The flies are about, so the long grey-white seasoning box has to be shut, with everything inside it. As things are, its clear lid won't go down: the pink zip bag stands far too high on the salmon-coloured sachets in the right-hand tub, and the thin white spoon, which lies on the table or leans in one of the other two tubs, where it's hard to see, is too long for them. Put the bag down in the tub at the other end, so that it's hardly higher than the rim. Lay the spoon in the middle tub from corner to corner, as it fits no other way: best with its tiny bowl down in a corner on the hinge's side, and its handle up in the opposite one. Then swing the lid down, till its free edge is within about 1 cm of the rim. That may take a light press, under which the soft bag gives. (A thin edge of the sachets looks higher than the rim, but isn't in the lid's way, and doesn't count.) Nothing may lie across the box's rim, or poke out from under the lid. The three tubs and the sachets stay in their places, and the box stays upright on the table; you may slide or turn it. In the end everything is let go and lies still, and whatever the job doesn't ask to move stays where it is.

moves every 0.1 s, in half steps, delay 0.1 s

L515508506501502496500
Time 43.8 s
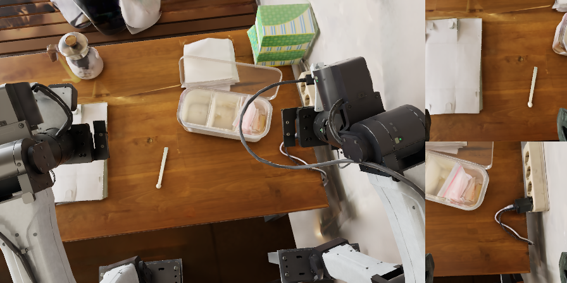C571 R547647311496588547599499510098 L435646303494588548600502509098

L529518513502506490500
L552530522504510484490
L566534529508514478490
L565526531511512476494
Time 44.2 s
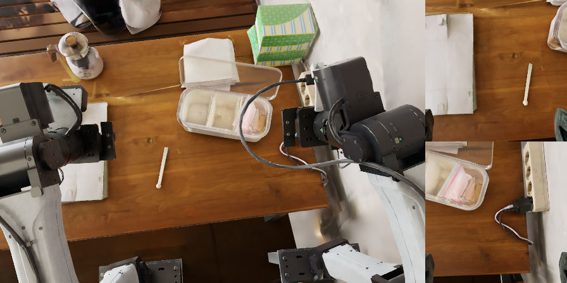C571 R547647311496588547599499510098 L439651305499589545600499505092

L568522534514512473491
L574520541515512471492
L581526541515514471500
L583526542516514470491
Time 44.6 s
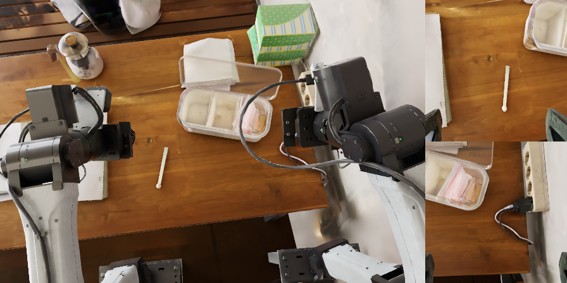C571 R547647311496588547599499510098 L450658308512588546599488498081

L582524544516514468491
L580520543516514468495
L584518544516514468492
L586522545516516468492
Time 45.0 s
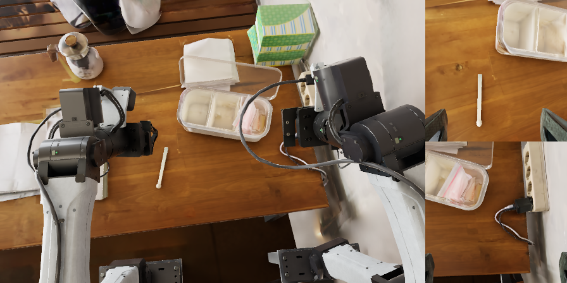C571 R547647311496588547599499510098 L461666313526584547596476490071

L585524547515516467495
L584528549513516466491
L584528549513516466491
L585528547513516466500
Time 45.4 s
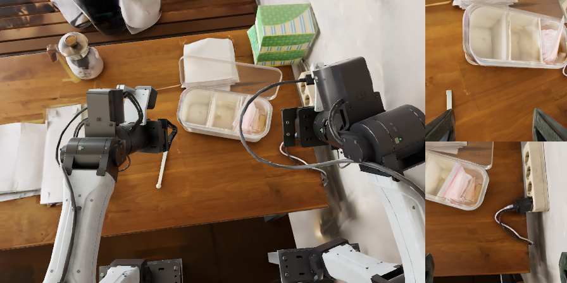C571 R547647311496588547599499510098 L473673317540579547591464482059

L586524545513516466491
L587522548513516464492
L586522545513518464500
L587524546513518464491
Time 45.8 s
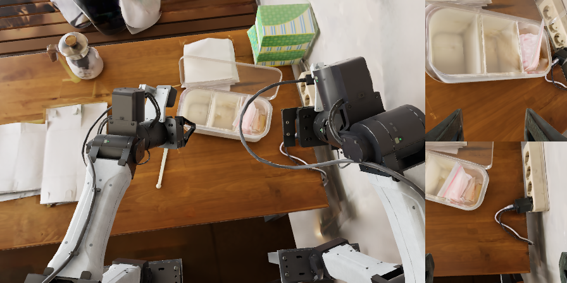C571 R547647311496588547599499510098 L484681322554571545584453474049

L588522544515518465491
L584518542515518465500
L563504532512514473500
L554498531514512475493
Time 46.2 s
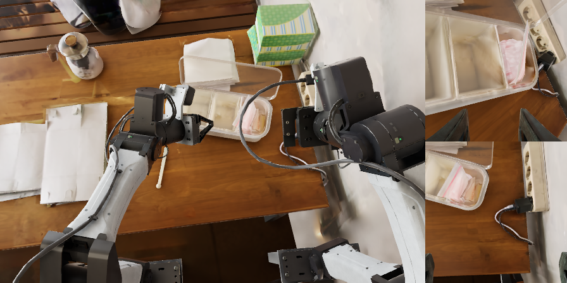C571 R547647311496588547599499510098 L495688327566563542575442468040

L550496525513512477493
L552504522510512478500
L546510515505512481500
L538504512506510483500
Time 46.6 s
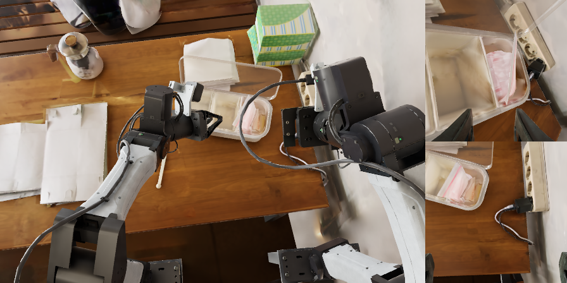C571 R547647311496588547599499510098 L502690331572555541569438463034

L531498509506508485500
L527496508505508487500
L528500506504508489500
L528504506504510489500
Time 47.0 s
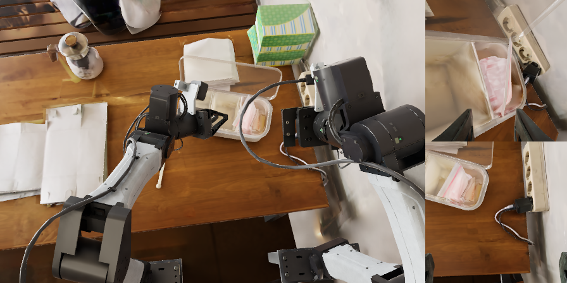C571 R547647311496588547599499510098 L505691333575552541566436461034

L528504504502510488500
L524504505502508488500
L520498503504508491500
L516494502503506493500
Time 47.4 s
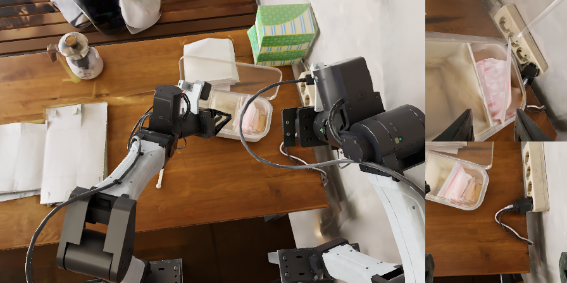C571 R547647311496588547599499510098 L507693334577549540563434459034

L513494499503506493500
L513496499502506494500
L511496498502506494500
L511498498502506494500
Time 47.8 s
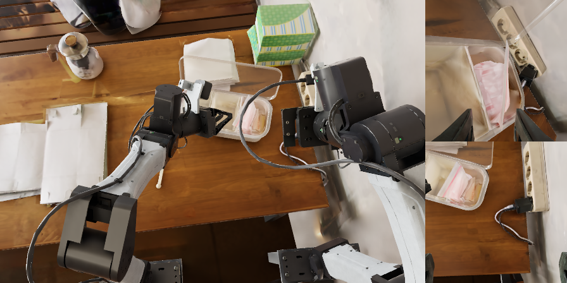C571 R547647311496588547599499510098 L508693334578548540562434458034

L510498497501504496500
L505500498
hold
hold
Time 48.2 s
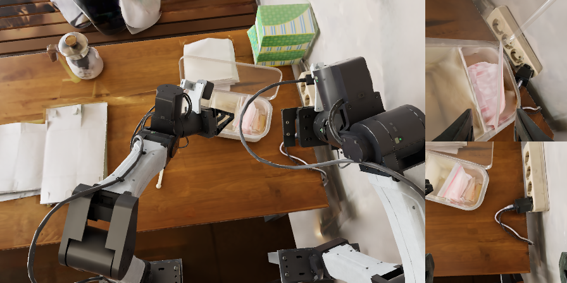C571 R547647311496588547599499510098 L509692334580546539560433457034

hold
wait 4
L516508508
L530516516
L548522525500500500495
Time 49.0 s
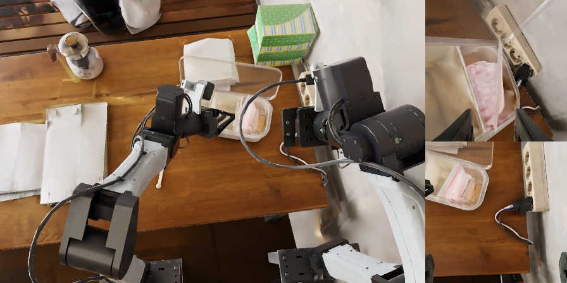C571 R547647311496588547599499510098 L509693334580546538560433457034

L556518538502498501495
L546502547508496501500
L534490545511494500500
L516484536511492500495
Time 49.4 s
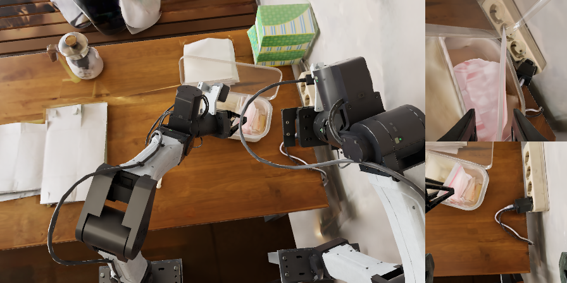C571 R547647311496588547599499510098 L519700335581548533558431458029

L506482530509492499495
L501482526508494501492
L500484523508494501492
L500484522508494501492
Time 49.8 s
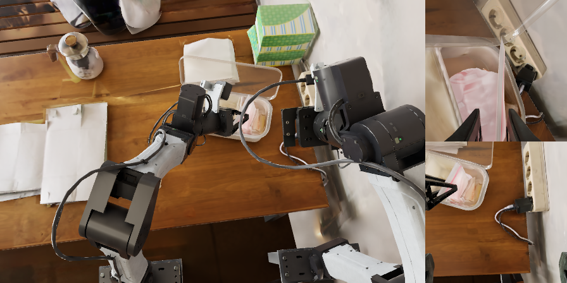C571 R547647311496588547599499510098 L520700336581547535558431457020

L500486522506494500492
L500488517506496502493
L500492513504498501495
L500496506502498501495
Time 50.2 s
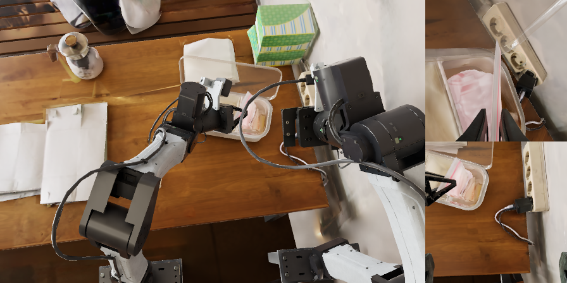C571 R547647311496588547599499510098 L520698339580546537559432457012

L500502500500500500495
L501504498500500500495
L499502497500500500495
L499502497500500500506
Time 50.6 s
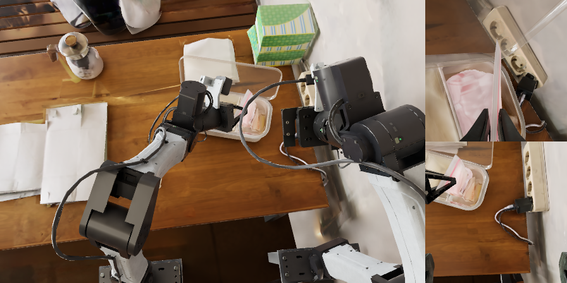C571 R547647311496588547599499510098 L520698339580546538560433456009

hold
L499484497
L499468497
L497442497
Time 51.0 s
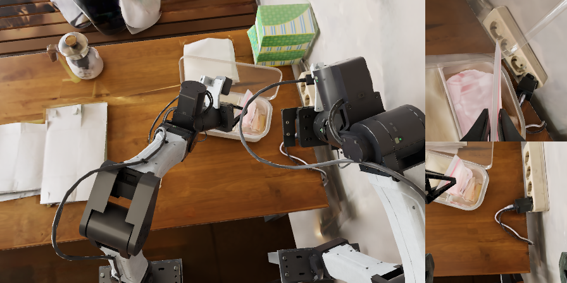C571 R547647311496588547599499510098 L520698339580546538560433456009

L497414497
L481398499500498504500
L463396501499494508500
L435434501496488516500
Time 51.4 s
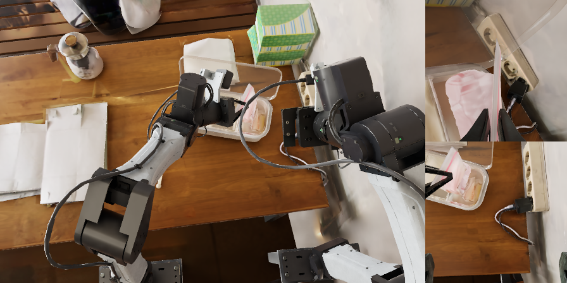C571 R547647311496588547599499510098 L520689340580547538560433457009

L411476503491482524500
L413504499488482525500
L411510498488482527500
L415502500492482527500
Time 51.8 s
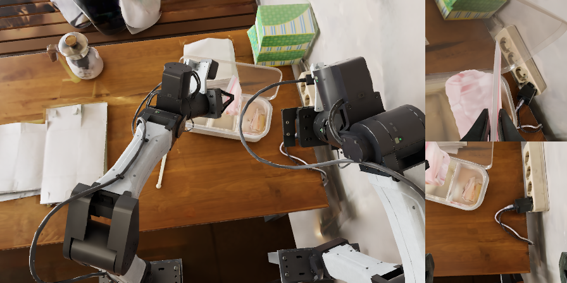C571 R547647311496588547599499510098 L509685343571555543570437465009

L418490501495484524500
L425482502499486521500
L436480499499488519500
L446480497500490517500
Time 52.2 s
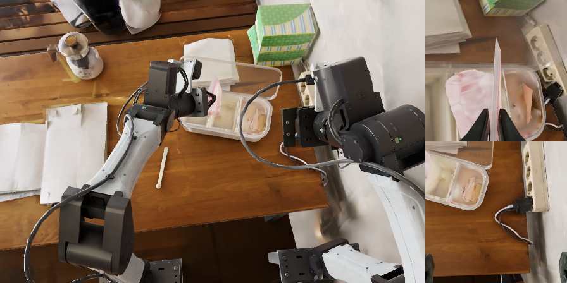C571 R547647311496588547599499510098 L498688344561564547579444475009

L455478496501492515500
L461476496502494511500
L469474497503496510500
L472472496503498508500
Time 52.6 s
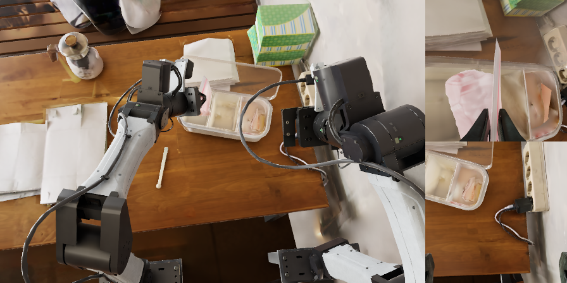C571 R547647311496588547599499510098 L492689345554569548583449480009

L474472496503498508500
L474472496503498508500
L472474496502496507500
L476474495502498505500
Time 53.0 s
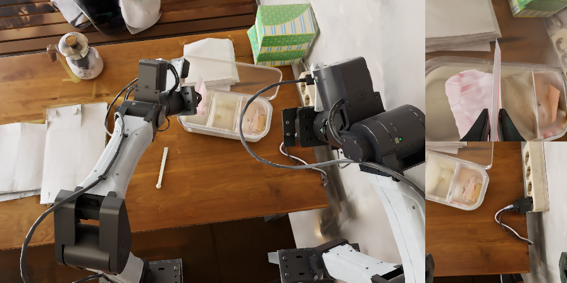C571 R547647311496588547599499510098 L489689345551571549585451482009

L483474494
L488472493
L491472495
L491472495
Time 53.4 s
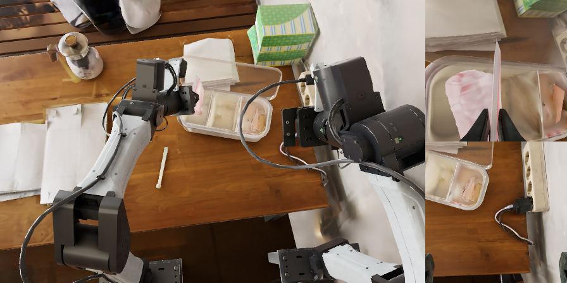C571 R547647311496588547599499510098 L488689346550572549586452483009

L491472495
L493474495
L495480496
L499490497
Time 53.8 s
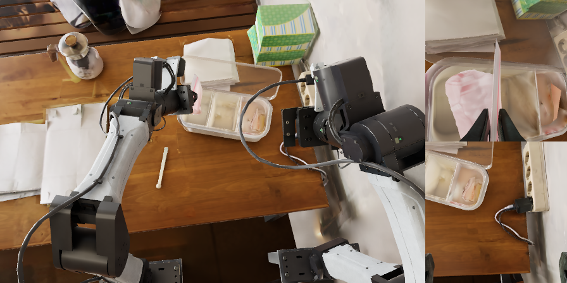C571 R547647311496588547599499510098 L487686345549571550586453482009

hold
L501506498
L500506500
L500504500
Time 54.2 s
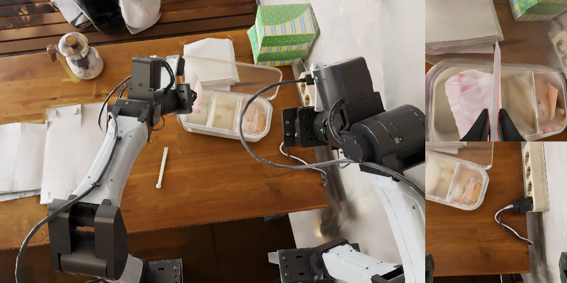C571 R547647311496588547599499510098 L487685345549571550586453481009

L500504500
L500504500
L500504500
L500504500
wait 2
L500524500495498502500
L498542499492498505500
L498568499490498505500
L499586497488498504500
L499590497490500505500
L500578500492500503500
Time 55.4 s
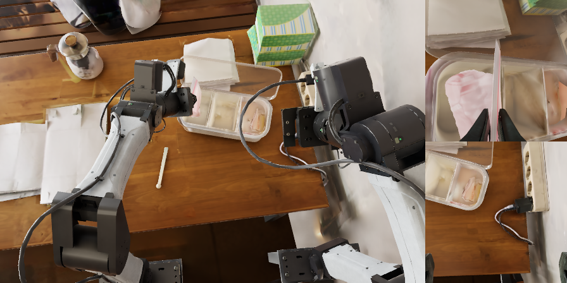C571 R547647311496588547599499510098 L486692344548574548587454484009

L500558504
L500548504
L501546503
L502544501
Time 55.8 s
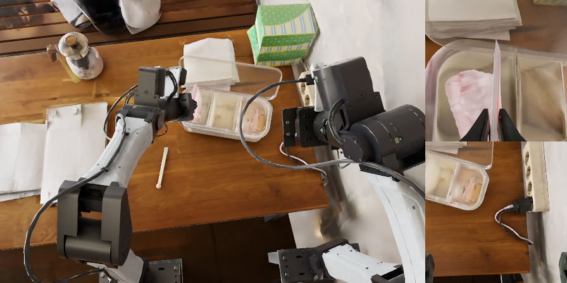C571 R547647311496588547599499510098 L486698344548575546587454484009

L500544500
L500544500
L500544500
L500544500
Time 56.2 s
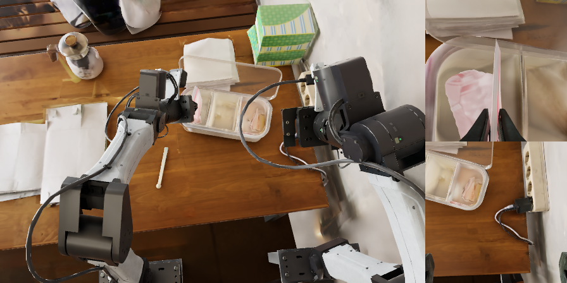C571 R547647311496588547599499510098 L486701345548574547587454484009

L501540498
L499534497
L499530497
L499528497
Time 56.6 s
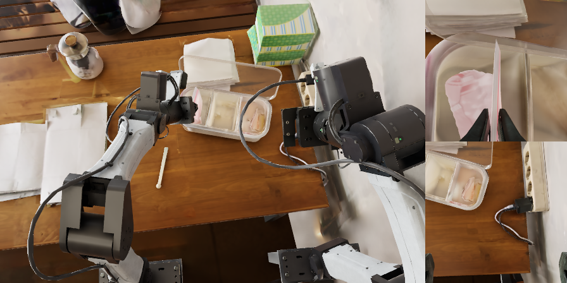C571 R547647311496588547599499510098 L486703345548574547587454484009

L499528497
L499528497
L499526497
L499518497
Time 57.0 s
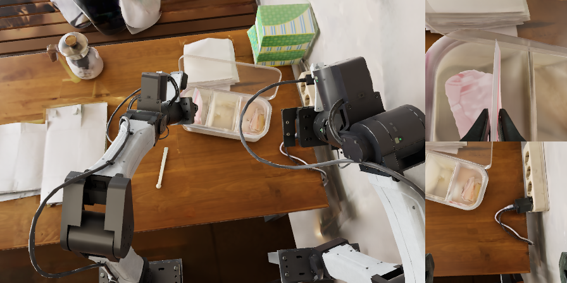C571 R547647311496588547599499510098 L487705345548575546587454484009

L499508497
hold
hold
hold
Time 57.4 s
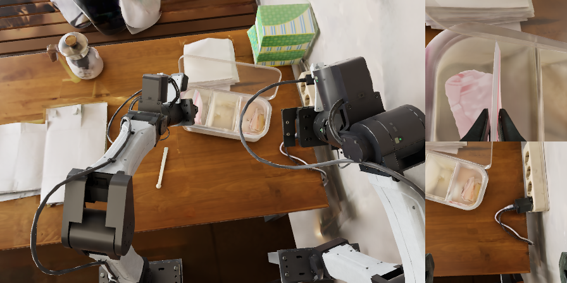C571 R547647311496588547599499510098 L486706345548575546587454484009

L499500497499498502514
L499500497500498500509
hold
hold
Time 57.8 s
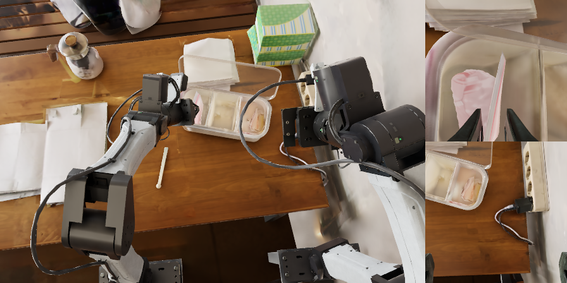C571 R547647311496588547599499510098 L486707345546575547588455485019

L502498494
L502498494
L502498494
L494482500
L487466506
L474454490485502505500
L460442474477504510500
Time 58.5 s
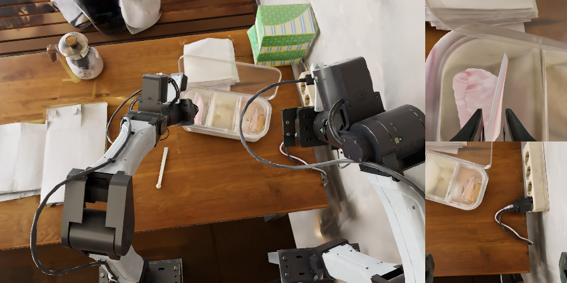C571 R547647311496588547599499510098 L485706345546576546588456486018

L454440457470506517500
L454448440464508521500
L457462428459508523500
L455472421457508524500
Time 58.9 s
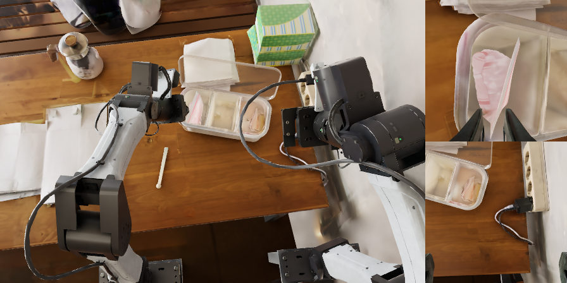C571 R547647311496588547599499510098 L480701341541584535591459491018

L456484424454508525500
L455496425454508525500
L459512433452508525504
L463528435450508526500
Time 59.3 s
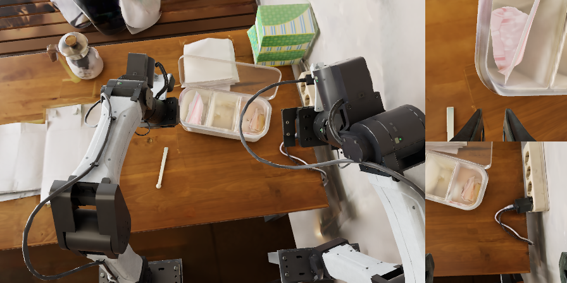C571 R547647311496588547599499510098 L473697331530594515595470496019

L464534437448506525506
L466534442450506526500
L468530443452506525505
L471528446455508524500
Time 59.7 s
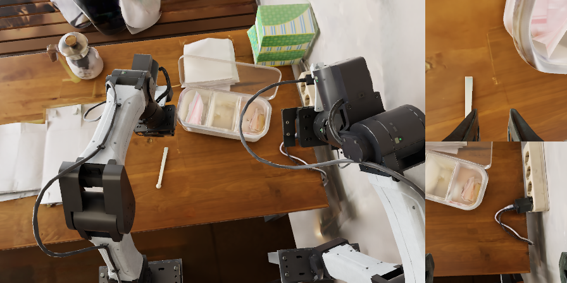C571 R547647311496588547599499510098 L468703324518598492598482500025

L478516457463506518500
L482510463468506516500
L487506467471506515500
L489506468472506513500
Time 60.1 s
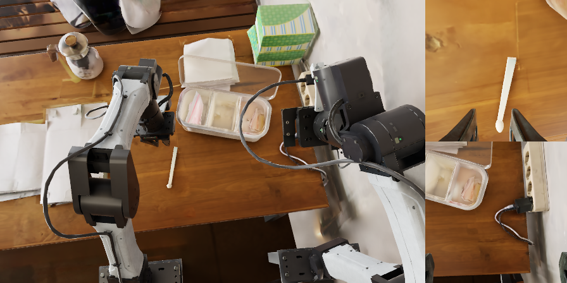C571 R547647311496588547599499510098 L465708319509597476600491501028

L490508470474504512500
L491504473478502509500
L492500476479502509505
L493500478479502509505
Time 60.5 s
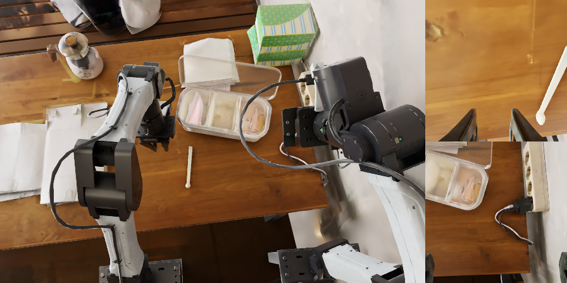C571 R547647311496588547599499510098 L464710317504594467600495499029

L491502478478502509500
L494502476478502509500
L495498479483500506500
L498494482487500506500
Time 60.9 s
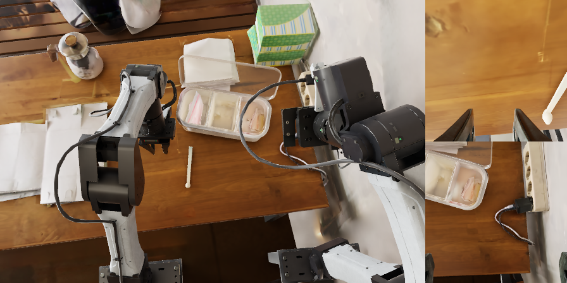C571 R547647311496588547599499510098 L463712315501592462600498498032

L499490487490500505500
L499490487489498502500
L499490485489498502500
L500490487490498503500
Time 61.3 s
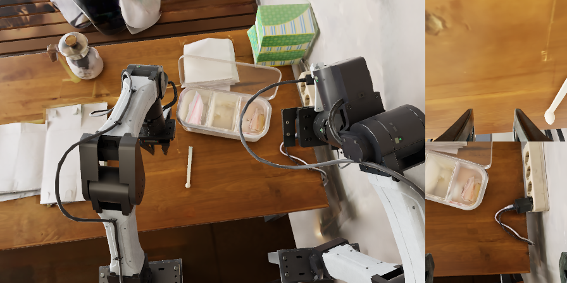C571 R547647311496588547599499510098 L462712315500592461600499498032

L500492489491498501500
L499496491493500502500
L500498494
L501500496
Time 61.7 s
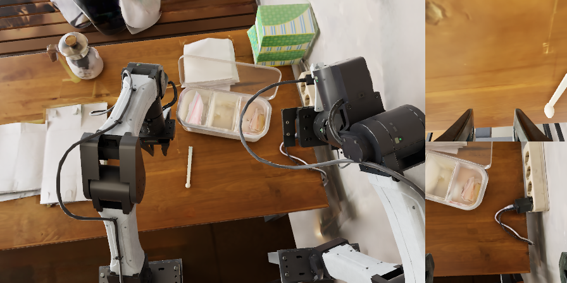C571 R547647311496588547599499510098 L462711314499591458600500499032

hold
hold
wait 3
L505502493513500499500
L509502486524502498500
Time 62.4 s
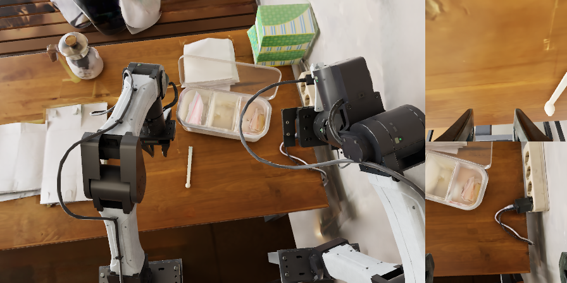C571 R547647311496588547599499510098 L462711313499590457600500498032

L514500480539502498500
L521488491555504497500
L535490503565502497500
L547500507566502495500
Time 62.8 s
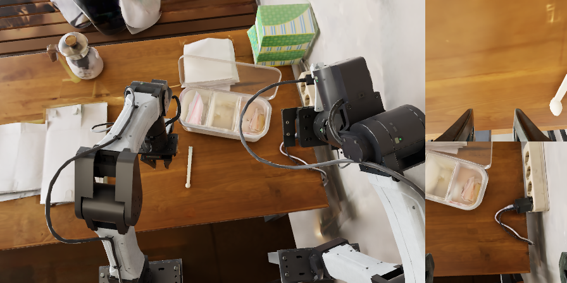C571 R547647311496588547599499510098 L464712305498594466600501496032

L564516511555500495500
L577524516547498494500
L574524524540496496500
L559532524532494495500
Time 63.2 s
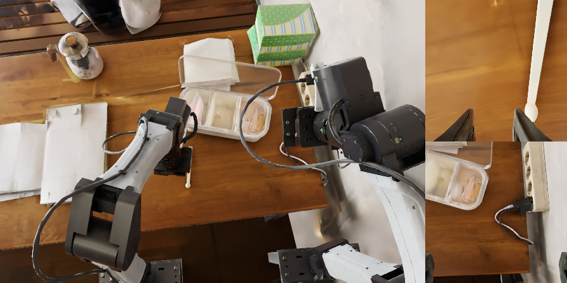C571 R547647311496588547599499510098 L474715300497599485600502492032

L541534526528492493500
L526524527524492494500
L514524525519494494495
L508526524517496496495
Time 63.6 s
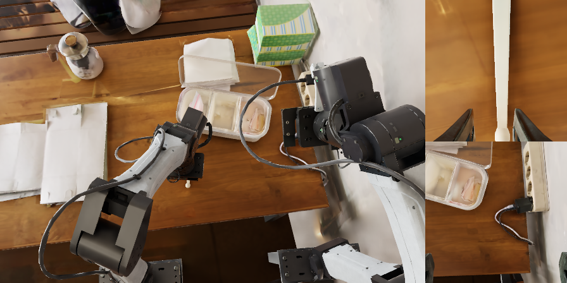C571 R547647311496588547599499510098 L480720301498600493600501494031

L506522519514498497492
L503516514510498497492
L503508514510498497492
L504506512510500497492
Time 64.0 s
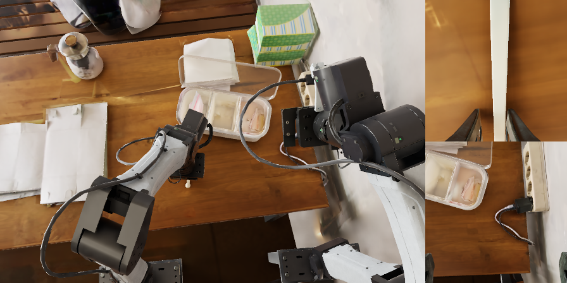C571 R547647311496588547599499510098 L481722302499600495600501495020

L503506510507500498492
L503506510507500498493
L502502507505500498495
L502502505504500500495
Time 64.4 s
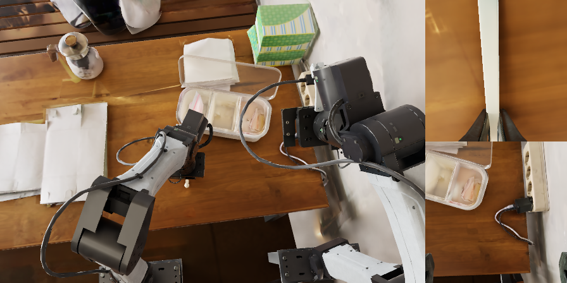C571 R547647311496588547599499510098 L481723302499600497600501496009

L501500503503500499495
L501500503503500499495
L499500502503500499495
L499500502503500499506
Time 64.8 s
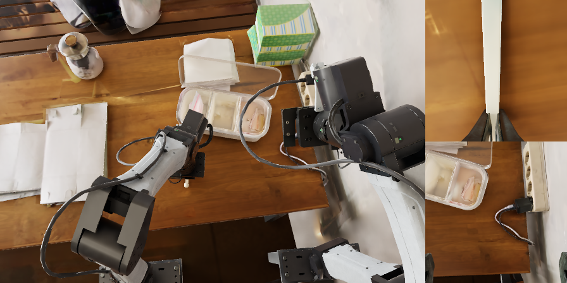C571 R547647311496588547599499510098 L481723302499600498600501496007

L501494503
L501486503
L499480502
L499476502
L501476503500478500500
L500476504502454501500
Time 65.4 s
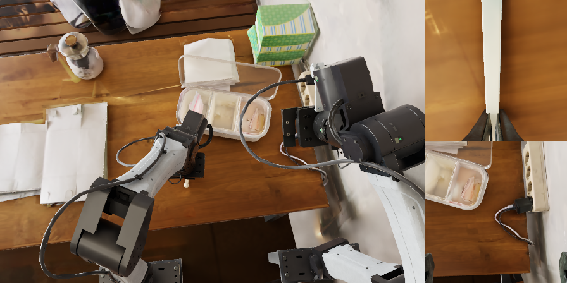C571 R547647311496588547599499510098 L481723303500600498600500497007

L500476504502418501500
L502476505502390501500
L502476505502364501500
L502476505502348501500
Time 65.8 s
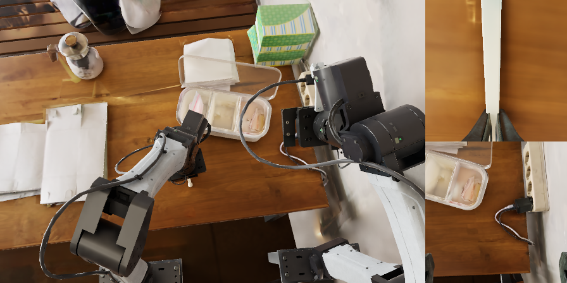C571 R547647311496588547599499510098 L481723303499600498594501534007

L502476505502338501500
L502476505502334501500
L502476505502342501500
L502476505503350499500
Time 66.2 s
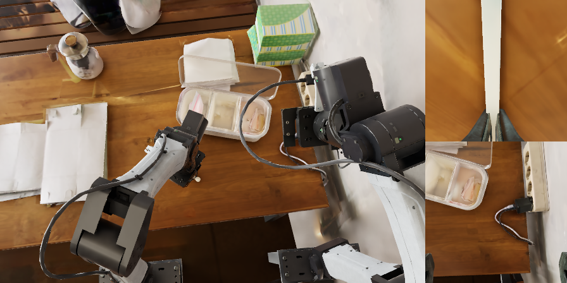C571 R547647311496588547599499510098 L481723303500600498545502589007

L502482505503394499500
L500488504501436498500
L500490504500468500500
L501494503500484500500
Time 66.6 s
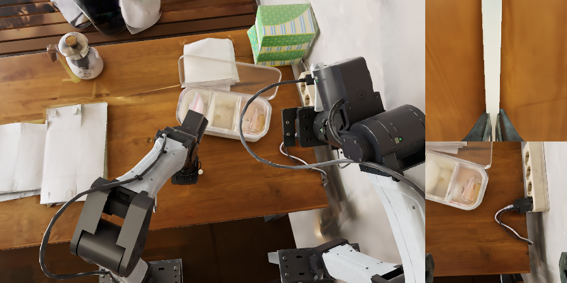C571 R547647311496588547599499510098 L481723303500600499497501600007

L500500500498490499500
hold
L498498495
L497498490
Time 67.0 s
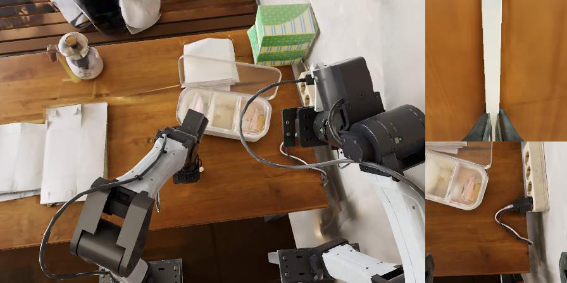C571 R547647311496588547599499510098 L481723304501600501492499600007

L495498490495500502500
L495498490495500502500
L495498490495500502500
L495498490495500502500
L495498490495500502500
L495498490495500502500
L495498490
L497498492
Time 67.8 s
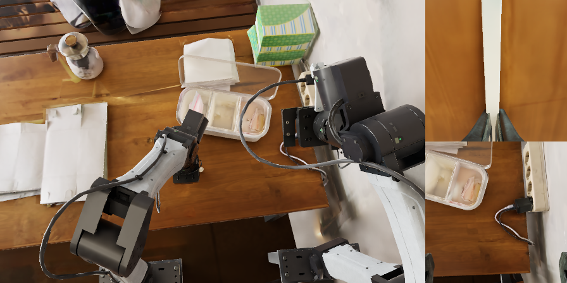C571 R547647311496588547599499510098 L481723304501600500492500600007

hold
hold
L500498504
L502498505
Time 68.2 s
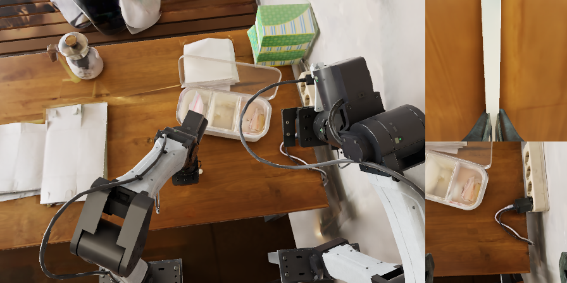C571 R547647311496588547599499510098 L481723303500600498492502600007

L502498505
L502498505
L502498507
L503498508
L502498507
L502498505
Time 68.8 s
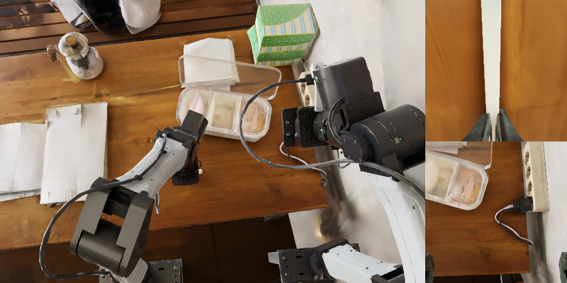C571 R547647311496588547599499510098 L481723303500600498492502600007

hold
hold
L501500503500500500518
L501500503500500500518
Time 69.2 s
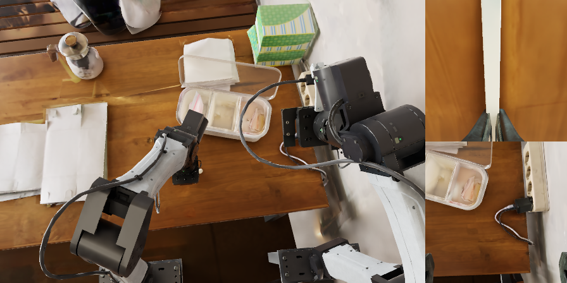C571 R547647311496588547599499510098 L481722303500600499492501600010

L501500503500500500511
hold
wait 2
L499486497
L499470497
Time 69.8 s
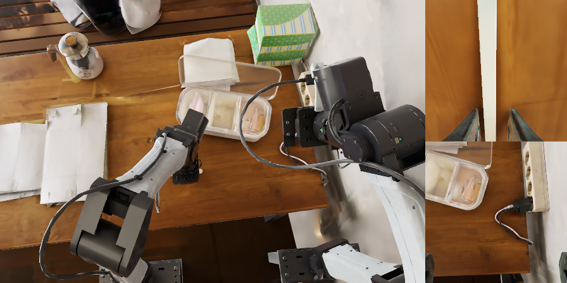C571 R547647311496588547599499510098 L481722303500600499492501600024

L499458497
L497452497
L497460492500520500500
L497470492501540498500
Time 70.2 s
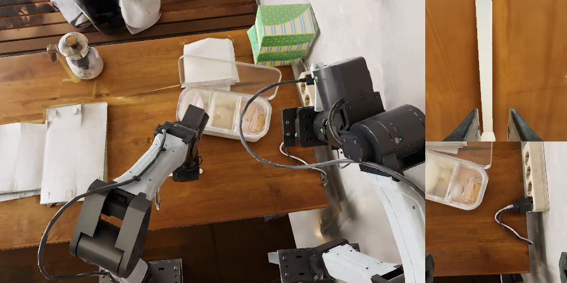C571 R547647311496588547599499510098 L481718304500600498492502600024

L497482492500578500500
L498486495501610498500
L500486496501636498500
L499486497503654499500
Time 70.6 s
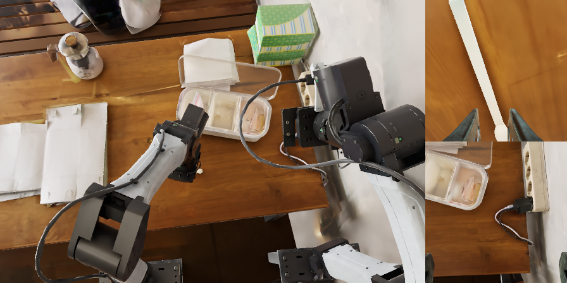C571 R547647311496588547599499510098 L481717303500600498519502598024

L501486498503664497500
L500486500503668497500
L500486500503670497500
L500486500503672497500
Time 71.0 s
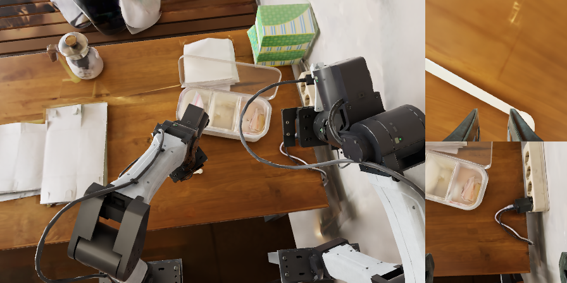C571 R547647311496588547599499510098 L481717303499600497586502551024

L499486502503674497500
L501486503503674497500
L501486503503674497500
L501486503504674495500
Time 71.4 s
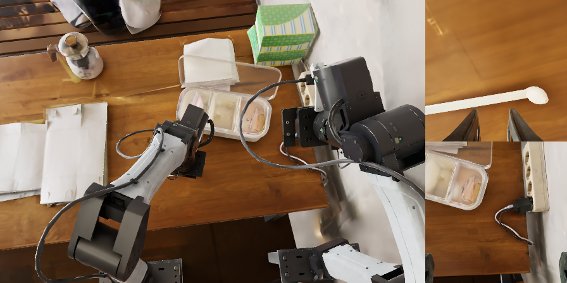C571 R547647311496588547599499510098 L481717303498600497598501483024

L502486505504660495500
L504486506504648495500
L496484505510606485500
L490482505512570473500
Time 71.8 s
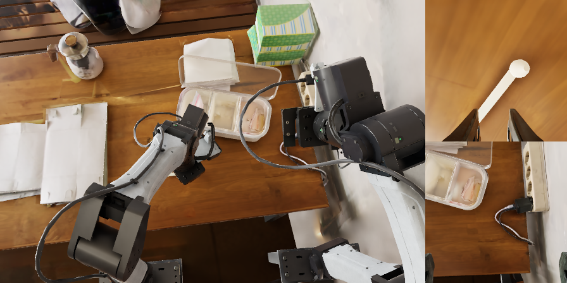C571 R547647311496588547599499510098 L480717302497600497552499415024

L484480503516542459500
L484480503517530449500
L492480503517526442500
L499480504518526441500
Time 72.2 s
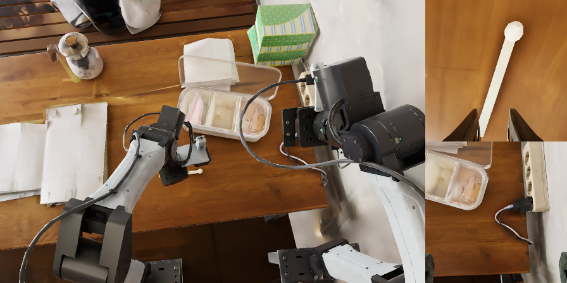C571 R547647311496588547599499510098 L474715302511599500535496406024

L502480505519524439500
L505478504521524438500
L503474503524524436506
L503470503524524436506
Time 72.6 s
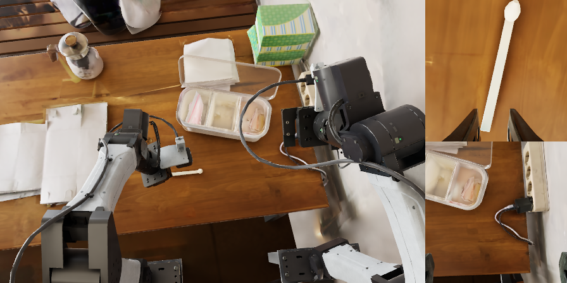C571 R547647311496588547599499510098 L468714302534594503528493404026

L503470503525524434500
L505474498521524438500
L515478495517520449500
L515470499518518453500
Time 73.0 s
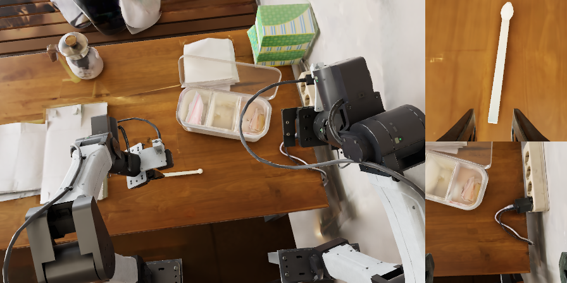C571 R547647311496588547599499510098 L464713302556583506521493402030

L514466503518514458500
L507468503516512457500
L506472500512510462500
L507472498512508462500
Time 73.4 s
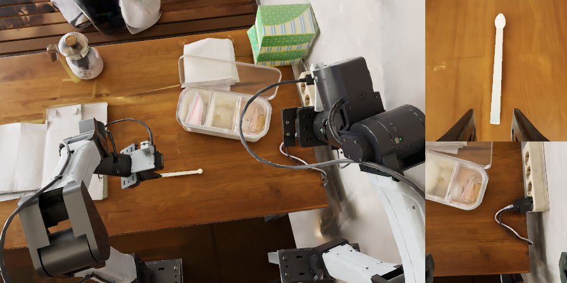C571 R547647311496588547599499510098 L462712302568573506514496401030

L507470498512508462500
L507472498512506464500
L511474498509504471500
L515474499507500477500
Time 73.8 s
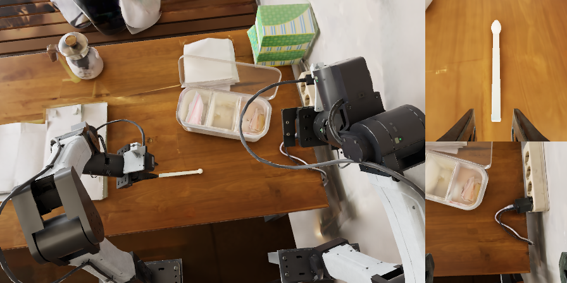C571 R547647311496588547599499510098 L461712302576565505509497400030

L515474499504498482500
L512478502504496484500
L512480502504496484500
L511480504504496484500
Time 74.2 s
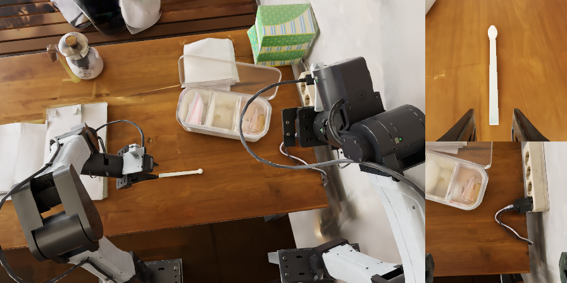C571 R547647311496588547599499510098 L461711301578563504507498400030

L509482504502496488500
L507488503502496490500
L506492502500498494500
L502496501
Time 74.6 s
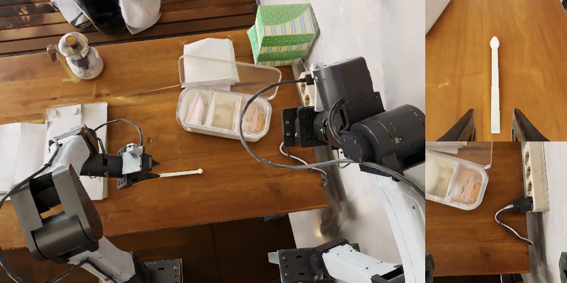C571 R547647311496588547599499510098 L462709302581558506508499400030

hold
hold
hold
hold
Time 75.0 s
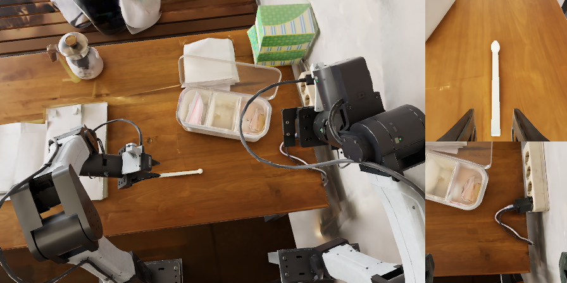C571 R547647311496588547599499510098 L463708302582557507509499400030

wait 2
L511520500
L522538500
L530562501
L534578500
L523570507
L511558511506498502500
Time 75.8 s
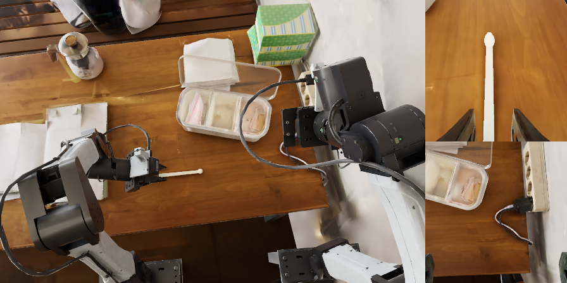C571 R547647311496588547599499510098 L466716300582557504507496400030

L503534514507498503495
L503518510506498502495
L505508504504498501492
L506506500502498501492
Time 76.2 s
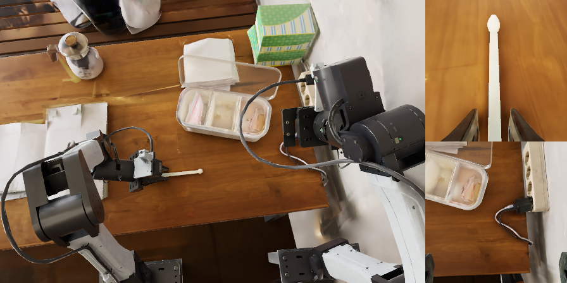C571 R547647311496588547599499510098 L466721302581558506508499400024

L507506498500498500492
L507504498500498500492
L505504498500500500493
L503504499501500503494
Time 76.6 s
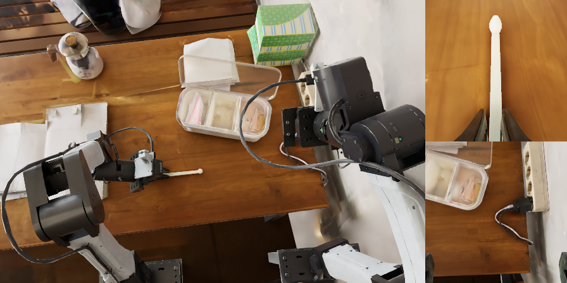C571 R547647311496588547599499510098 L467722302582557507509499400012

L501504498501502503495
L499504497500502504495
L499504497500502504495
L496504499500502504495
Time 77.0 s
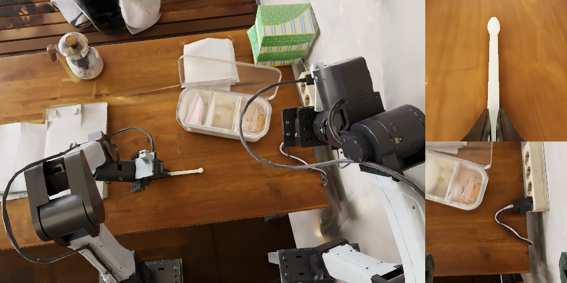C571 R547647311496588547599499510098 L468722302582556507509499400008

L496484499500502504506
L496464499
L502430505499496508500
L510398512496490511500
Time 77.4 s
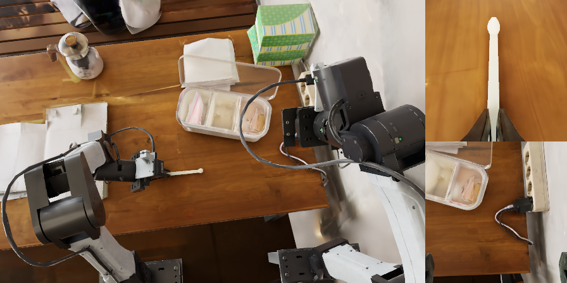C571 R547647311496588547599499510098 L467720302581558507509500400008

L522384527493482519500
L528384538486474525500
L531398544482466530500
L530408545480460531500
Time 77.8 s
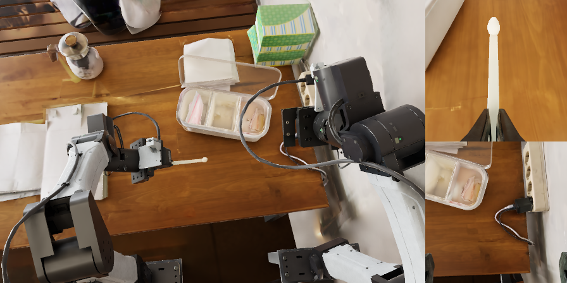C571 R547647311496588547599499510098 L472703306573567512513504401008

L528422549479456533500
L527432553481456533500
L528446557482454536500
L525456559484454537500
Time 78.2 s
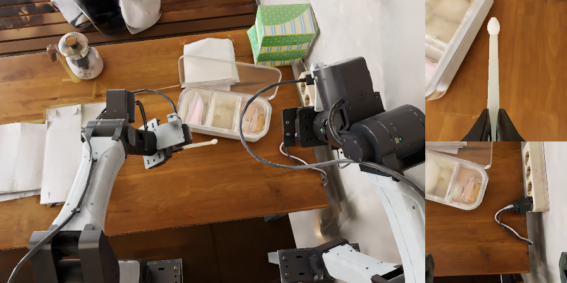C571 R547647311496588547599499510098 L479693312560578516525501403008

L525470563486454537500
L526486567486454537500
L526496567487456540500
L523496564490458539500
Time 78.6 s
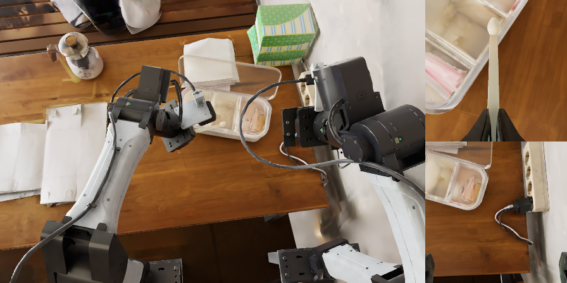C571 R547647311496588547599499510098 L488686322539590520542502409008

L510492548493466529500
L502492541495468526500
L500492534496472522500
L506492536497476520500
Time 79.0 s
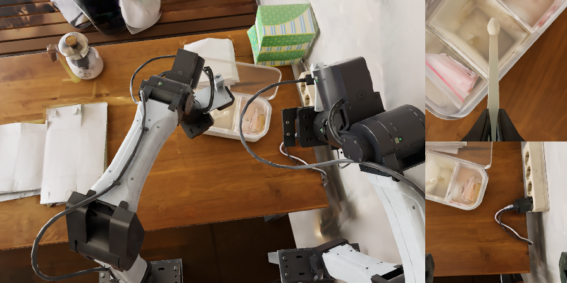C571 R547647311496588547599499510098 L493686328522595520554506416008

L508494531497482518500
L505496526497484514500
L502496522498486512500
L500494522498488512500
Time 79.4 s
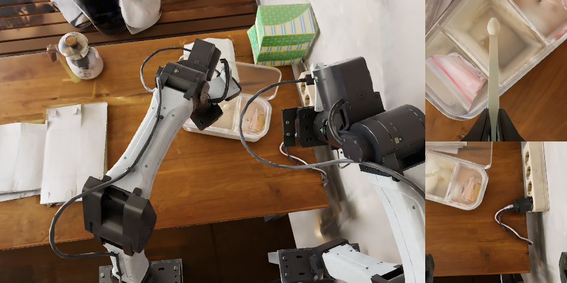C571 R547647311496588547599499510098 L495686332513597520559509420008

L504494523500488511500
L507494522500490511500
L502498518499492508500
L499498515500494506500
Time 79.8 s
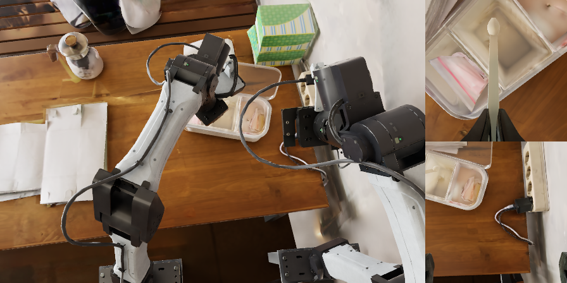C571 R547647311496588547599499510098 L497685334507598519562511422008

L496500511500494504500
L496498511
L500496513
L500496513
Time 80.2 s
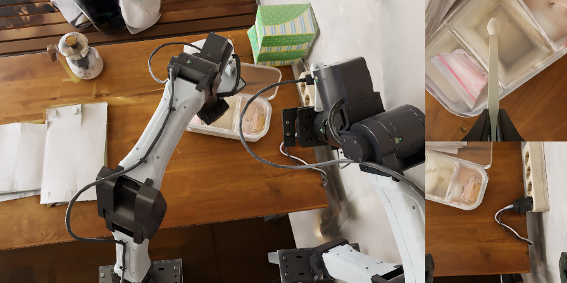C571 R547647311496588547599499510098 L496685334504598518563512424008

L500498513
L499500508
L500500504
hold
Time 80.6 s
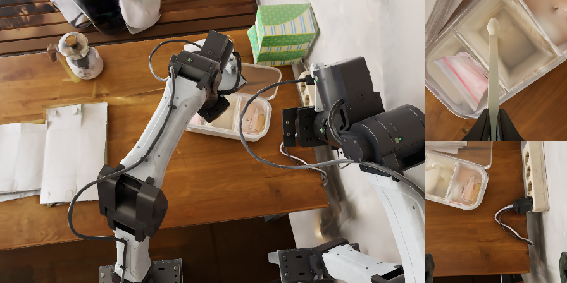C571 R547647311496588547599499510098 L496685336504598519564512424008

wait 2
L501514503
L503530503
L507552505
L511570506
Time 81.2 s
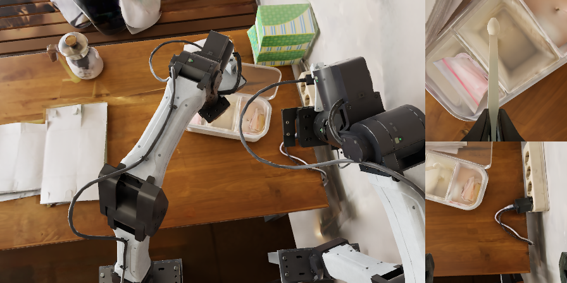C571 R547647311496588547599499510098 L497687336504598519564512424008

L514570509
L516562515
L516552515506502496500
L516546515505502498500
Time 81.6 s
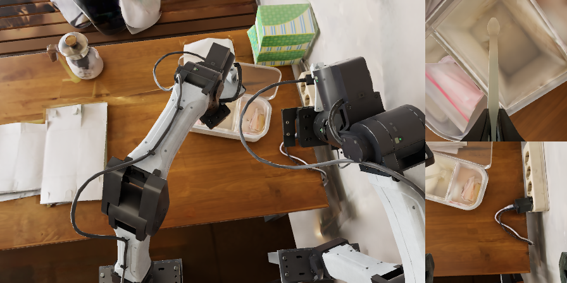C571 R547647311496588547599499510098 L497696336503598517564512424008

L515538512
L515534510
L512532507
L509530504
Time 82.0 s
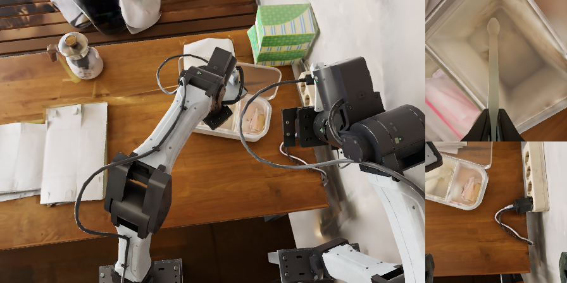C571 R547647311496588547599499510098 L499701338504598519564512424008

L511526506
L512524507
L514520508
L512512507
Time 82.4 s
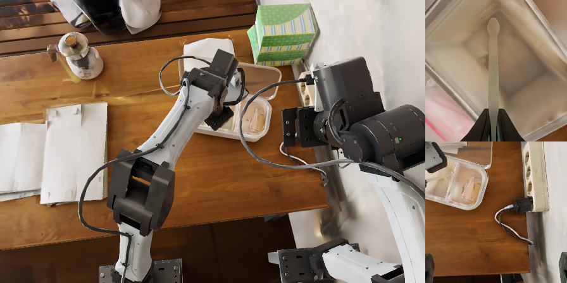C571 R547647311496588547599499510098 L500704338503598518564512424008

L510504508
L508504507
L508504507
L508504507
L507504505
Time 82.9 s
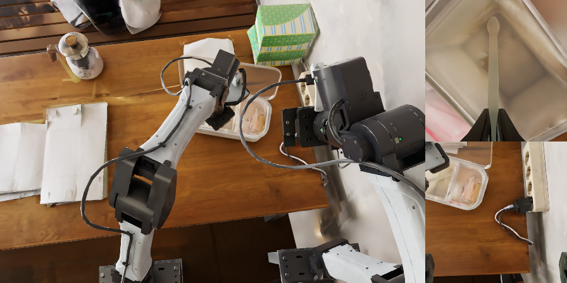C571 R547647311496588547599499510098 L500705338503598519564512424008

L505504504
L503504503
hold
hold
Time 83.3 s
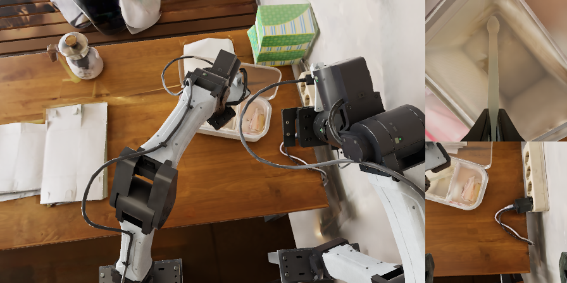C571 R547647311496588547599499510098 L501705339503598519564513424008

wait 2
L503504499501496498500
L504504495503490497500
L505506493504488495500
L505504491504486495500
L505502493503490497514
L504500495501492496511
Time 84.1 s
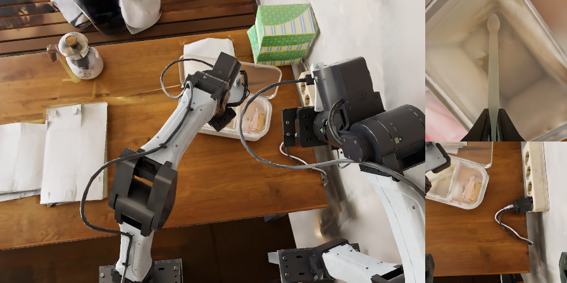C571 R547647311496588547599499510098 L501706339504598521567513427010

L501496496501496498506
L496494494
L495494492
L495494492
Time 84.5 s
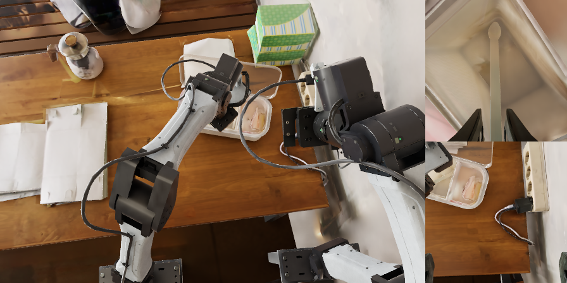C571 R547647311496588547599499510098 L502706339504597522569513429019

L495476492
L495456492
L496432494504510500500
L497410501513522499500
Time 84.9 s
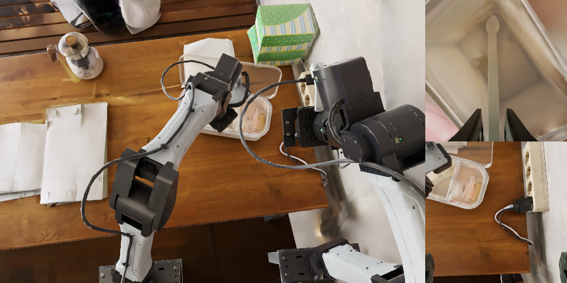C571 R547647311496588547599499510098 L502706338503598521569512429019

L496412500520534499508
L497412501524544498508
L497420501529548498510
L497434501529552498506
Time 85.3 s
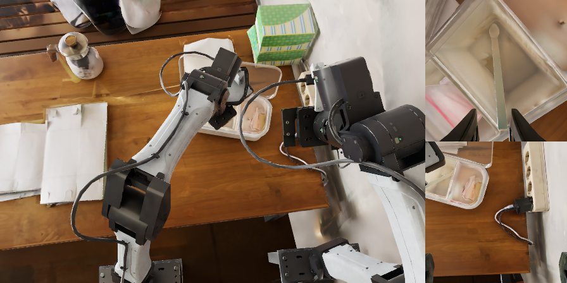C571 R547647311496588547599499510098 L502696338507596527559518421028

L498442506529552498508
L501440513531552497505
L503436516531554497508
L505434515532554495506
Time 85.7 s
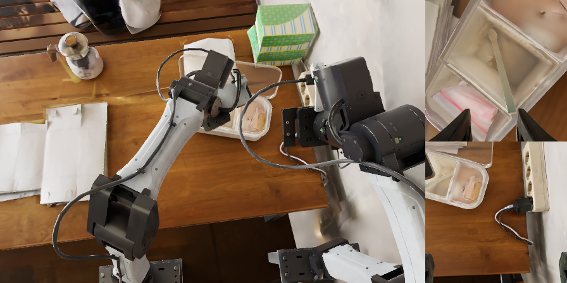C571 R547647311496588547599499510098 L500691337513593534540526412038

L504432512534554496508
L505434510534554496505
L505434508534556496508
L507432509534556496506
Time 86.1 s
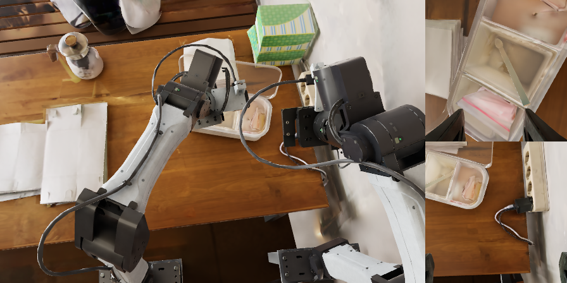C571 R547647311496588547599499510098 L500685337523589540520536409048

L507434509534556496508
L508434507534556496505
L509438504532552495507
L508440501529548496500
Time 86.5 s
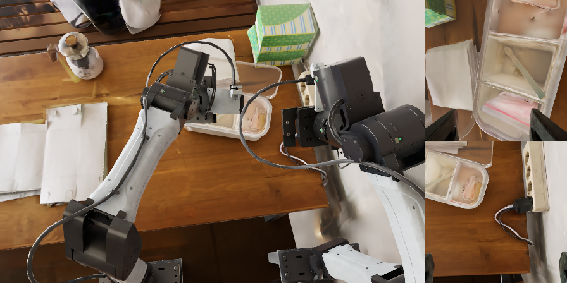C571 R547647311496588547599499510098 L499679338533584544499546411057

L511452500523536496500
L511460500517524496500
L508466501513516494500
L506466502513510494500
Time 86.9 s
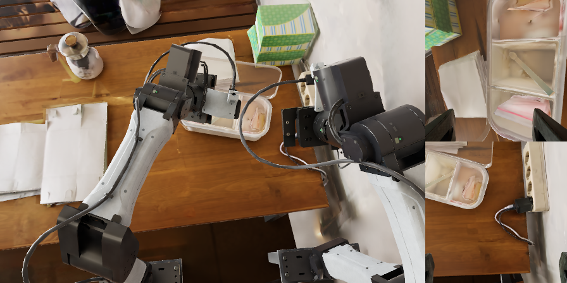C571 R547647311496588547599499510098 L499676338539581543487551415061

L506468502511508493500
L505468504511506493500
L504472501508506495500
L502480501506504496500
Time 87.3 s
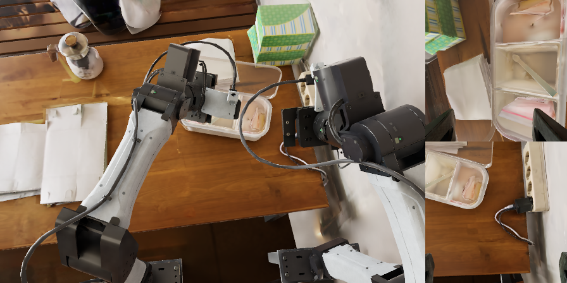C571 R547647311496588547599499510098 L500674338542579545485554417061

L502490501
L501496503
hold
hold
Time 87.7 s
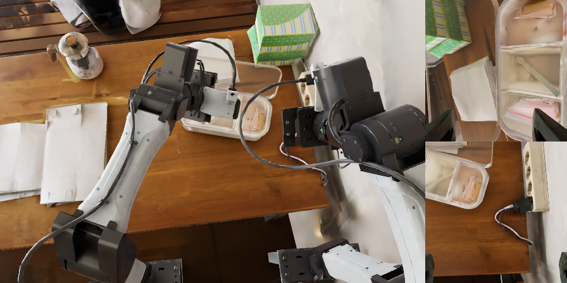C571 R547647311496588547599499510098 L500672338543578545485556419061

hold
L505498521
L511498538
L518498565
L520516578495498502500
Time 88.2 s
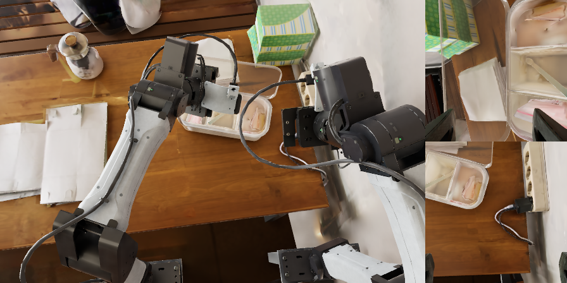C571 R547647311496588547599499510098 L501668342545575548486559421061

L517530573490498505500
L519536569487498506500
L519536569487498506500
L516536566488498504500
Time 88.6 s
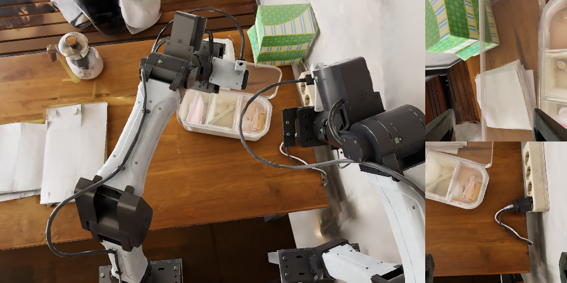C571 R547647311496588547599499510098 L506667356545574550486561422061

L510568547487498506500
L503596525485498505500
L498604510485498505500
L499598508490498505500
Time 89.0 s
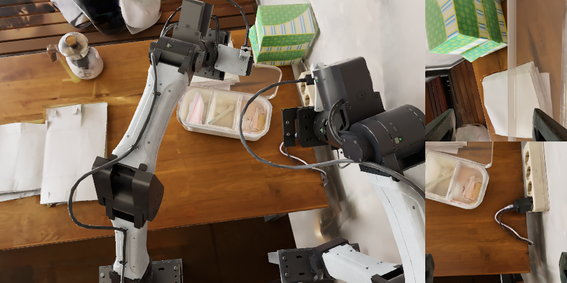C571 R547647311496588547599499510098 L508672364544575549486560421061

L496576494492498503495
L494556476495498502495
L491534456497498503492
L490500447502498501492
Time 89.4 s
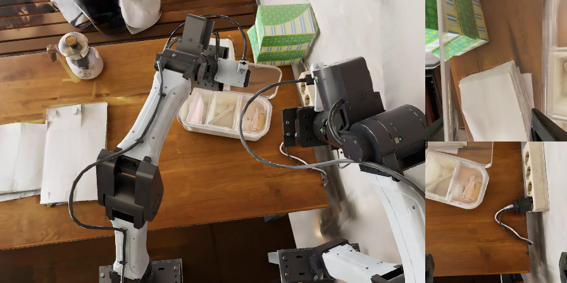C571 R547647311496588547599499510098 L507685361543579544485554417055

L491478439506498500492
L491478439507498498492
L490504436504498500492
L492528435502498501495
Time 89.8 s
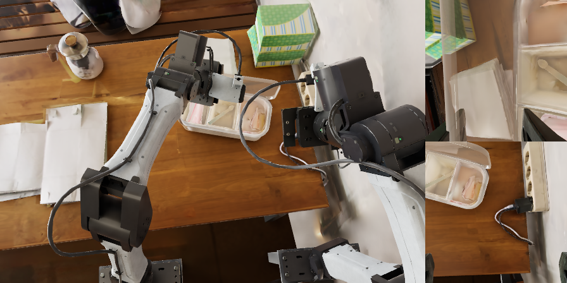C571 R547647311496588547599499510098 L504683351543578545485556418043

L495546440499498502515
L496552447502496501516
L496544449502496501518
L493536444504494500509
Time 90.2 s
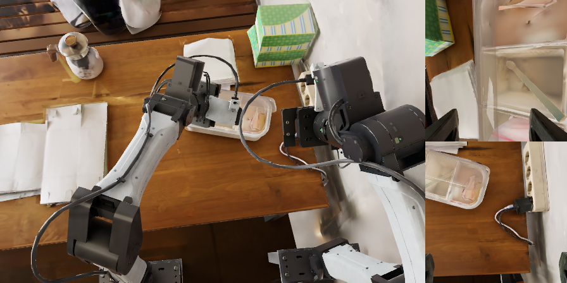C571 R547647311496588547599499510098 L502690340544579543484554418058

L492526441506494500508
L491524439506494500500
L492532454504494501500
L492542469504494501500
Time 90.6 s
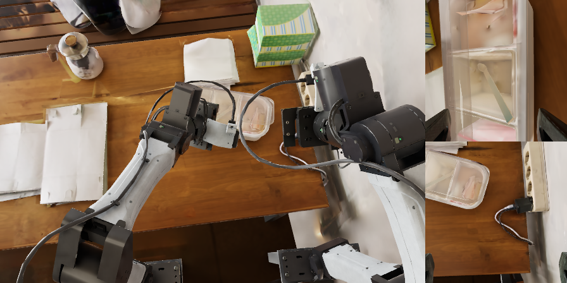C571 R547647311496588547599499510098 L501694330544578544484555418068

L494552481501494503500
L494560483497494503500
L493554485493494506500
L492558482489494507500
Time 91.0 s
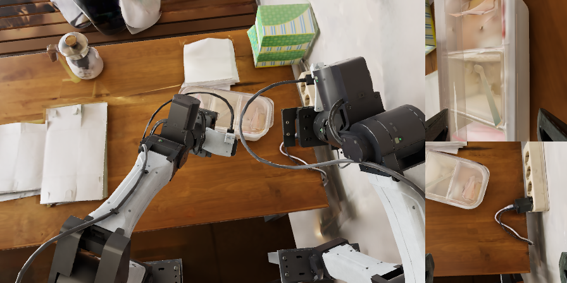C571 R547647311496588547599499510098 L501697327546574549485561422068

L493562480489494507500
L493566480486494508500
L491566478485494507500
L491566478484494509500
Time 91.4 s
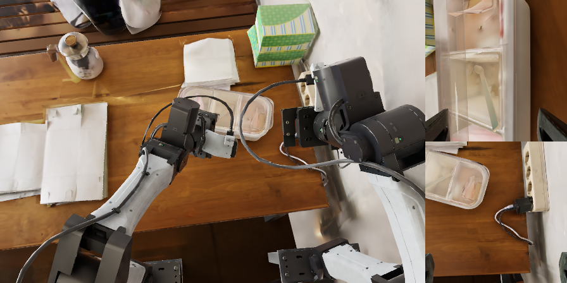C571 R547647311496588547599499510098 L501699327547572551486563423068

L490570475484494509500
L490574475481494510500
L488576474481494510500
L488572474479494509500
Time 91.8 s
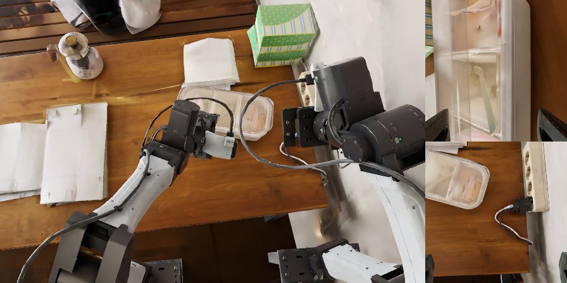C571 R547647311496588547599499510098 L501700328547571552486564424068

L489568472479494509500
L489564472479494509500
L487562472479494509500
L487560472479494509500
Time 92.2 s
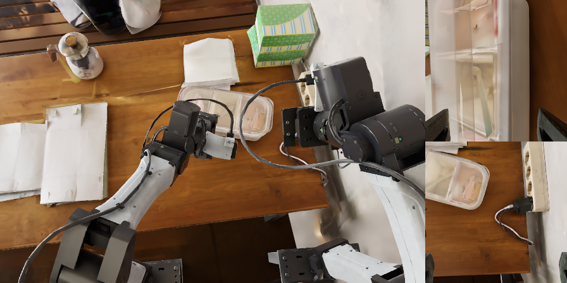C571 R547647311496588547599499510098 L501702328547571552486564425068

L487560472479494509500
L488554474481494510500
L489542479484494509500
L489526483489496507500
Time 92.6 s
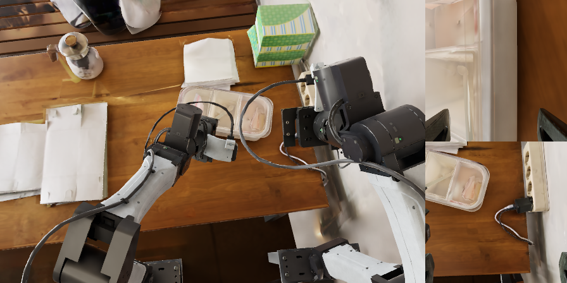C571 R547647311496588547599499510098 L501706326545574550486561422068

L490518486492498505500
L492514486492498503500
L493512489494500504500
L493510489
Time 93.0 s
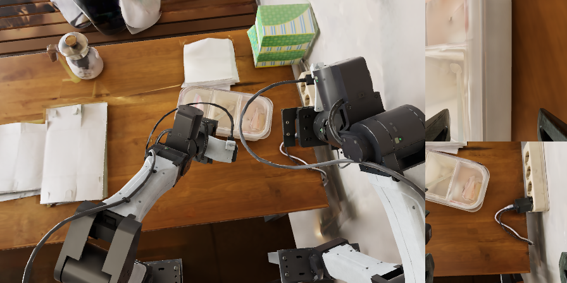C571 R547647311496588547599499510098 L501708326544575549487559421068

L495508492
L495508492
L495508492
L495508492
L495508492
L495508492
L497508490
L497508490
L497508492
L497508492
L497508492
L497506492
L497506492
L497506492
L498508493
L497488490
L496466488
L490432486
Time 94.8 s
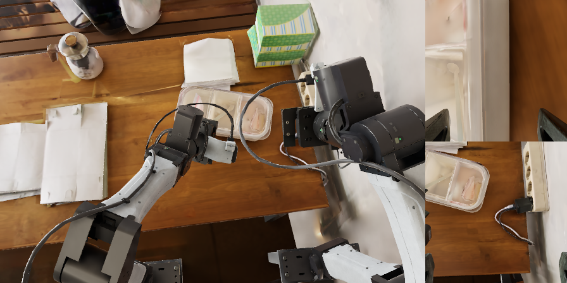C571 R547647311496588547599499510098 L500707325543577547485558420069

L488398491
L478368507508500495509
L474340524519500488509
L490350550532502484508
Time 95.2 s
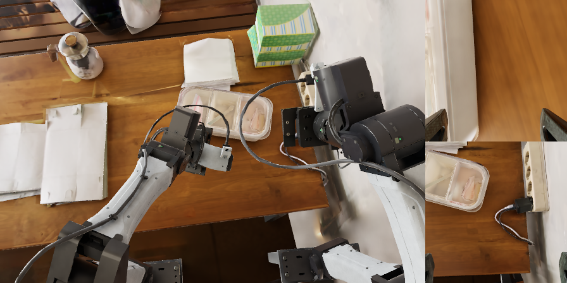C571 R547647311496588547599499510098 L494704315536587534483542411075

L505362555537506480500
L514378552537510480500
L521390557539510481500
L527390566545508478500
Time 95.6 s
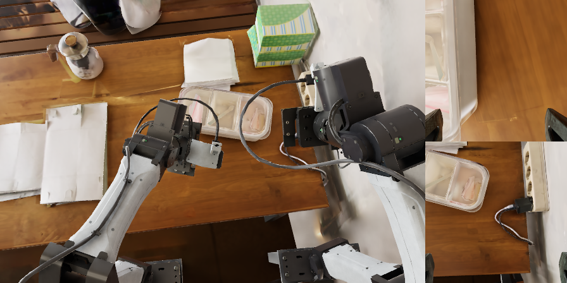C571 R547647311496588547599499510098 L488696313533589531484537409080

L535394571547508477500
L536398574547508477500
L538398576550508476500
L537398578550508476500
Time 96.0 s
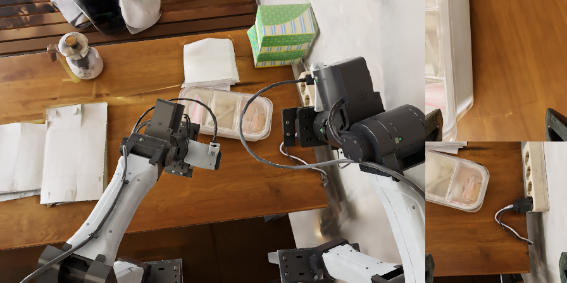C571 R547647311496588547599499510098 L487695312533590530484536408080

L534406575547506477500
L528426566541504483500
L522452555532502489500
L515470544524500492500
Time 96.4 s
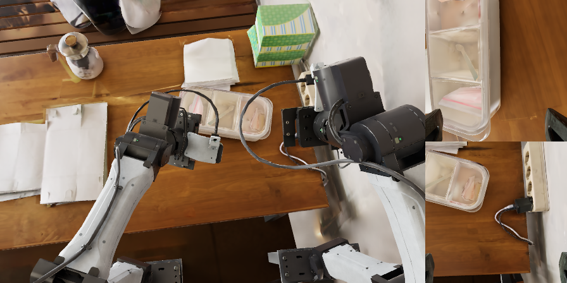C571 R547647311496588547599499510098 L490686317540583538484548413080

L512478537519500494500
L508482531517500496500
L506486524514500497500
L504492517510500497500
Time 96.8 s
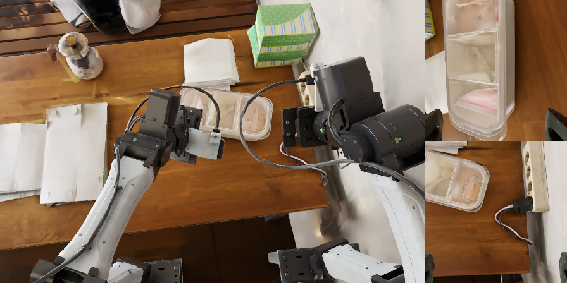C571 R547647311496588547599499510098 L491684320542580543485553416080

L503496510
hold
L499506497
L497506497
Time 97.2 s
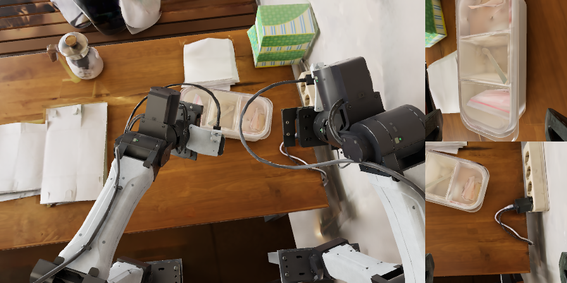C571 R547647311496588547599499510098 L492682322543577547486557419080

L498508495
L498508495
L498508495
L497506497
L499506497
L499504497
L499504497
hold
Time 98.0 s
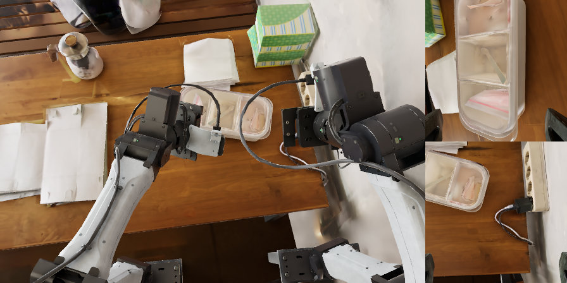C571 R547647311496588547599499510098 L492683322543577547486557419080

hold
hold
hold
hold
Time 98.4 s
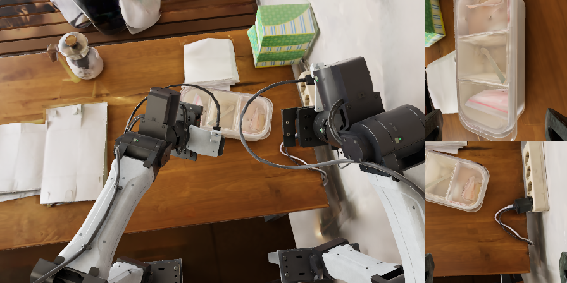C571 R547647311496588547599499510098 L492683322543577547486557419080

hold
hold
hold
hold
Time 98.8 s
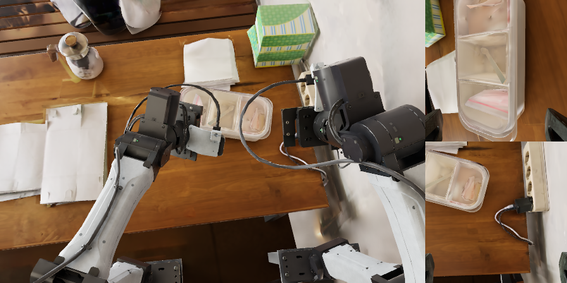C571 R547647311496588547599499510098 L492683322543577547486557419080

hold
hold
hold
hold
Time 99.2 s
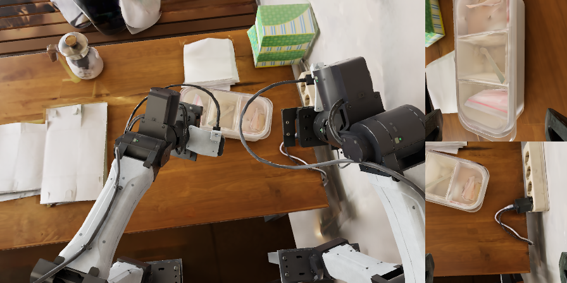C571 R547647311496588547599499510098 L492683322543577546486557419080

done
